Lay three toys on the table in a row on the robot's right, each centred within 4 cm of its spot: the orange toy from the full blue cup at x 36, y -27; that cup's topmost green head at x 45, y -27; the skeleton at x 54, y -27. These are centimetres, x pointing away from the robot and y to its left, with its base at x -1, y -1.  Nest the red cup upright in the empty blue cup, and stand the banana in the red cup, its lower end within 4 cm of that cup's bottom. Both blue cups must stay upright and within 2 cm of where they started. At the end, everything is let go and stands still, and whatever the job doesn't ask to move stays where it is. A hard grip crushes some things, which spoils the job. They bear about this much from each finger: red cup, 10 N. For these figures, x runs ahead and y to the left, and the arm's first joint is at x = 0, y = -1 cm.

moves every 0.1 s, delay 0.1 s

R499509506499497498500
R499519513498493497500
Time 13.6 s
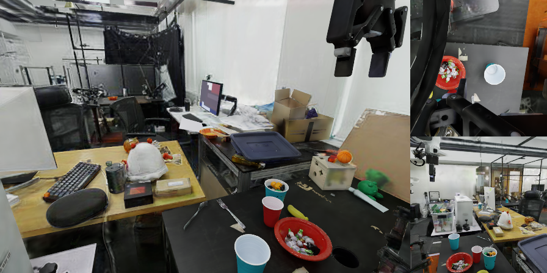C520 R563506331502600490410497457089e667427281

R498537527497487493500
R496552540496481491500
R495567551495477489500
R493575557493474487500
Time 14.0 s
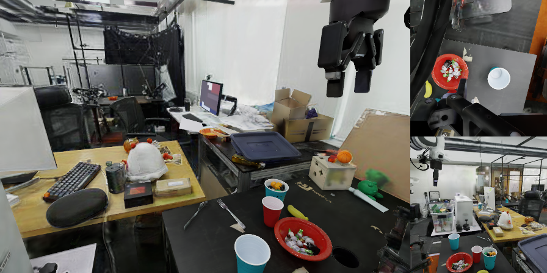C520 R563516336509599489416502446089e660425288

R490578560492473486500
R487578561492472486500
R485578561491472486500
R484578561491472486500
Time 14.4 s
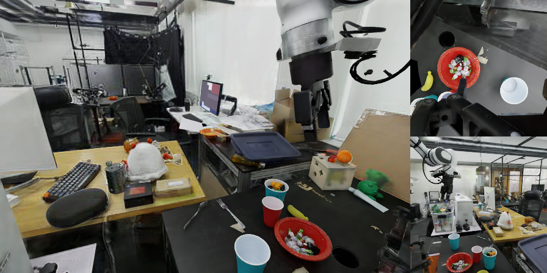C520 R564540352527596488434509425089e641425307

R484579560492473487500
R484580560492474487500
R485581559492474487500
R485582559493474488500
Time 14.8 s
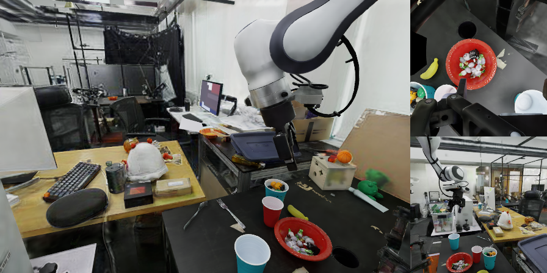C520 R562563368543590491459511409089e621435328

R486583558493475488500
R486583558493475487500
R486582557494475487500
R487582557494475486500
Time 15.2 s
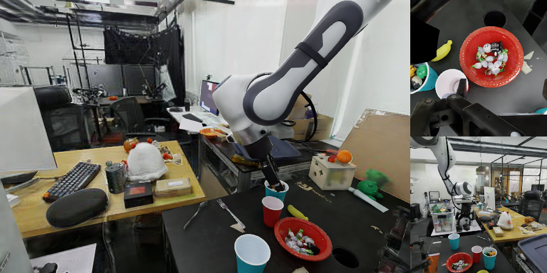C520 R560588383555584498485508401089e606453344

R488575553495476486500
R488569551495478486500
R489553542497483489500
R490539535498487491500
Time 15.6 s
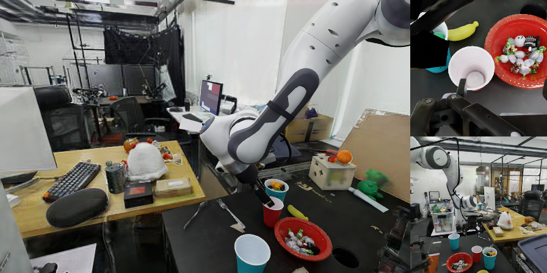C520 R559612396563577507509502400089e594476351

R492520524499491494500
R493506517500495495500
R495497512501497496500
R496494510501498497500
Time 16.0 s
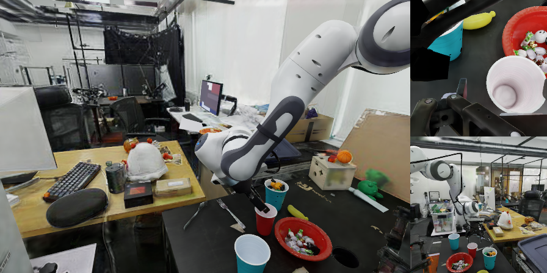C520 R557621401566575511517499401089e590488352

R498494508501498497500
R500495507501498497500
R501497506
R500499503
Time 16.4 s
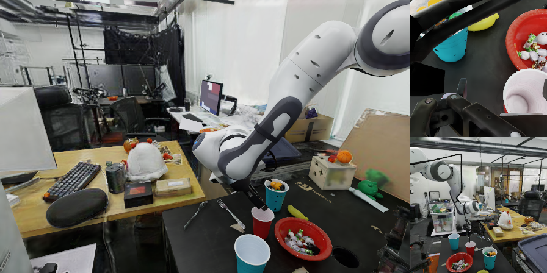C520 R557619403567574512518499402089e590489352

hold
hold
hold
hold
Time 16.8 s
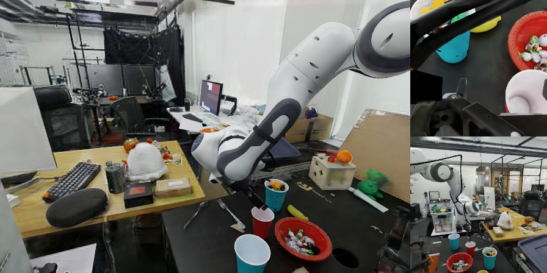C520 R557619403568573513519500402089e589490351

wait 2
R492500491
R484501482499502500500
R471502469
R462504457
R469510461500502501500
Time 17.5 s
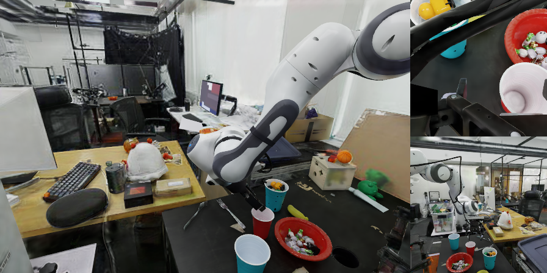C520 R552619400568572513520499402089e587492349

R480516470501502502500
R500524484501502503500
R516530495500503503500
R521531502500503503500
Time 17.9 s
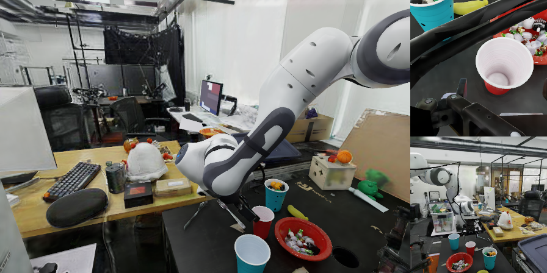C520 R547622391568571515522500402089e584495345

R523530504500503503500
R516521501500503503500
R509512498500503503500
R503505496500503503500
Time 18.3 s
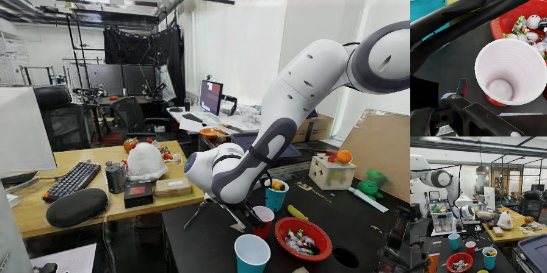C520 R553630393569571514521499402089e585498347

R500503496501502503500
R500502496501502504500
R500502496501502504500
R500502496501502503500
R501501496500502503500
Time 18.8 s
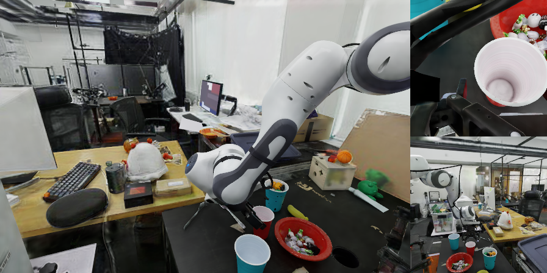C520 R553631393569572514520500402089e585498347

R501499497
R501498498
R501497498
R500498498
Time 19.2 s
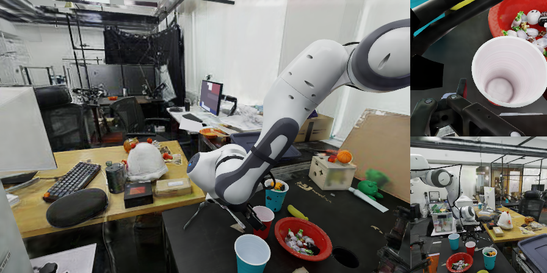C520 R554631392567573513519500402089e585497348

hold
hold
hold
hold
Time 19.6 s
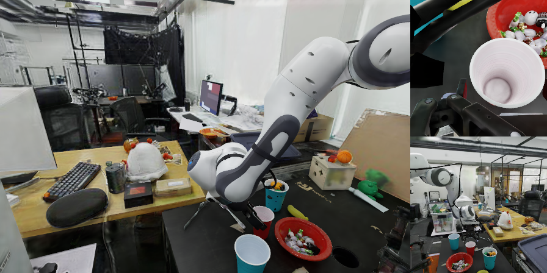C520 R554630392567573512518500402089e586496348

hold
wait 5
R500501501500500499484
R500501501500500499484
R500501501500500499487
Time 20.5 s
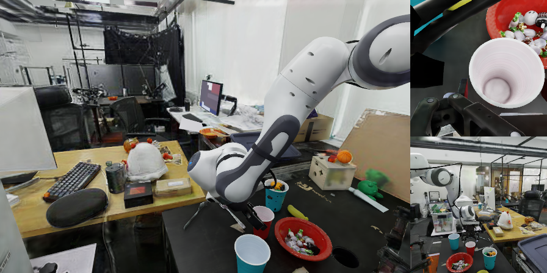C520 R554630391567573512518500402082e586496348

hold
hold
hold
hold
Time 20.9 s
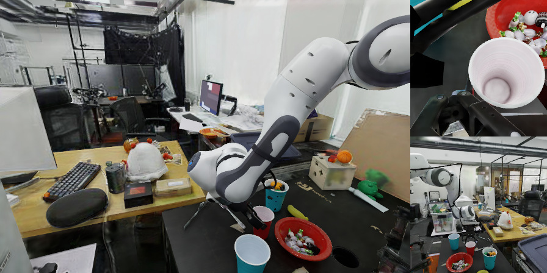C520 R554631391567573512518500402074e586496348

hold
hold
hold
hold
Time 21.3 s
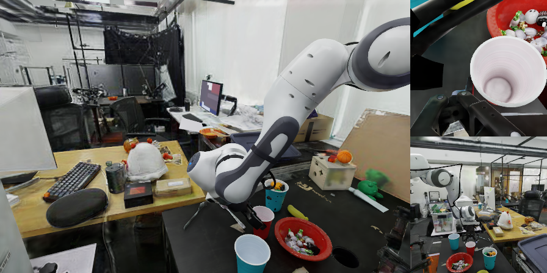C520 R553631392567573512518500402074e586497348

R502496500500499501500
R503494500
R505492500
R507490500
R509487499
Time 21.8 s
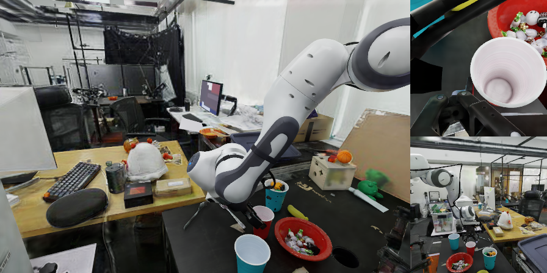C520 R554631392567573513518500402074e586497348

R510484498
R511475497499500501500
R511467495499500500500
R510452495
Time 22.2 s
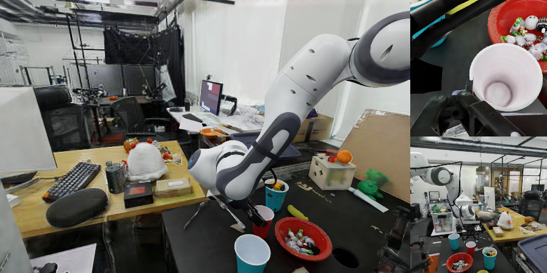C520 R554628393568573513518500402074e586493348

R510440494
R509432491
R508429487497500501500
R504436477497501501500
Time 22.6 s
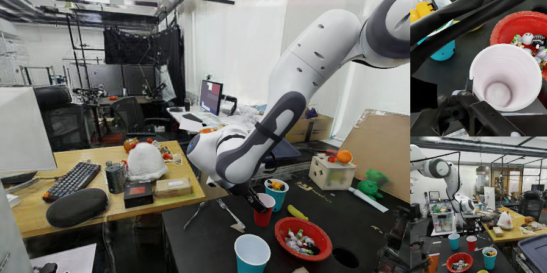C520 R554613394568572515519502402074e588483347

R502444469497502501500
R496457459497502501500
R491467454497502500500
R489479457498501501500
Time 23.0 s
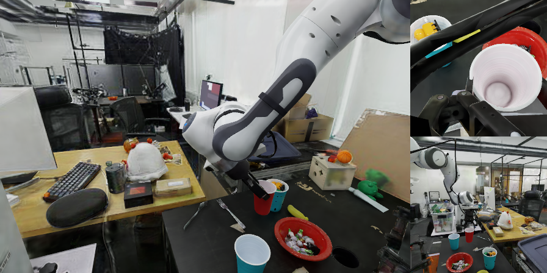C520 R551598388568572513519501402074e591473344

R489487463
R496492475
R502494484
R506495490
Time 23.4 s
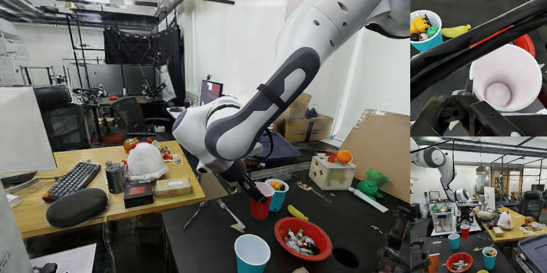C520 R546595380568572514520500402074e589471341

R506495492
R506495493
R505495496
R504497498
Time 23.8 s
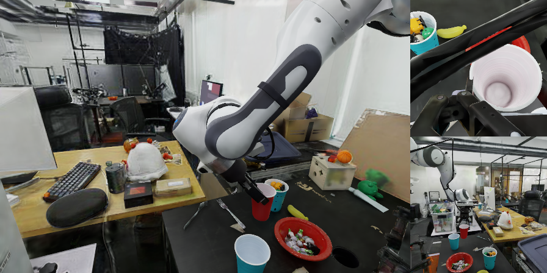C520 R547594378568573512518499402074e590469340

hold
hold
R498503500
R497504500
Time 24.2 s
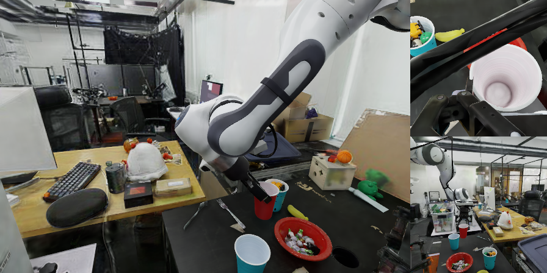C520 R549593378568572512518499402074e591468340

R496504501
R497503501
R498502501
R498502501
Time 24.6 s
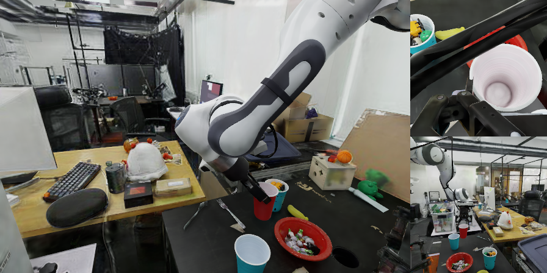C520 R548593378567573512518499402074e591468340

R499502501
R499502501
R495502493
R492502484500501499500
R484502469
R478501456
R473500448
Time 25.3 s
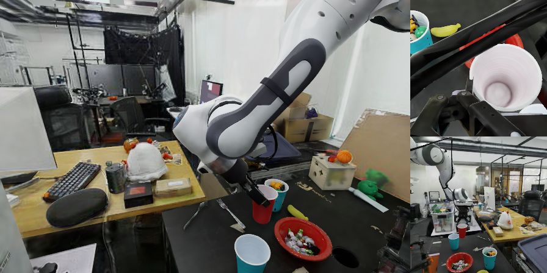C520 R546594373567574511517499401074e590468339

R472499445501499497500
R476502454501500497500
R480507464501500497500
R485520480501500497500
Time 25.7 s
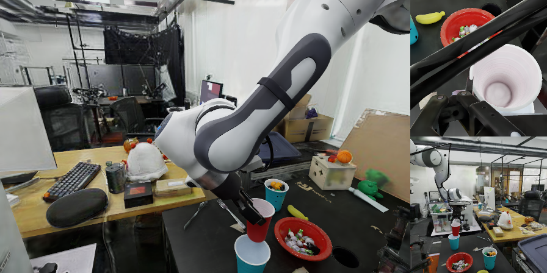C520 R538595357566574512518500402074e586470334

R489531491501499498500
R493540498
R494545502
R494544504
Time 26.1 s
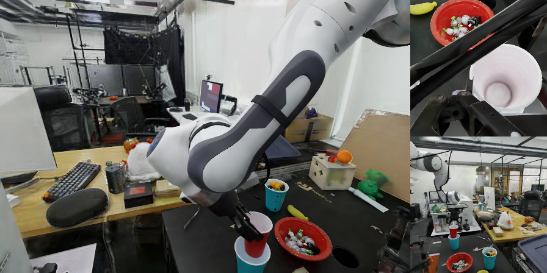C520 R536603352566574511518499402074e583475332

R493540506503499499500
R492533506503498499500
R492527507503498499500
R494517505503497499500
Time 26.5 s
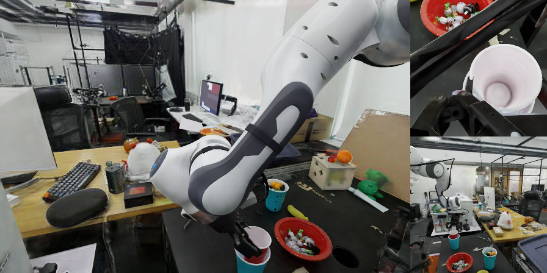C520 R537614352567574510517498401074e580483333

R496510505503498499500
R496504505503497499500
R495501506503497499500
R495501506503497499500
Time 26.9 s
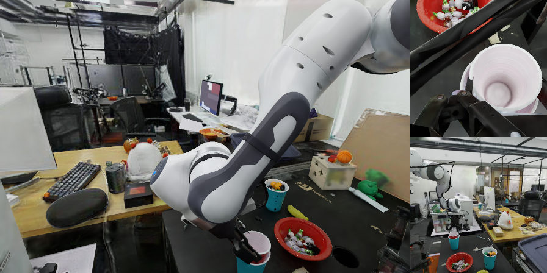C520 R537617351567574509516497401074e580486333

R496501506503497499500
R496501505503497499500
R497501504502498499500
R498501503
R500501502
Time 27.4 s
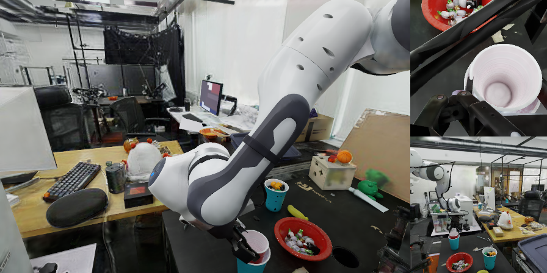C520 R536617352566574512518499402074e579487333

R501499502
R502498501
R502498500
R502498499
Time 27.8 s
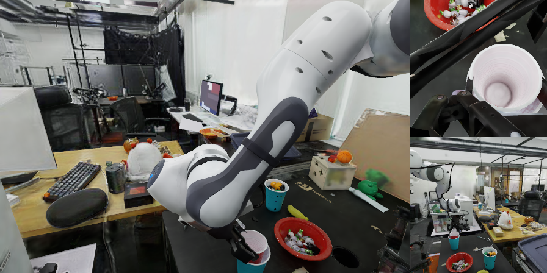C520 R535618353567573513519500402074e579488332

hold
hold
hold
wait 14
R500500500500500500515
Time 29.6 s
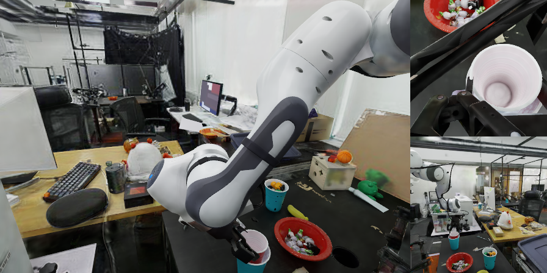C520 R536617353567573513519500402074e579488332

R500500500500500500515
R500500500500500500513
hold
hold
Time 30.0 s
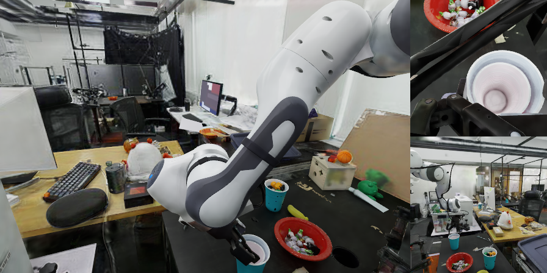C520 R536617353567573513519500402089e579488332

hold
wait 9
R502493502500499500461
R503486503499498500461
R511478510497493502463
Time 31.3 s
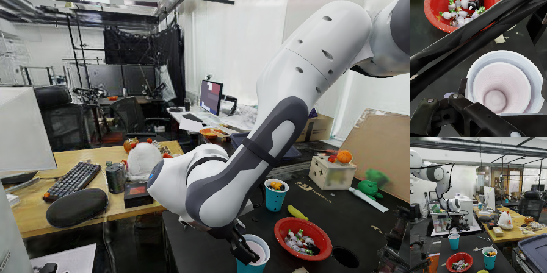C520 R536617353567573513519500402081e579487333

R519473517495488504474
R529474527493482506484
R536479532492477508494
R547489539489471510500
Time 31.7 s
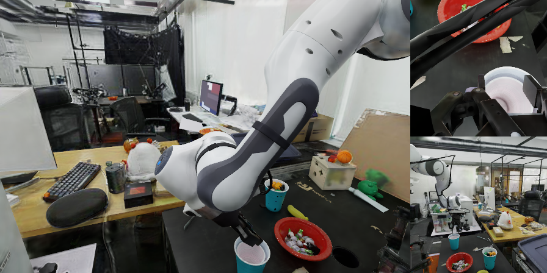C520 R539611358564575516530495405050e583478335

R555498543487466511500
R562507545485462512500
R564512545483461513500
R565515544483460513500
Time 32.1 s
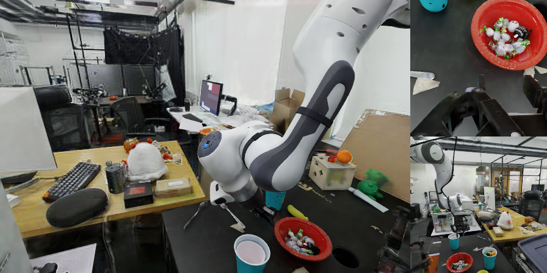C520 R553612374550583525561488422050e595465343

R563517544483460513500
R560518542482460513500
R556519541482459513500
R553521542482459513500
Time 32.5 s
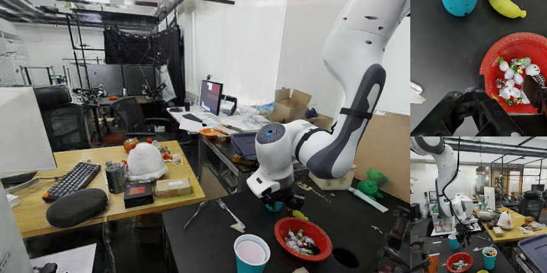C520 R573619390529592526588485455050e609459353

R551524543483459513500
R545527540484462513500
R540531536485465512500
R526530529488472511500
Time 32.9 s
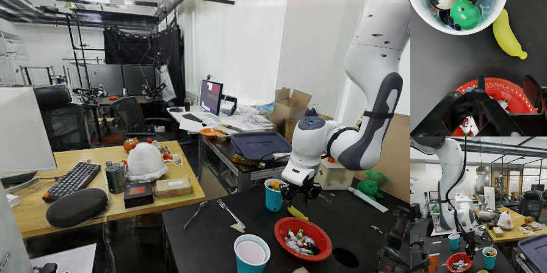C520 R592624404511598517599490495050e624461365

R513528523491478510500
R497520513494487508500
R488513506497493506500
R484507502499496505500
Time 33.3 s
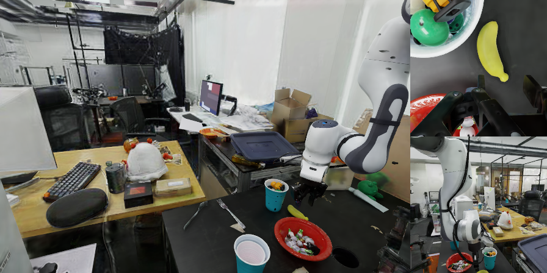C520 R601630411503600509599496516050e637468373

R485504501499498504500
R488503501500499504500
R491504501500499503500
R493504501
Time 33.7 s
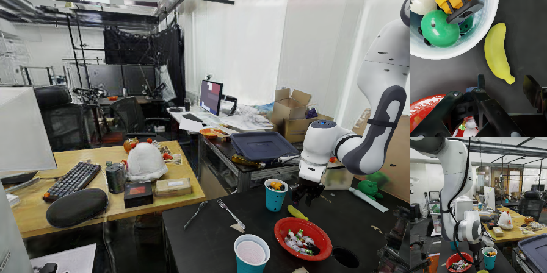C520 R599631411500600509598498518050e638469374

R496504501
R498503501
hold
hold
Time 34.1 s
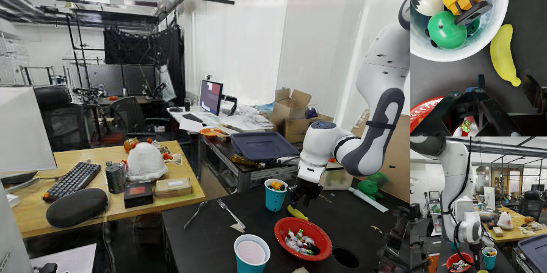C520 R597632411498600509598500518050e638471375

hold
hold
hold
hold
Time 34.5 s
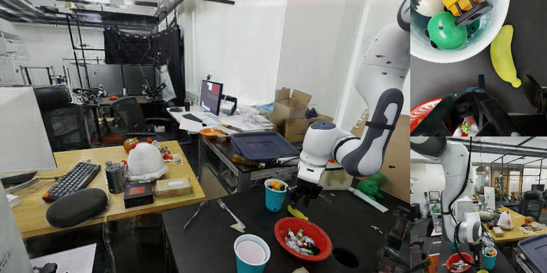C520 R597632411498600509598500519050e637471375

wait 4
R500507503501500501500
R501515506502499502500
R501524507
R501531506
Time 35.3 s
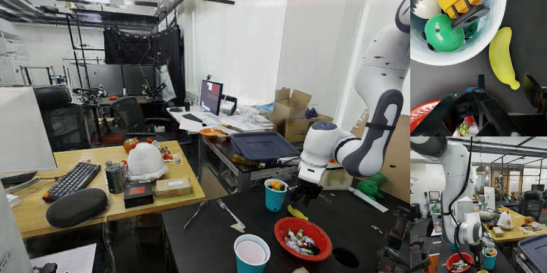C520 R598633412498599510598500519050e636472375

R499533504
R497533504
R497529504
R497525504
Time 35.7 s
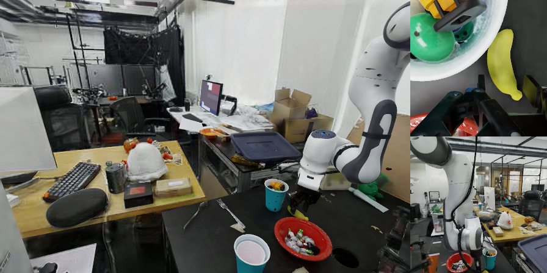C520 R599641413497599510598501520050e633478377

R497518503
R497512502
R499507500
R501503498500501499500
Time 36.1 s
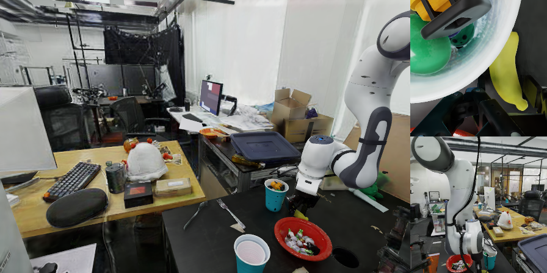C520 R598645414497599510598501520050e632483378

R502502498
R501502498
R501502498500501499460
R501502498500501499460
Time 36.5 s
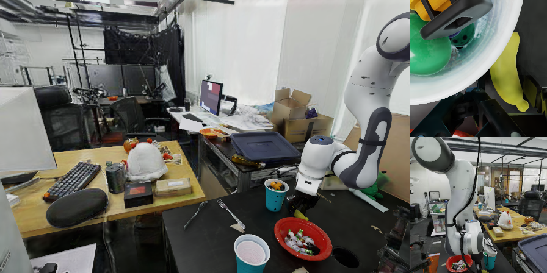C520 R598645414497599510598501520049e632483378

R501502498500501499460
R502502498500501499463
R502502498500500499470
R502502499500500499472
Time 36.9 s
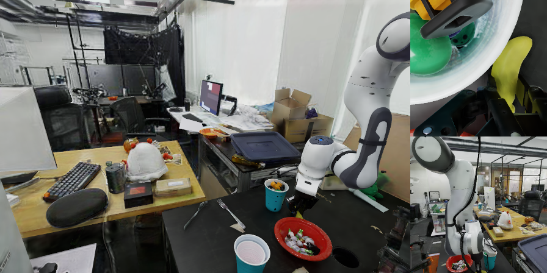C520 R598645414497599510598501519028e632483378

R502502499500500499472
R502501500500500499472
R502501500
R502501500
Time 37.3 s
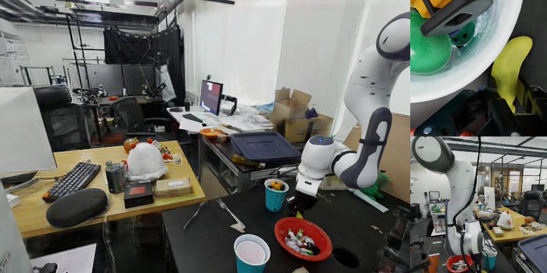C520 R598645414497599510598501519028e632483378

R502501500
R502501500
R502501500
R502501500
R502501500
R502501500
R502501500
R502501500
R502501500
R502501500
R502501500
R502501500
R502501500
R502501500
R502501500
R503491498499501499490
R505480497
R511474499499506499490
R516468501499511500490
R525470505499521501490
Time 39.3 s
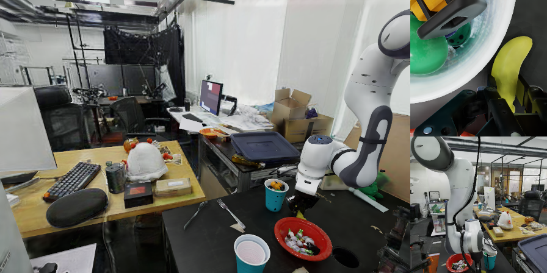C520 R600644414500599511599498516028e633481378

R532473507499528502490
R534479506500536502490
R534484506500541502490
R530487505500544501490
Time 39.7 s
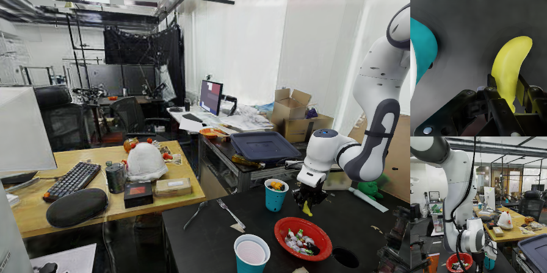C520 R609640418503599511599498488028e637477377

R525487505500545502490
R523489505500544502490
R522490505500542502490
R518494505500534502490
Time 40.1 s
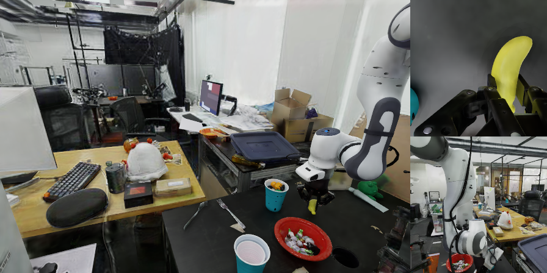C520 R616640420508599509584498446028e638476377

R514498505501528502490
R508504504501518502490
R504511503501510503490
R500516503501505503490
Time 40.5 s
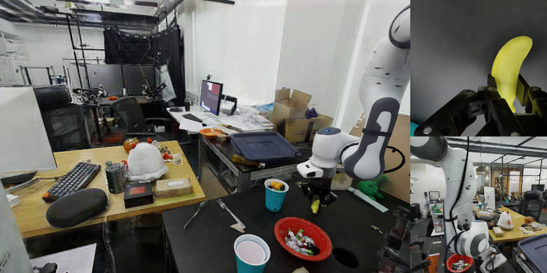C520 R621641421510599507568498426028e638477377

R497519505502503503490
R496513505502502503490
R495505504501501503490
R495501505501501503522
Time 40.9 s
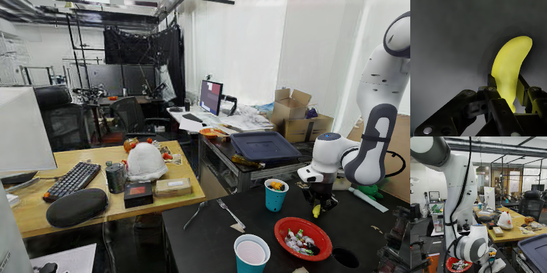C520 R622645420511599506565498424028e637481378

R495501504501501503522
R495501504501501503522
R495500505501501503515
R495499506501501503506
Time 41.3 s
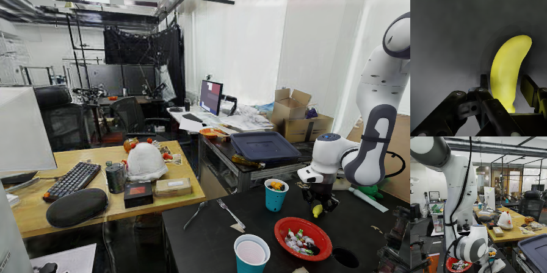C520 R622646419511599506565497424047e637481379

R495498506501501503500
R495498505501500503500
R496498503
R498499501
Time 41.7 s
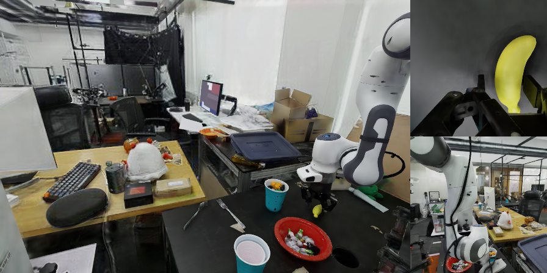C520 R621646421509599506564499423050e637481379

hold
hold
hold
R501499499503500498500
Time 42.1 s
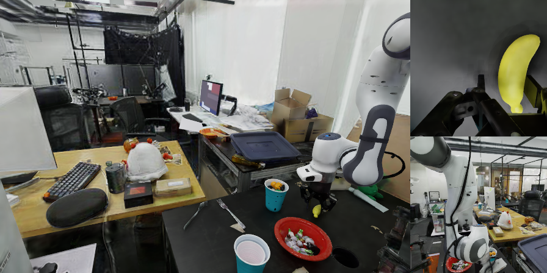C520 R621646421508599507565500424050e636481378

R501498500506499495500
R499497498510498489500
R495495495513498485500
R492494494517497480500
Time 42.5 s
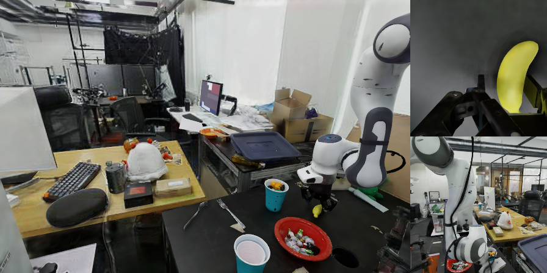C520 R622646422513598513566501425050e625483375

R492493495520497478500
R495495496522497477500
R498497497523497477500
R503501499522498479500
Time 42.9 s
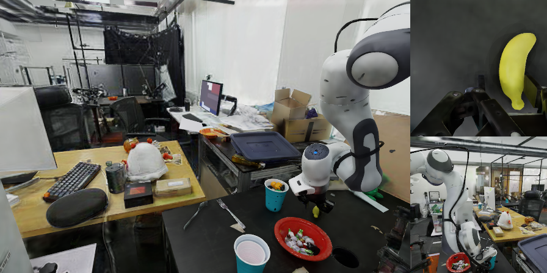C520 R618644420532589531570500429050e594490355

R508503502520500480500
R511502504517501484500
R510500507514501488500
R508497508509501493500
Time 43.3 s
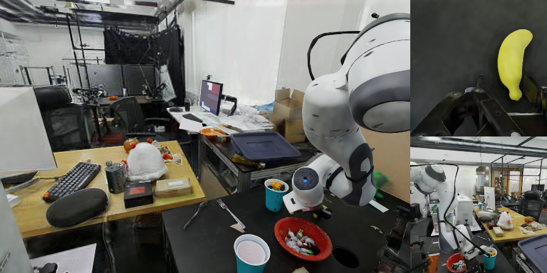C520 R618645418546575547572499431050e578501336

R507495508505501497500
R506494507503502498500
R506494506503503499500
R505496503502502499500
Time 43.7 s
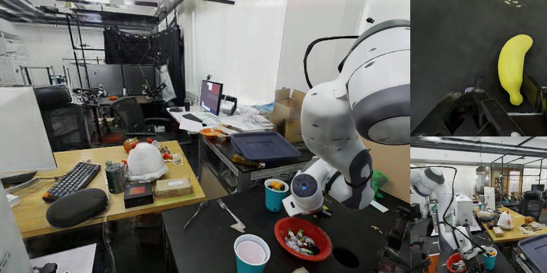C520 R618645419548572550573499432050e577504333

R504497502502502499500
R504497502502502499500
R504497502502502499500
R502498501
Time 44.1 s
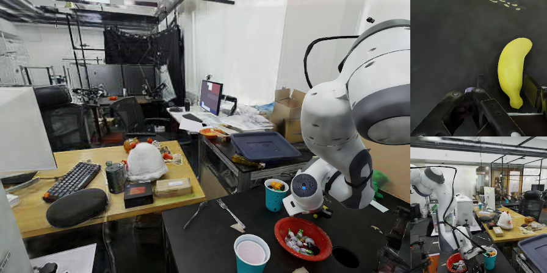C520 R619645420549571551573499431050e577504333

hold
hold
hold
R499501498
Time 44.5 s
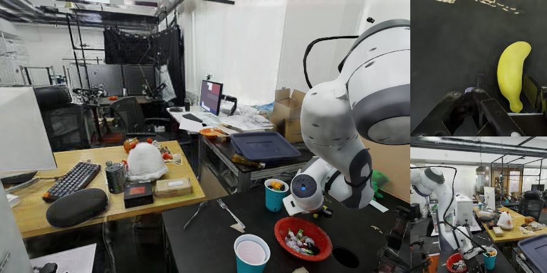C520 R620644420550570551572500431050e577504333

R499501498
R500500498
hold
hold
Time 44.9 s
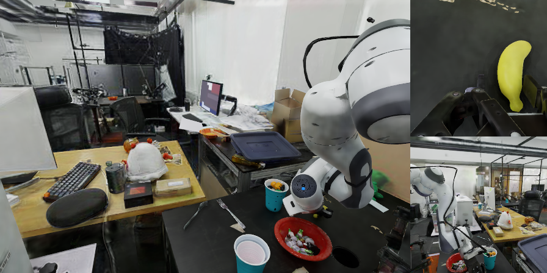C520 R620644420549570551572500431050e577504333

hold
hold
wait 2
R503499494500503500500
R506497489499505500500
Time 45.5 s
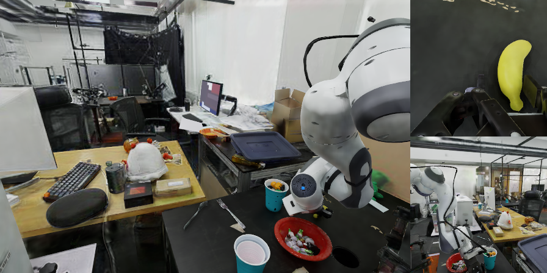C520 R620644420549571551572500430050e577503334

R504498492499504500500
R502499496500502501500
R501499499500500500460
R502500499500500500460
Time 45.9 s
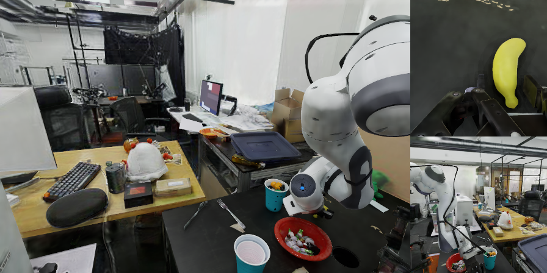C520 R620644418551571549570500429049e578502334

R502500499500500500460
R502500499500500500462
R502500499500500500472
R502500499500500500476
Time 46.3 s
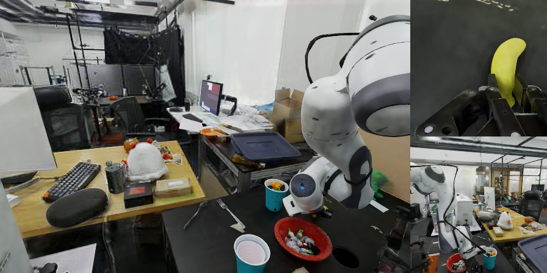C520 R620644418551571549570500429024e578502334

R501500499500500500476
R501500500500500500476
hold
hold
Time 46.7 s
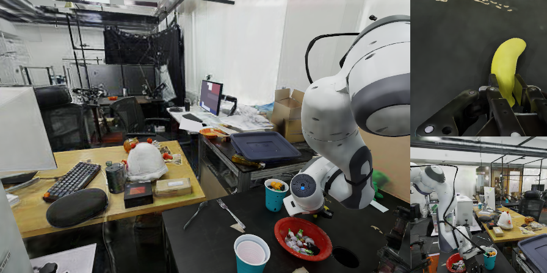C520 R620644418551571549570499428024e578502334

hold
hold
hold
hold
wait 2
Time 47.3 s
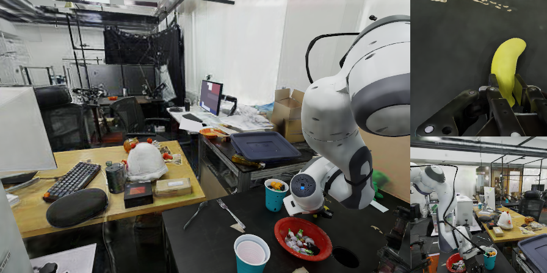C520 R621644418551571549569500428024e578501334

R499489500
R500478500
R497466498501502502490
R493458494502505503490
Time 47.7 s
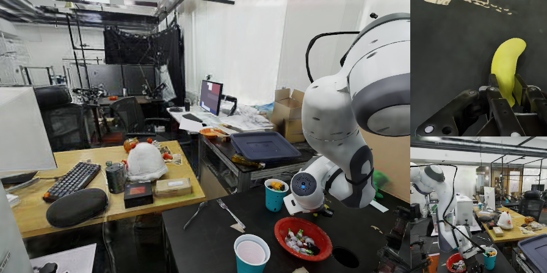C520 R621642419551570550570500429024e577500333

R482455484505512508490
R474456476508518511490
R466456467513526514490
R460457459515532517490
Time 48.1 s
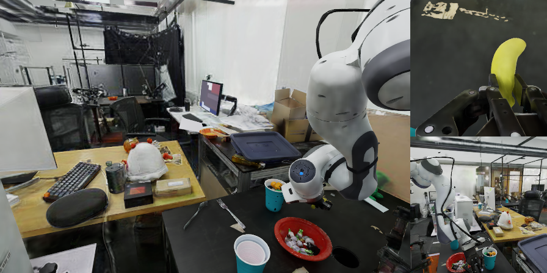C520 R615631417550572549562510422024e578489330

R456460454517536519490
R455461452517537520490
R456462453517538520490
R456463455517539520490
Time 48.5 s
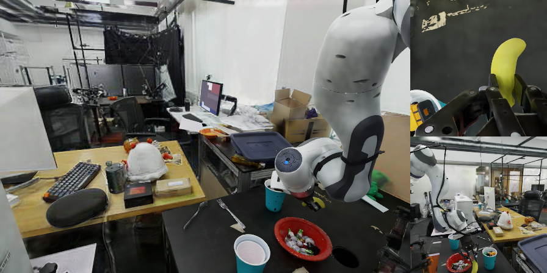C520 R600621406550574545529534411024e580475322

R457464456517539520490
R456464457517539520490
R457465457517538520490
R456465457518538520490
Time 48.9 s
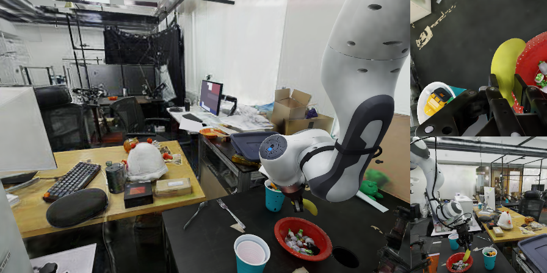C520 R586613394549578539486551415024e583464314

R457466457518538520490
R457466458518538520490
R457467460518538520490
R457468463518539520490
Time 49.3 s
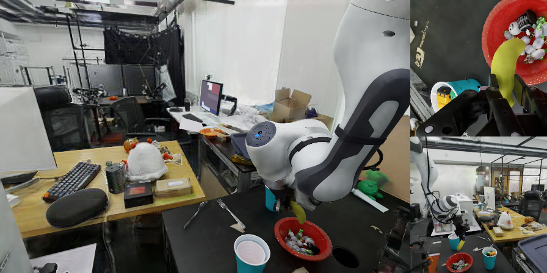C520 R571605381545582536446557438024e587457305

R455471464518539519490
R454474465518538519490
R453480466519538519490
R453485467519538519490
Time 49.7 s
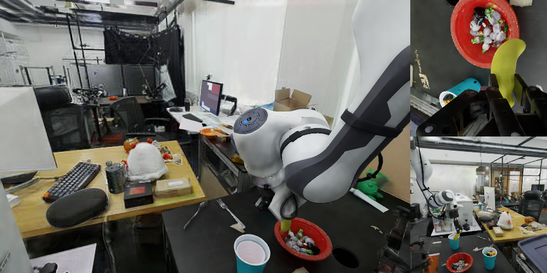C520 R557598369539586534417548473024e590453297

R456492469518536517490
R459498474517534515490
R467504483514527511490
R475507490512521508490
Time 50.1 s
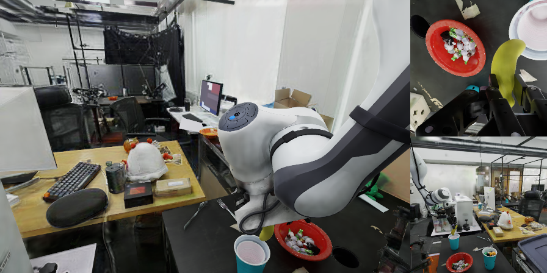C520 R544596358533588534406531511024e590454289

R485505498509514503490
R491502503506509500490
R494499505504505499490
R496497505503504499490
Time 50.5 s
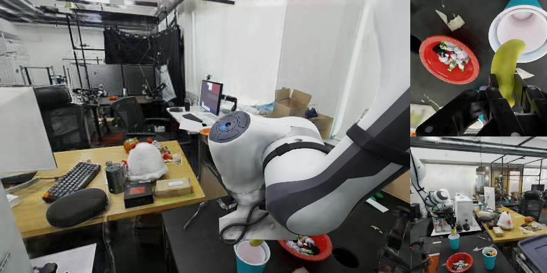C520 R540599355532587536406525524024e588457286

R497496504503503498490
R497497502502503498490
R497498502502502498490
R498499501
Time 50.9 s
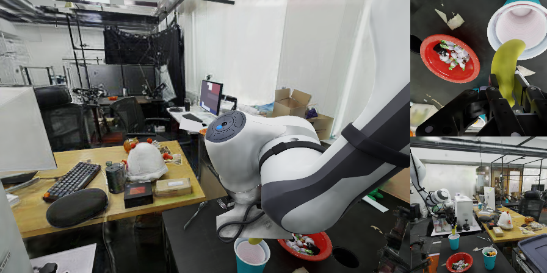C520 R539598356534587536407525527024e588458285

hold
hold
hold
hold
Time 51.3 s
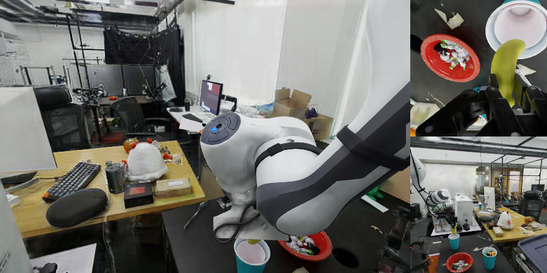C520 R539598356535586537407525528024e587459285

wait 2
R498509500500500501490
R495520500
R494532498
R493543496
R492548496499500503490
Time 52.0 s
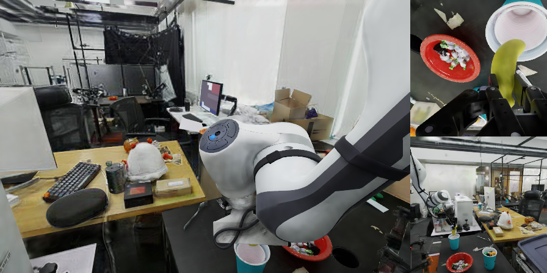C520 R539601356536585538408526528024e586462284

R492549497498500503490
R492545498498501503490
R492541498497501504490
R491536497497501504490
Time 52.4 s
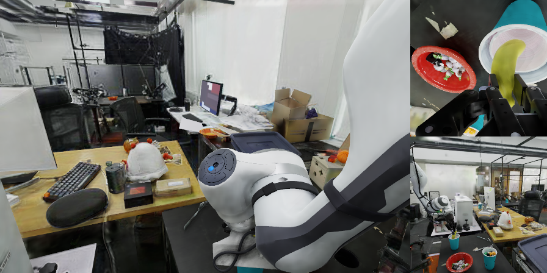C520 R539613355536584540408527528024e581470284

R492532496497501504490
R494522496497501503490
R497514496497501503490
R497510497497501503490
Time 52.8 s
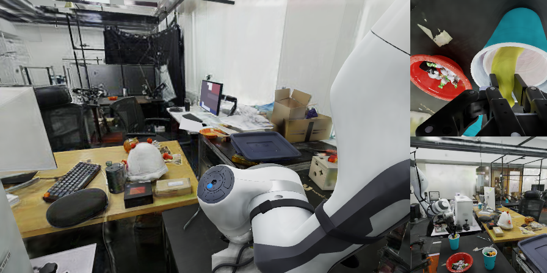C520 R539619355536584540408527528024e579475284

R496508496497501503490
R496507496497501503514
R496507496497501503507
R497507496497501503507
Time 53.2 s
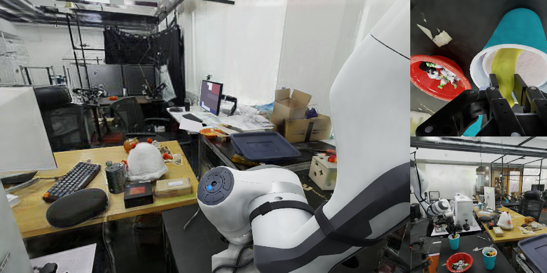C520 R538619355536584540408527527027e578475284

R497508496497501503500
R497507497497501503500
R498505499497501502500
R499503500
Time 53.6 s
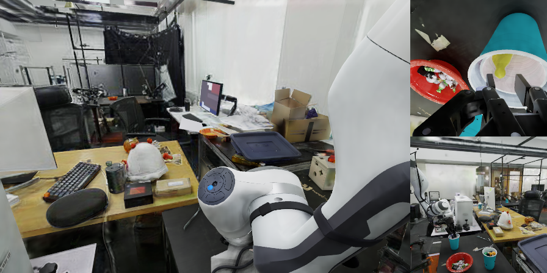C520 R538621354535585539407525528030e578476285

hold
hold
R500499498
R500498498
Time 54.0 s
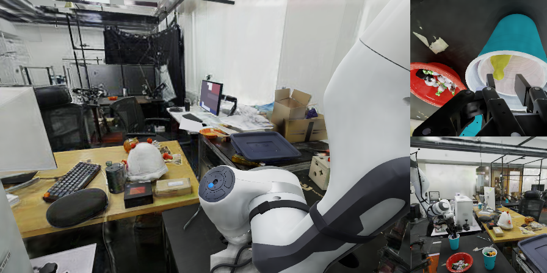C520 R538622355535586537407525529030e578476287

R500498499
R501498500
R501498500
R501498500
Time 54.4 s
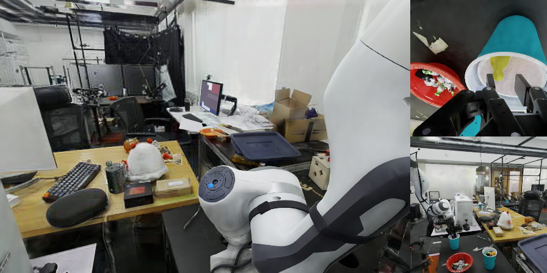C520 R537622354534586537407525528030e578475287

R501498500
R501498500
R501498500
R501498500
R502499500
R502499500
R502499500
R502499500
R502488500
R502476500
R507464502499500500511
R513455503499499501511
R531459509496499503509
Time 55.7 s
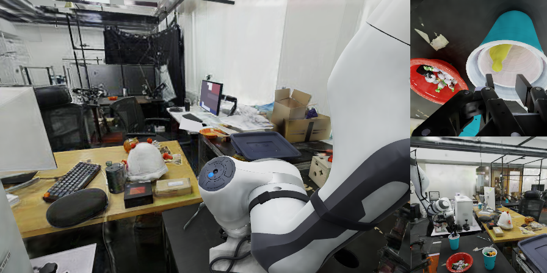C520 R537617355533587536407524528037e580471287

R547466514493499506500
R566481523489498510500
R579492529486498513500
R587501532483498515500
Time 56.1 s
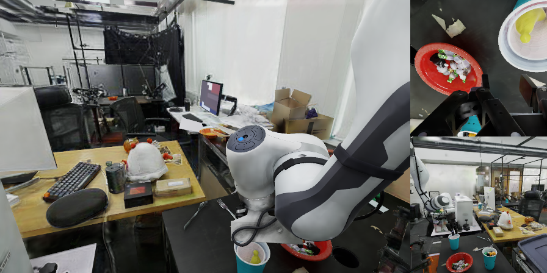C520 R550609361528591530406521525042e586459294

R584506529482499517500
R557502517486499514500
R548501516488499513500
R528498508492499510500
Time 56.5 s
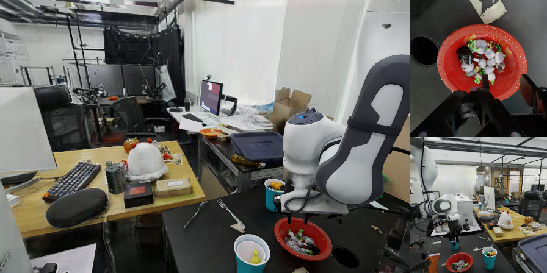C520 R575612371517597515403513522042e594450318

R532503510492499510500
R528503509493499509500
R532510513493499509500
R536515516493499509500
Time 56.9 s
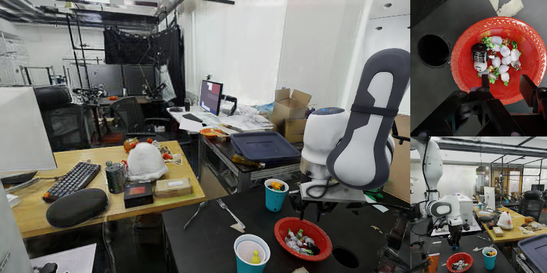C520 R586613375508600506402506520042e605448335

R527529513494499507500
R518543509496499505500
R506549503498499503500
R495551498
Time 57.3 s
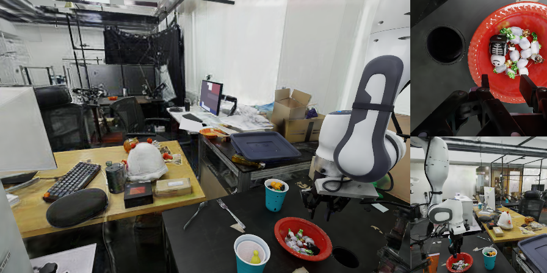C520 R597618379502600500402501520042e615450349

R490541498
R490529500
R492518502
R494511503
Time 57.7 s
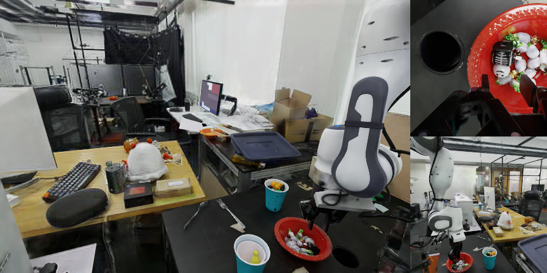C520 R596627378501600499402501519042e612459356

R495509503
R497508502
R498507500
R499505500
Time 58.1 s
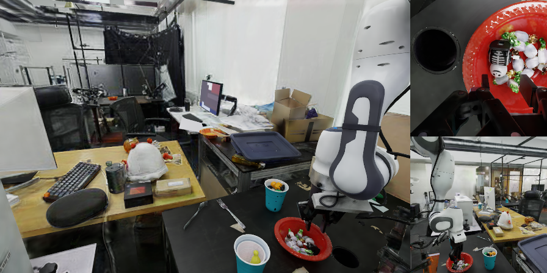C520 R595629379500600500402500518042e611460357

R500502499
hold
hold
R500498500
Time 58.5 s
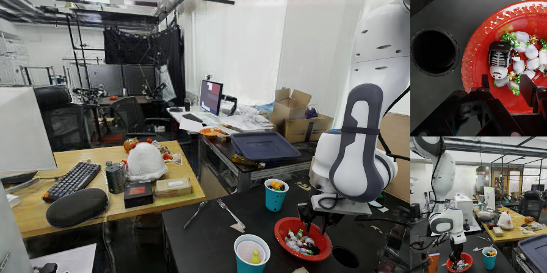C520 R595630379500600500402500519042e611462358

R500498500
R500498500
R500498500
R500498500
R500498500
R500498500
R499508500500502501500
R498517501501504501500
R499526500501504501500
R500534500
R500536500
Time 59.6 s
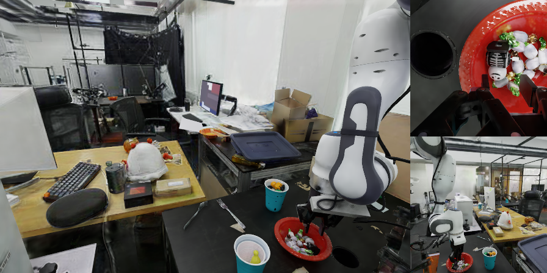C520 R594632379499600500402499522042e611464359

R500535501
R500529501
R500525501
R500518501
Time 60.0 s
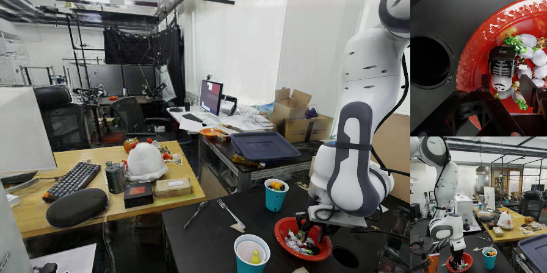C520 R594640378499600500403499523042e608472362

R500512501
R502508500
R504505498499500499500
R504504498
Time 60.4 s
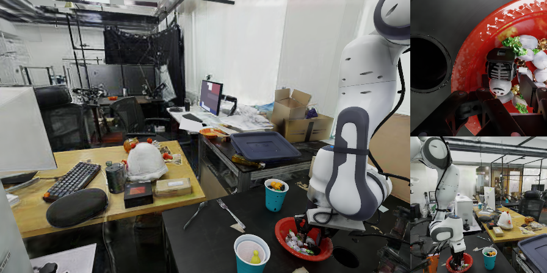C520 R594642379499600500403499523042e608474363

R504504498
R504504498
R504504498
R504504498
R504504497
R503504498
R502503499
R501502500
hold
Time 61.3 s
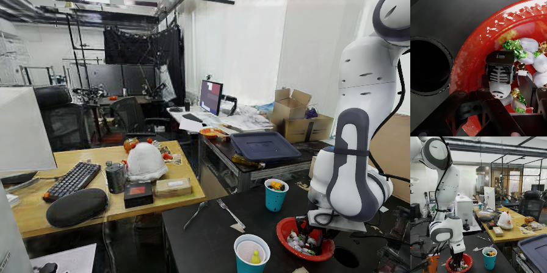C520 R595643378499600500403499523042e608475363

hold
hold
hold
hold
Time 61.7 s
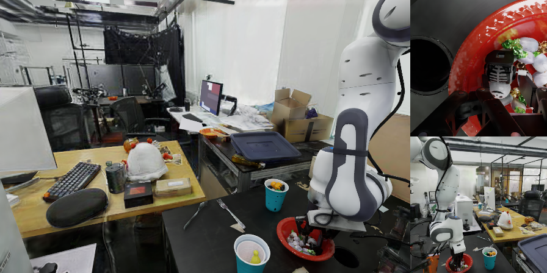C520 R595643378500600500403500523042e608475363

hold
R500500499500500500460
R500500499500500500460
R500500499500500500461
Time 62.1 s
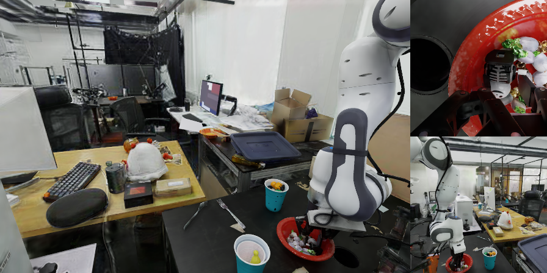C520 R595643378500600500403500523034e608475363

R500499499500500500471
R500499500500500500473
R500499499500500500473
R500499499500500500473
R500499500
R500499500
R500499500
R500499500
R501489497499500499490
R503478495
R501469498
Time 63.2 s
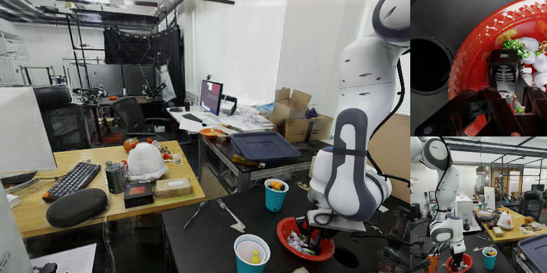C520 R595643378500600499403500523027e608474363

R500461501501500500490
R500467501
R501476499
R503485496
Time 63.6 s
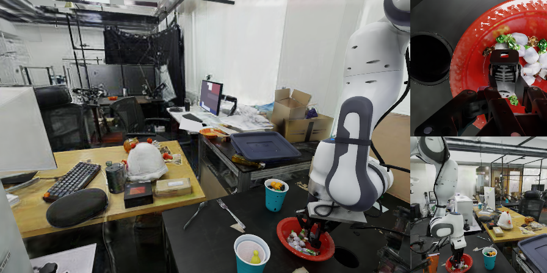C520 R594636379499600500403499523027e610468361

R503491496
R503494496
R502494498
R501494499
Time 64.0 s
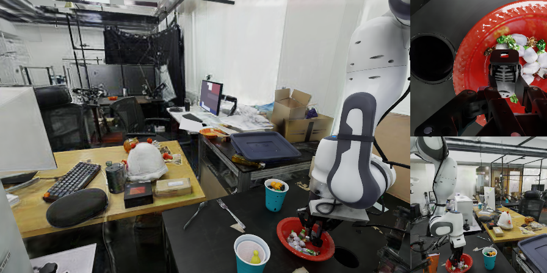C520 R595634378500600499403500523027e610466360

R500495500
R501496500
R502498501
R502500501
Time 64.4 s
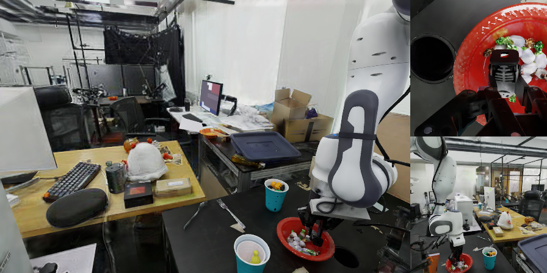C520 R594633378500600500403500523027e610465359

R502501502
R501502502
R501502501
hold
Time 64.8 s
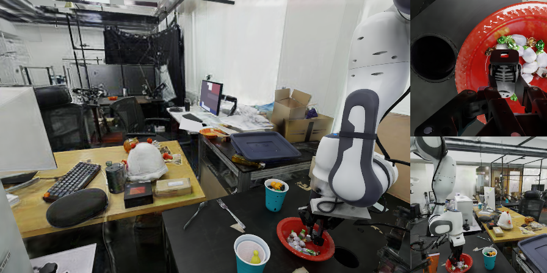C520 R595633378500600500403500523027e610464359

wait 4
R499491501
R499480501
R502473511500497500490
R505468520500494500490
R512468542500487500490
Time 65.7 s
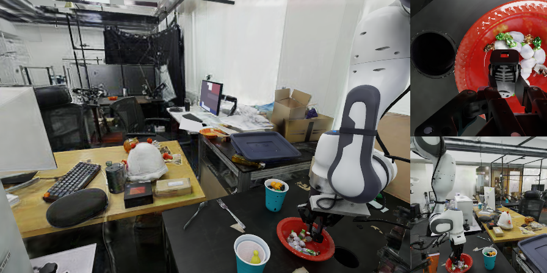C520 R595630380500600500402500522027e612462358

R517469559500481501490
R522471577499476501490
R526472590499474501490
R526477597500472501490
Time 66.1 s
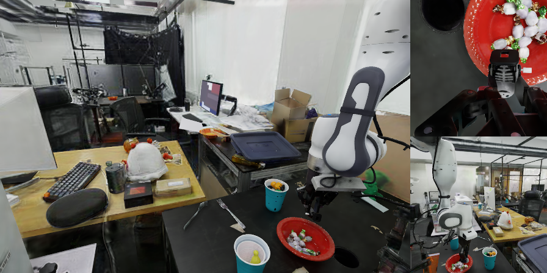C520 R599621396501600500400501503027e621456358

R522481597500471501490
R518495594499471502490
R515508592499471502490
R511532583499474502490
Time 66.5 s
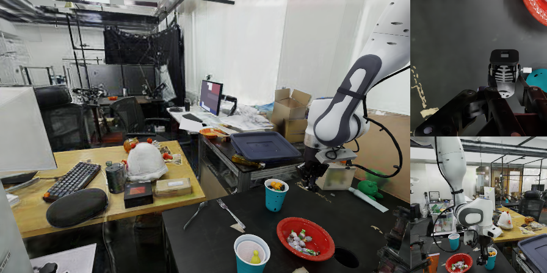C520 R609613424502600500403502474027e634456364

R509552575500478502490
R505566559500483502490
R501572547500486502490
R497566532500491502490
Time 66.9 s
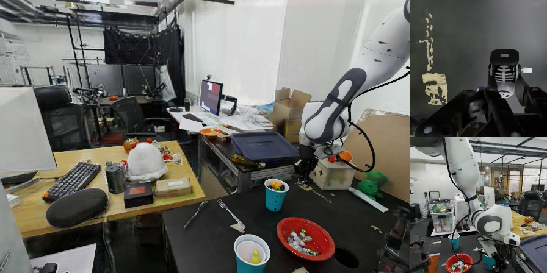C520 R614623444502600500411502454027e639469374

R495557522500495502490
R495544516500498502490
R496534513
R496522511
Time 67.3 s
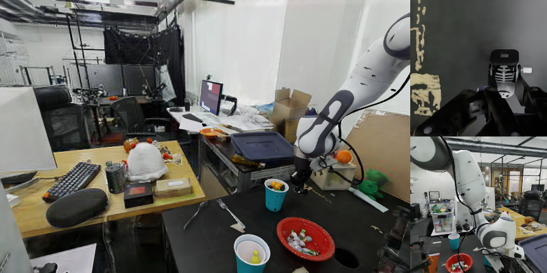C520 R614638448502600499414501450027e638484380

R497514510
R497508508501499502521
R497506507501499502521
R498506505501499502521
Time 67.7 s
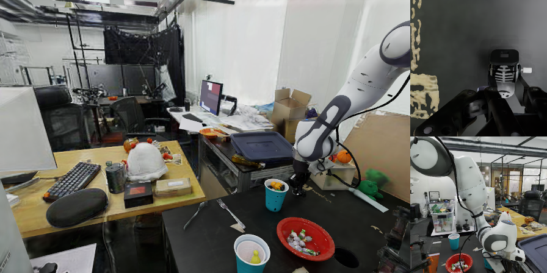C520 R613641449502600499414501450030e638488380

R498506504501499502514
R499506503
R500505503
R500503503
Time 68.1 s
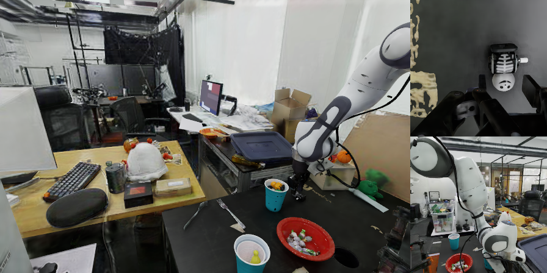C520 R613642450501600499414500449048e639489381

R499501502
R498500501
R498499500
hold
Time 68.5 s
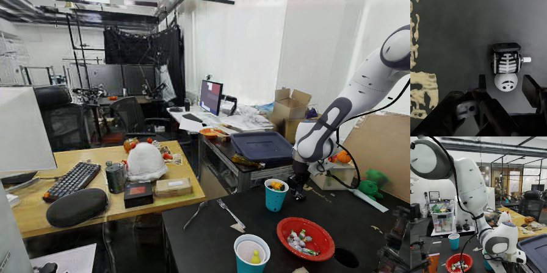C520 R613643450500600499414500449048e640490381

hold
hold
hold
hold
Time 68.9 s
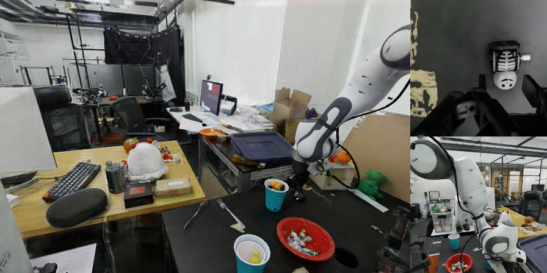C520 R613643451500600500414500449048e640489381

hold
R501500498
R501500498
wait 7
R501488500
R500477500
R496457498499500498492
R492440494498499496492
R484432486497499491494
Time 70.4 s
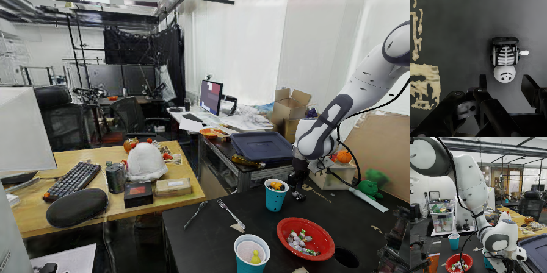C520 R612638452500600501414500448043e639486380

R478430479495499488500
R463434469494499480500
R452438462493498474500
R442448459494497469500
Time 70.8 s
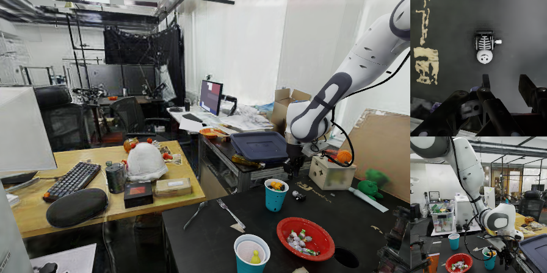C520 R603619448511599498417508445040e631473373

R437456460494497467500
R443476469496498469500
R451495479497498472500
R468514491498499479500
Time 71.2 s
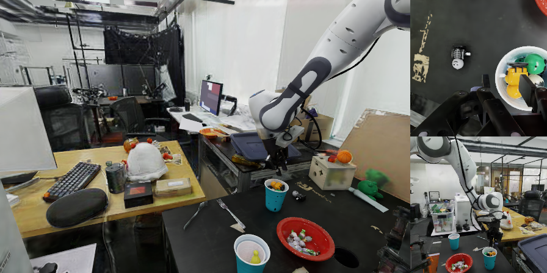C520 R583606433541591493426528439040e612470364

R480527500499500484500
R492525506499502490500
R499516509500503494500
R500506509500503496500
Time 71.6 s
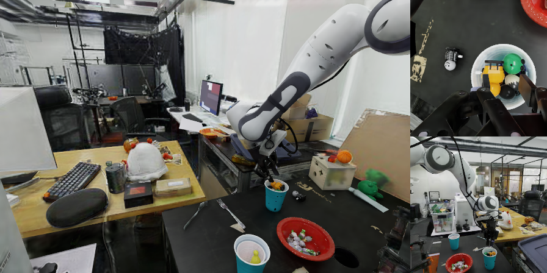C520 R576611429553584493433537436040e603480362

R500499507500503497500
R499497504500502497500
R499498502500502498500
R498501501
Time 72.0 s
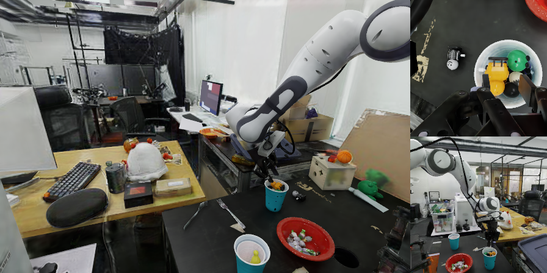C520 R576611431555583493433539437040e602483362

R498502500
R498502500
R498501499
hold
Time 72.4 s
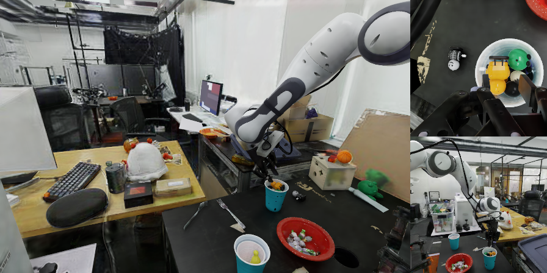C520 R576612432556583492432540438040e602485363

hold
hold
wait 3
R503502500497500497500
R505504500494500495500
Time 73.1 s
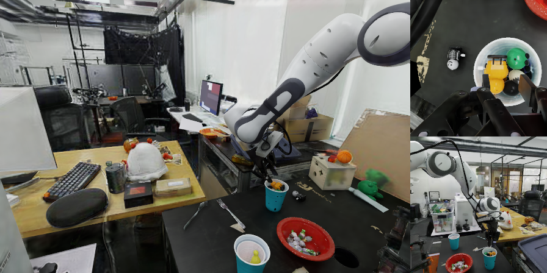C520 R576612431556583492432540438040e602486363

R505507501492499493500
R504512503491498493500
R505516503492498495500
R505519504493498496500
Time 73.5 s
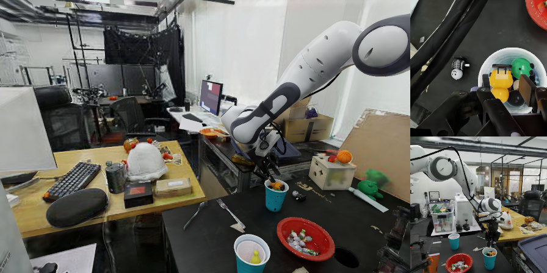C520 R579612431562577487435541436040e601491364

R506521503496498499500
R507521504498498501500
R507518503
R505516504500497502500
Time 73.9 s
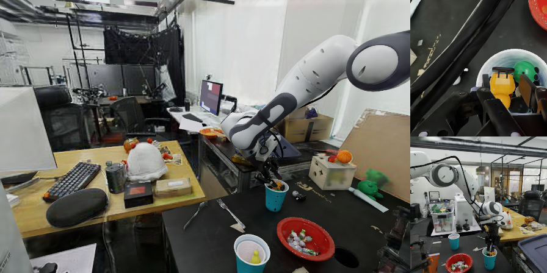C520 R581617430565575484436541435040e601498365

R502512505500497502500
R500509505500497502500
R499506504500497502500
R499504503499498502500
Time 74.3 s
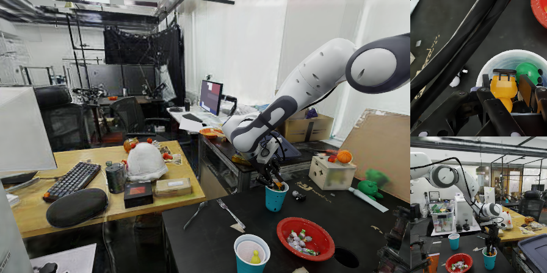C520 R583619430565574483436541435040e601499365

R498504503499498502500
R498504503499498502500
R498504503499498502500
R498504503499498502500
R498504503499498502500
R498504503
R499504503
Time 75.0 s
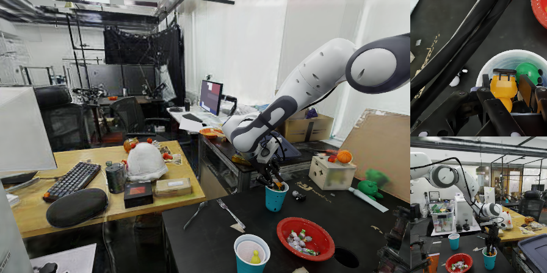C520 R583619430565574484437540434040e601499365

R499504503
R500503501
hold
hold
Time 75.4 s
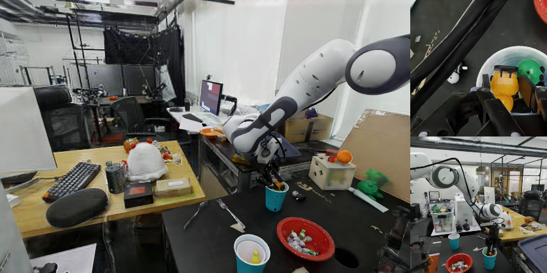C520 R583620431564575484437539433040e601500365

hold
hold
hold
hold
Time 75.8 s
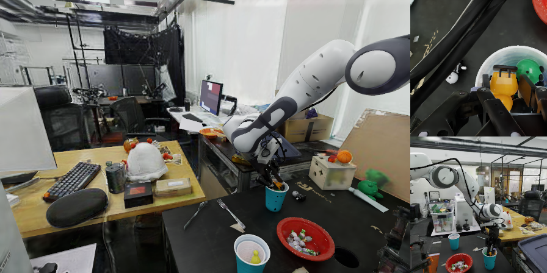C520 R583620431564575484437539433040e601500365

R499499500501500500460
R500499500501499500460
R500499500501500500462
R500498499500500499468
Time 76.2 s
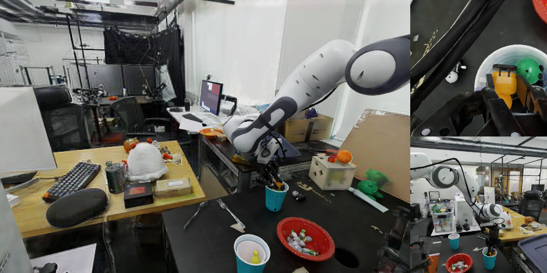C520 R582620431563576484437539433032e601500365

R501498499500500499468
R501498499500500499468
R501499499
R501499499
R501499499
R501499499
R499487496
R498475493498500499490
R496466496499500499490
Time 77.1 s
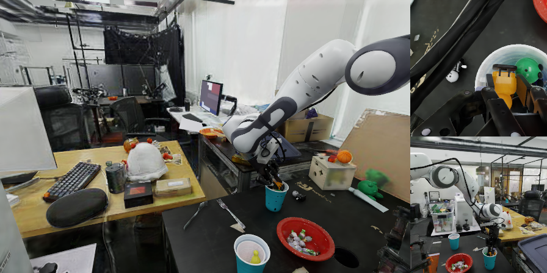C520 R582619431564576485437539433032e601499365

R496460499500500500490
R498469499
R502479497
R505489494
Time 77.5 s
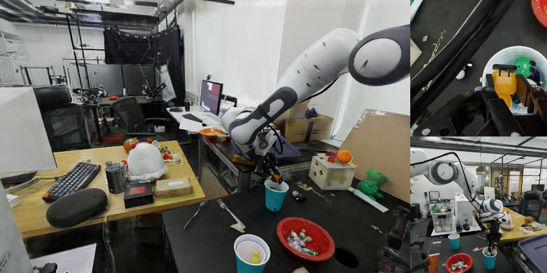C520 R579611433563576486437540434032e600495364

R505495493
R505497493
R504496495
R503495496
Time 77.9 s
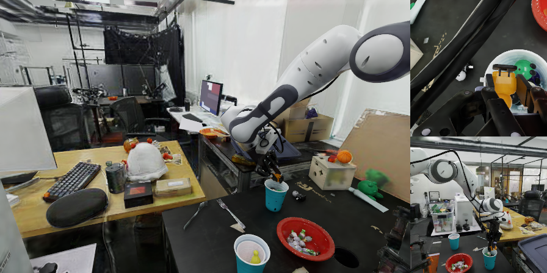C520 R580610432564576485437540433032e601493364

R501495498
R501496498
R500498499
hold
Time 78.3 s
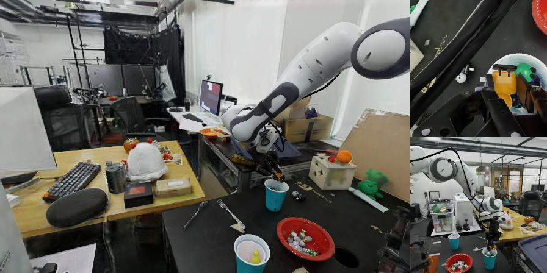C520 R581609431564575485437540433032e601491364

hold
R499502500
R499502500
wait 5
R502496499
R505490499499500501490
R521487494497500503490
R536485489496499506490
R559484482493498510490
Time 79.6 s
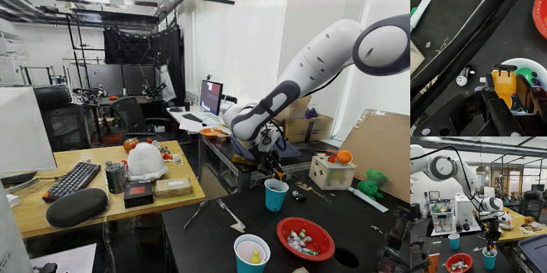C520 R583607430564575484437538432032e603488364

R575483475492497513490
R587493468491497515490
R591503462491496516490
R587522460491496516490
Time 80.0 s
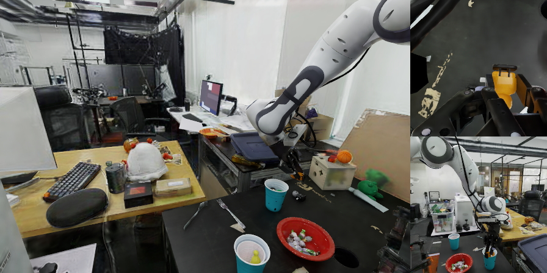C520 R605606427556579477435526428032e613473366

R581536461492496515490
R573548465493495514490
R568555471494495513490
R553556481496495511490
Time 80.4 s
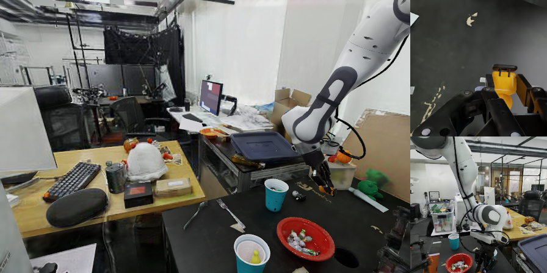C520 R630617415545584469434508425032e627466369

R541556489498496508490
R522551498500496505490
R509546504502496503490
R501537509503496501490
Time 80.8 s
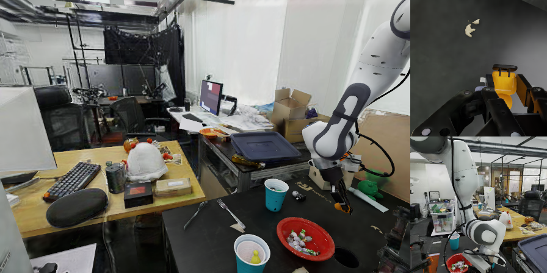C520 R643632409538585465434498425032e634473375

R499531513503496500490
R500521514503497500490
R501514514503497500490
R501509514503497500516
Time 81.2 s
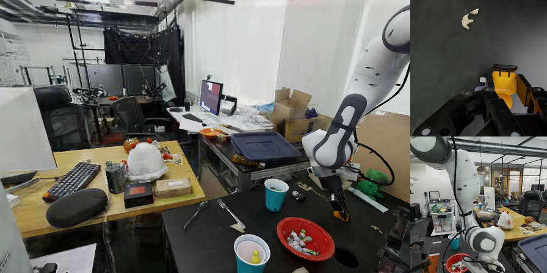C520 R643639408538586465435497424032e634478377

R501506513503497500516
R501506512503497500516
R501506511503497499509
R502506509503498499500
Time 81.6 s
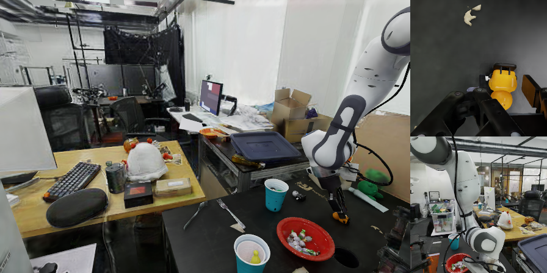C520 R643640409538586466436498424048e634479377

R502505506
R502503503
hold
hold
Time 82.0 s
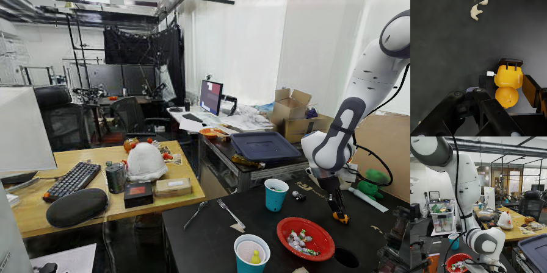C520 R643642411539587468437499422048e634481378

hold
hold
hold
hold
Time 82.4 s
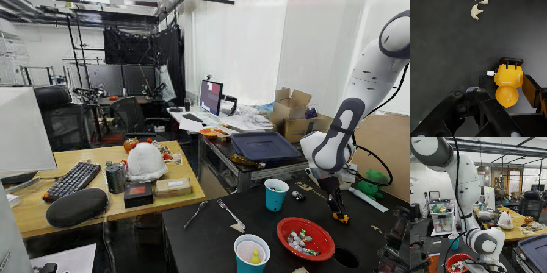C520 R643642411539586468437500422048e633481378

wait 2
R500488499
R500478499
R494464500501501502490
R489452499501502502490
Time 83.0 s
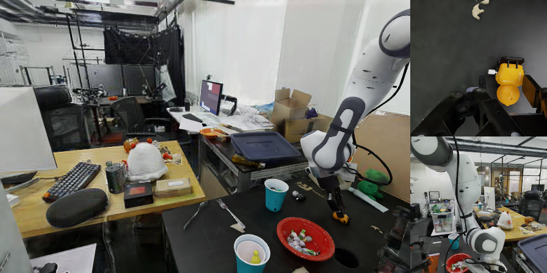C520 R643640412539587469437501423047e633479377

R474443499505505505492
R459439497507509508500
R443436497510512511500
R434435498513514514500
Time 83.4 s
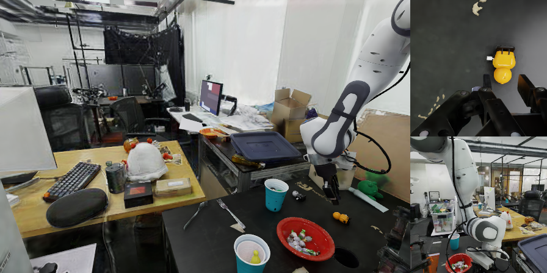C520 R636627417534590474433504426038e634469373

R427443499516516516500
R422452500517517517500
R419468500518518517500
R417481502518519517500
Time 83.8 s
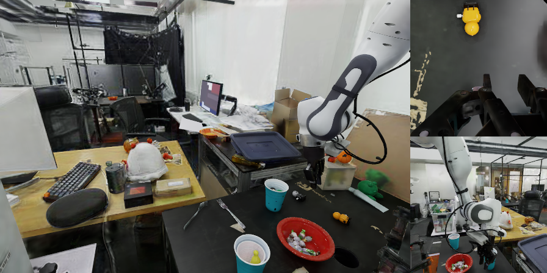C520 R612613422517598488422506437038e633457365

R423494502517518516500
R431502502515517515500
R449506502512513512500
R464509504509511509500
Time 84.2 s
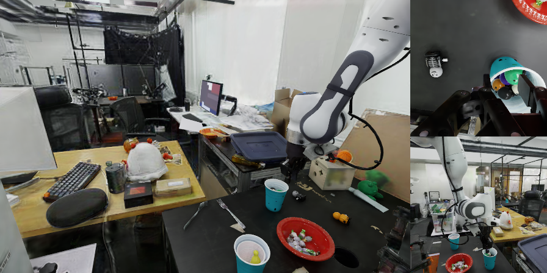C520 R588610424499600506412502452038e627455361

R483508503505507505500
R494505503502505502500
R500502503500503501500
R502500503
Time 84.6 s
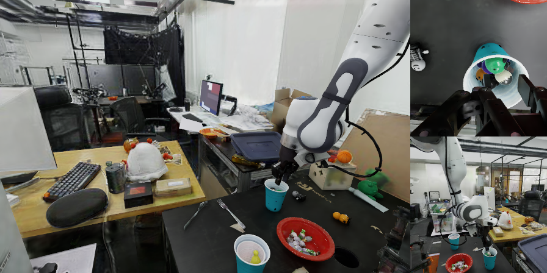C520 R581612424495599512410500457038e622457361

R501500503
R501500503
R500500502
hold
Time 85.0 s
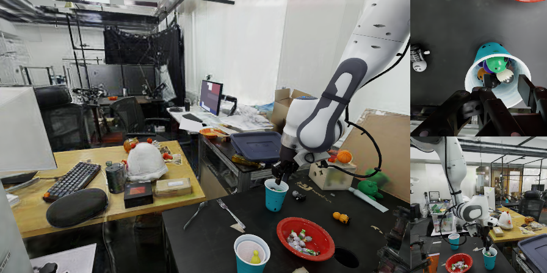C520 R581612424494599512409500459038e622457361

hold
hold
hold
hold
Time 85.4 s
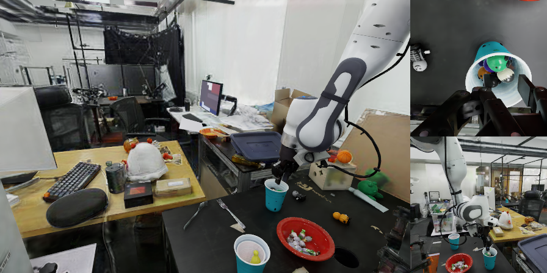C520 R581611425494599512409500459038e622458361

hold
hold
R500504501497496502500
R499507502493493504500
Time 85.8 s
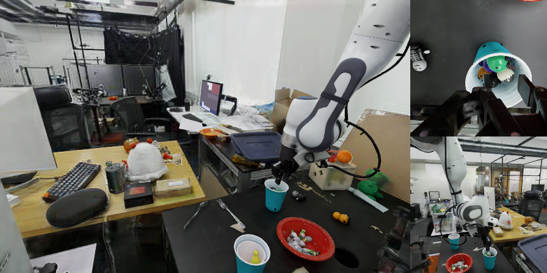C520 R581612425494599512409500458038e623458362

R500510503490490507500
R502512505488488508500
R502514506489489508500
R500516505491490508500
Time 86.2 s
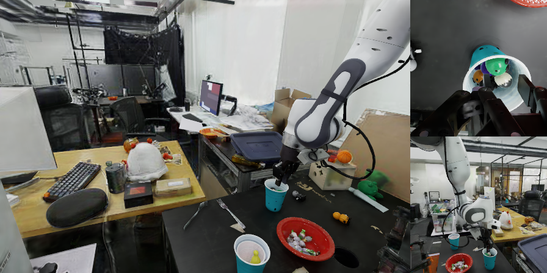C520 R581614425487599503414491450038e631461367

R496520504495494505500
R492523502498497502500
R490522500
R490520499
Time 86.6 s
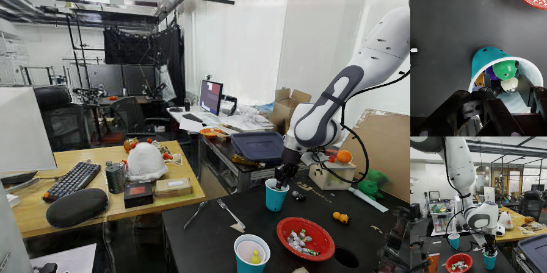C520 R582620427482598497418484445038e638467373

R492517500
R495515502
R497510503
R499506504
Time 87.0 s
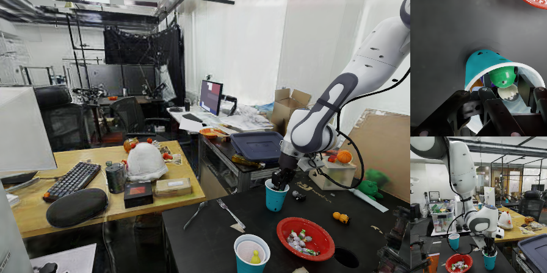C520 R580625426482598496418482445038e636471375

R500502501
R502499498501499499500
R502499497
R502499497
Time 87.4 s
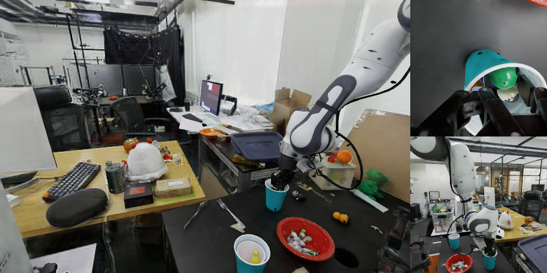C520 R580626426482598496418483445038e636472375

R502499497
R502499497
R502499497
R502499497
R502499498
R502499498
R502499498
R502499498
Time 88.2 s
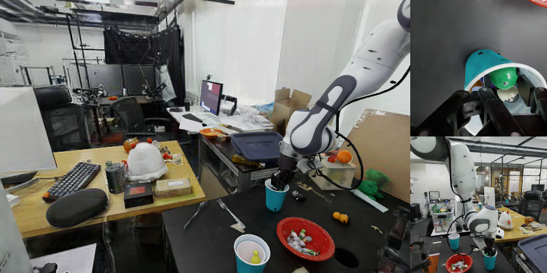C520 R580626426482598496419483444038e636472375

R502499498
R501499498
hold
hold
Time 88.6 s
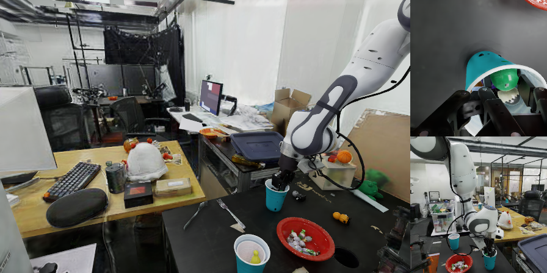C520 R580626425483598496419483444038e636472375

hold
hold
hold
R499499501
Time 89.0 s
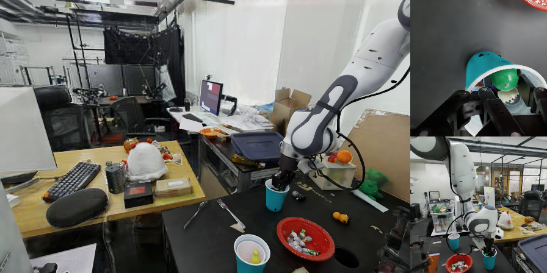C520 R580626425483598496419483444038e636472375

R500499501
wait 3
R500499501500500500462
R500499501500500500462
R500500501500500500465
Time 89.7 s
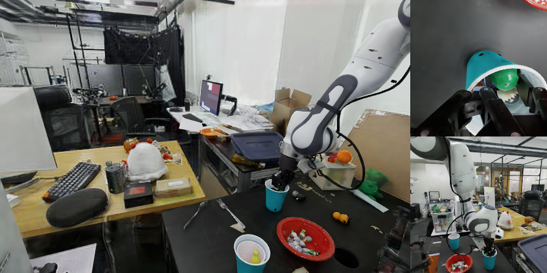C520 R580626425483598496418484444032e636472375

R500500500500500500472
R500500500500500500472
R500500500500500500472
hold
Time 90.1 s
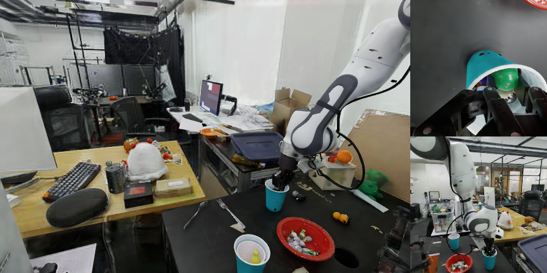C520 R580625425483598496418484444028e636471374

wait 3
R501492496499500500490
R503483493498500500490
R503472493
R503463493
R501462497
R500464500499500501490
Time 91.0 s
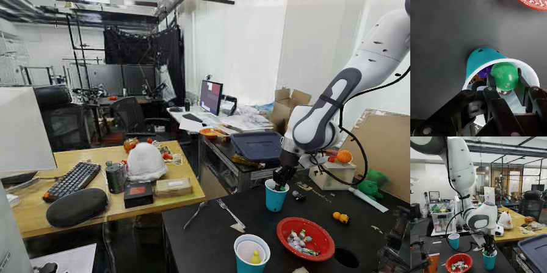C520 R580619426483599497419485444028e636467372

R500476499
R500487496
R500495493496501501490
R499498494496501501490
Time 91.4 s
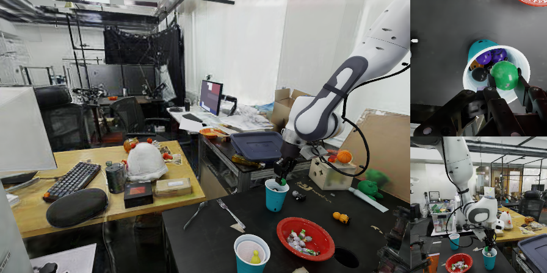C520 R581612427483599499419486443028e638462370

R499498495496501501490
R498498497497501501490
R499498499
hold
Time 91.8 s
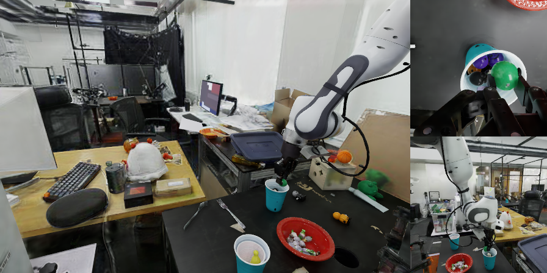C520 R581612425483598497418484445028e638461370

hold
hold
hold
hold
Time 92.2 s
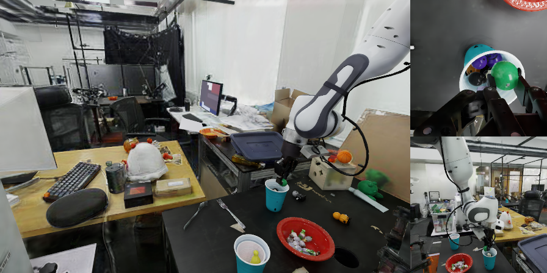C520 R581612425483598496418483445028e639461369

hold
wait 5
R500493500
R501485500
R512481502501503499490
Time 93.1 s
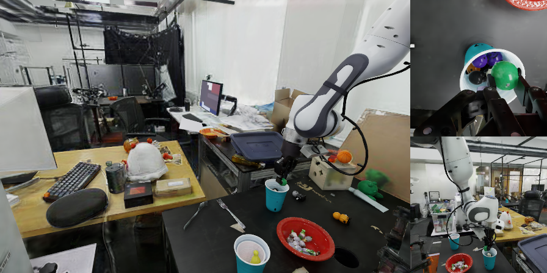C520 R580611426483598496418483445028e639461369

R522479503502506498490
R543480504503510497490
R559482503504514495490
R571495504506518494490
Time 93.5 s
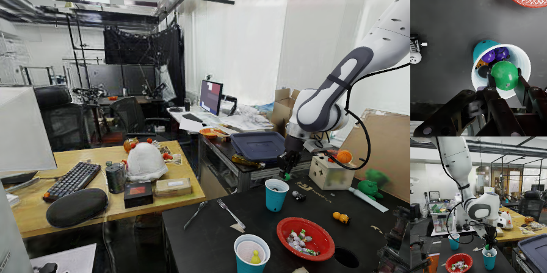C520 R586606429484599498416485448028e641457367

R573507504507520494490
R570529503508520495490
R565547504507519495490
R557561505507517495490
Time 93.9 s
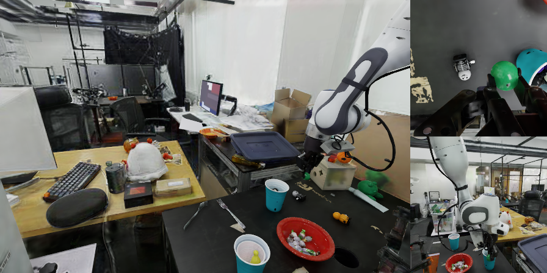C520 R609609431491599505407493464028e644455366

R550570507507515496490
R534570507506512497490
R522566509506508498490
R508555510505505499490
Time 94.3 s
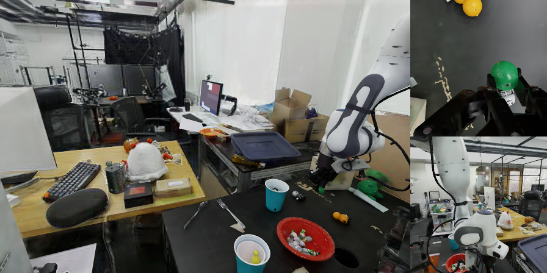C520 R626626431496599509403498478028e643466373

R500546510504503499490
R497535509504502500490
R496528509504502500490
R497519508504502500490
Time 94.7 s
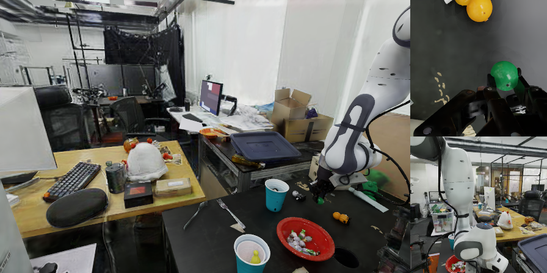C520 R628639432497599510402499480028e641477378

R498513507504502500490
R499508506503502499520
R499505505503501499520
R499504503503501499520
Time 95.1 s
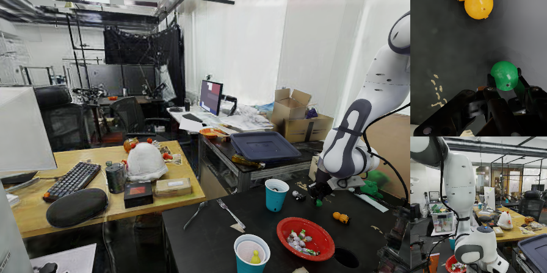C520 R627642433497599511402499480032e641480379

R499505502503501500513
R499505501
R499504500
R500503501
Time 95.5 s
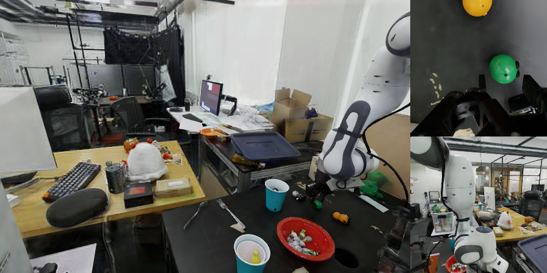C520 R627643433497599513402500481048e639481379

hold
hold
hold
hold
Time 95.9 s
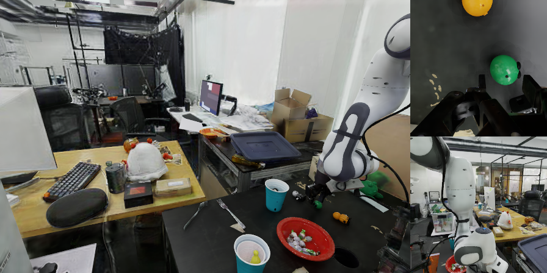C520 R627643434497599514402500481048e639482379

hold
hold
hold
hold
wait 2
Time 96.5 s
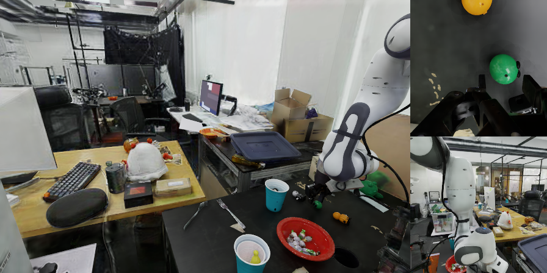C520 R627643434497599514402500481048e639482379

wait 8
R501489499
R500478499
R500458495499500500540
R501441489499500500540
R502432477498500500538
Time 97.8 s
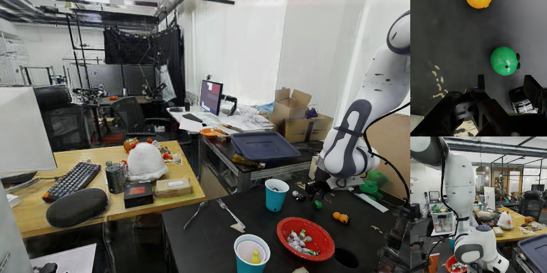C520 R627639435497599515402500481055e640478378

R504429465497500499529
R504440462497500499519
R503451463497500499510
R502468471497500500500
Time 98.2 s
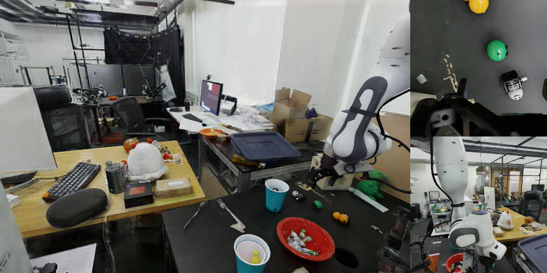C520 R628622431497599516402500481089e641463371

R501482479
R500490486
R499495490
R498496493
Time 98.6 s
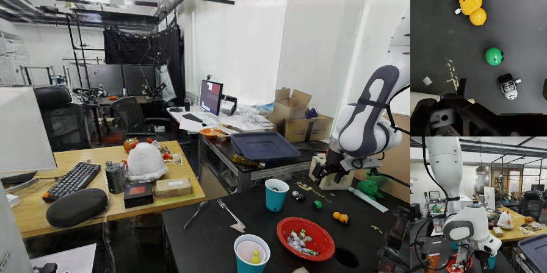C520 R629616426497599515402500481089e642457367

R498496494
R498495496
R499495497
R500497498
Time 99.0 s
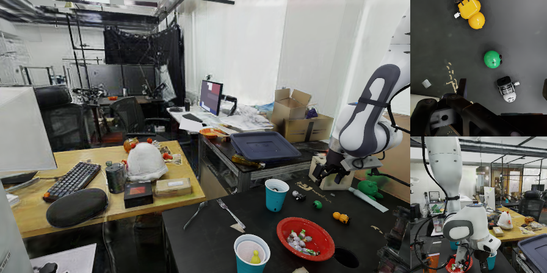C520 R628616425497599514402500481089e642456366

R500499499
hold
hold
hold
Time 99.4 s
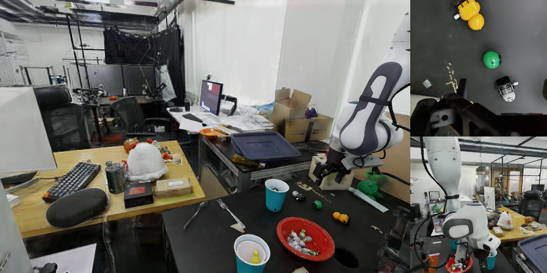C520 R628615424497599513402499481089e642455366

hold
hold
hold
hold
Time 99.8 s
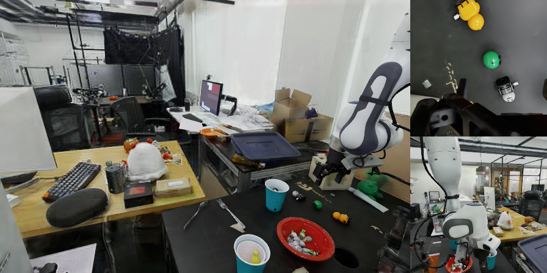C520 R628615424497599513402499481089e642455366

hold
hold
hold
hold
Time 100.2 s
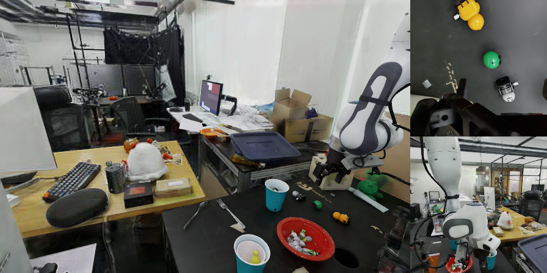C520 R628615424497599513402499481089e642455366

hold
hold
hold
hold
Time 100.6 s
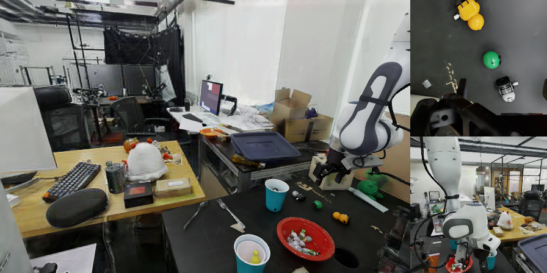C520 R628615424497599513402499481089e642455366

hold
hold
hold
R500500502
done
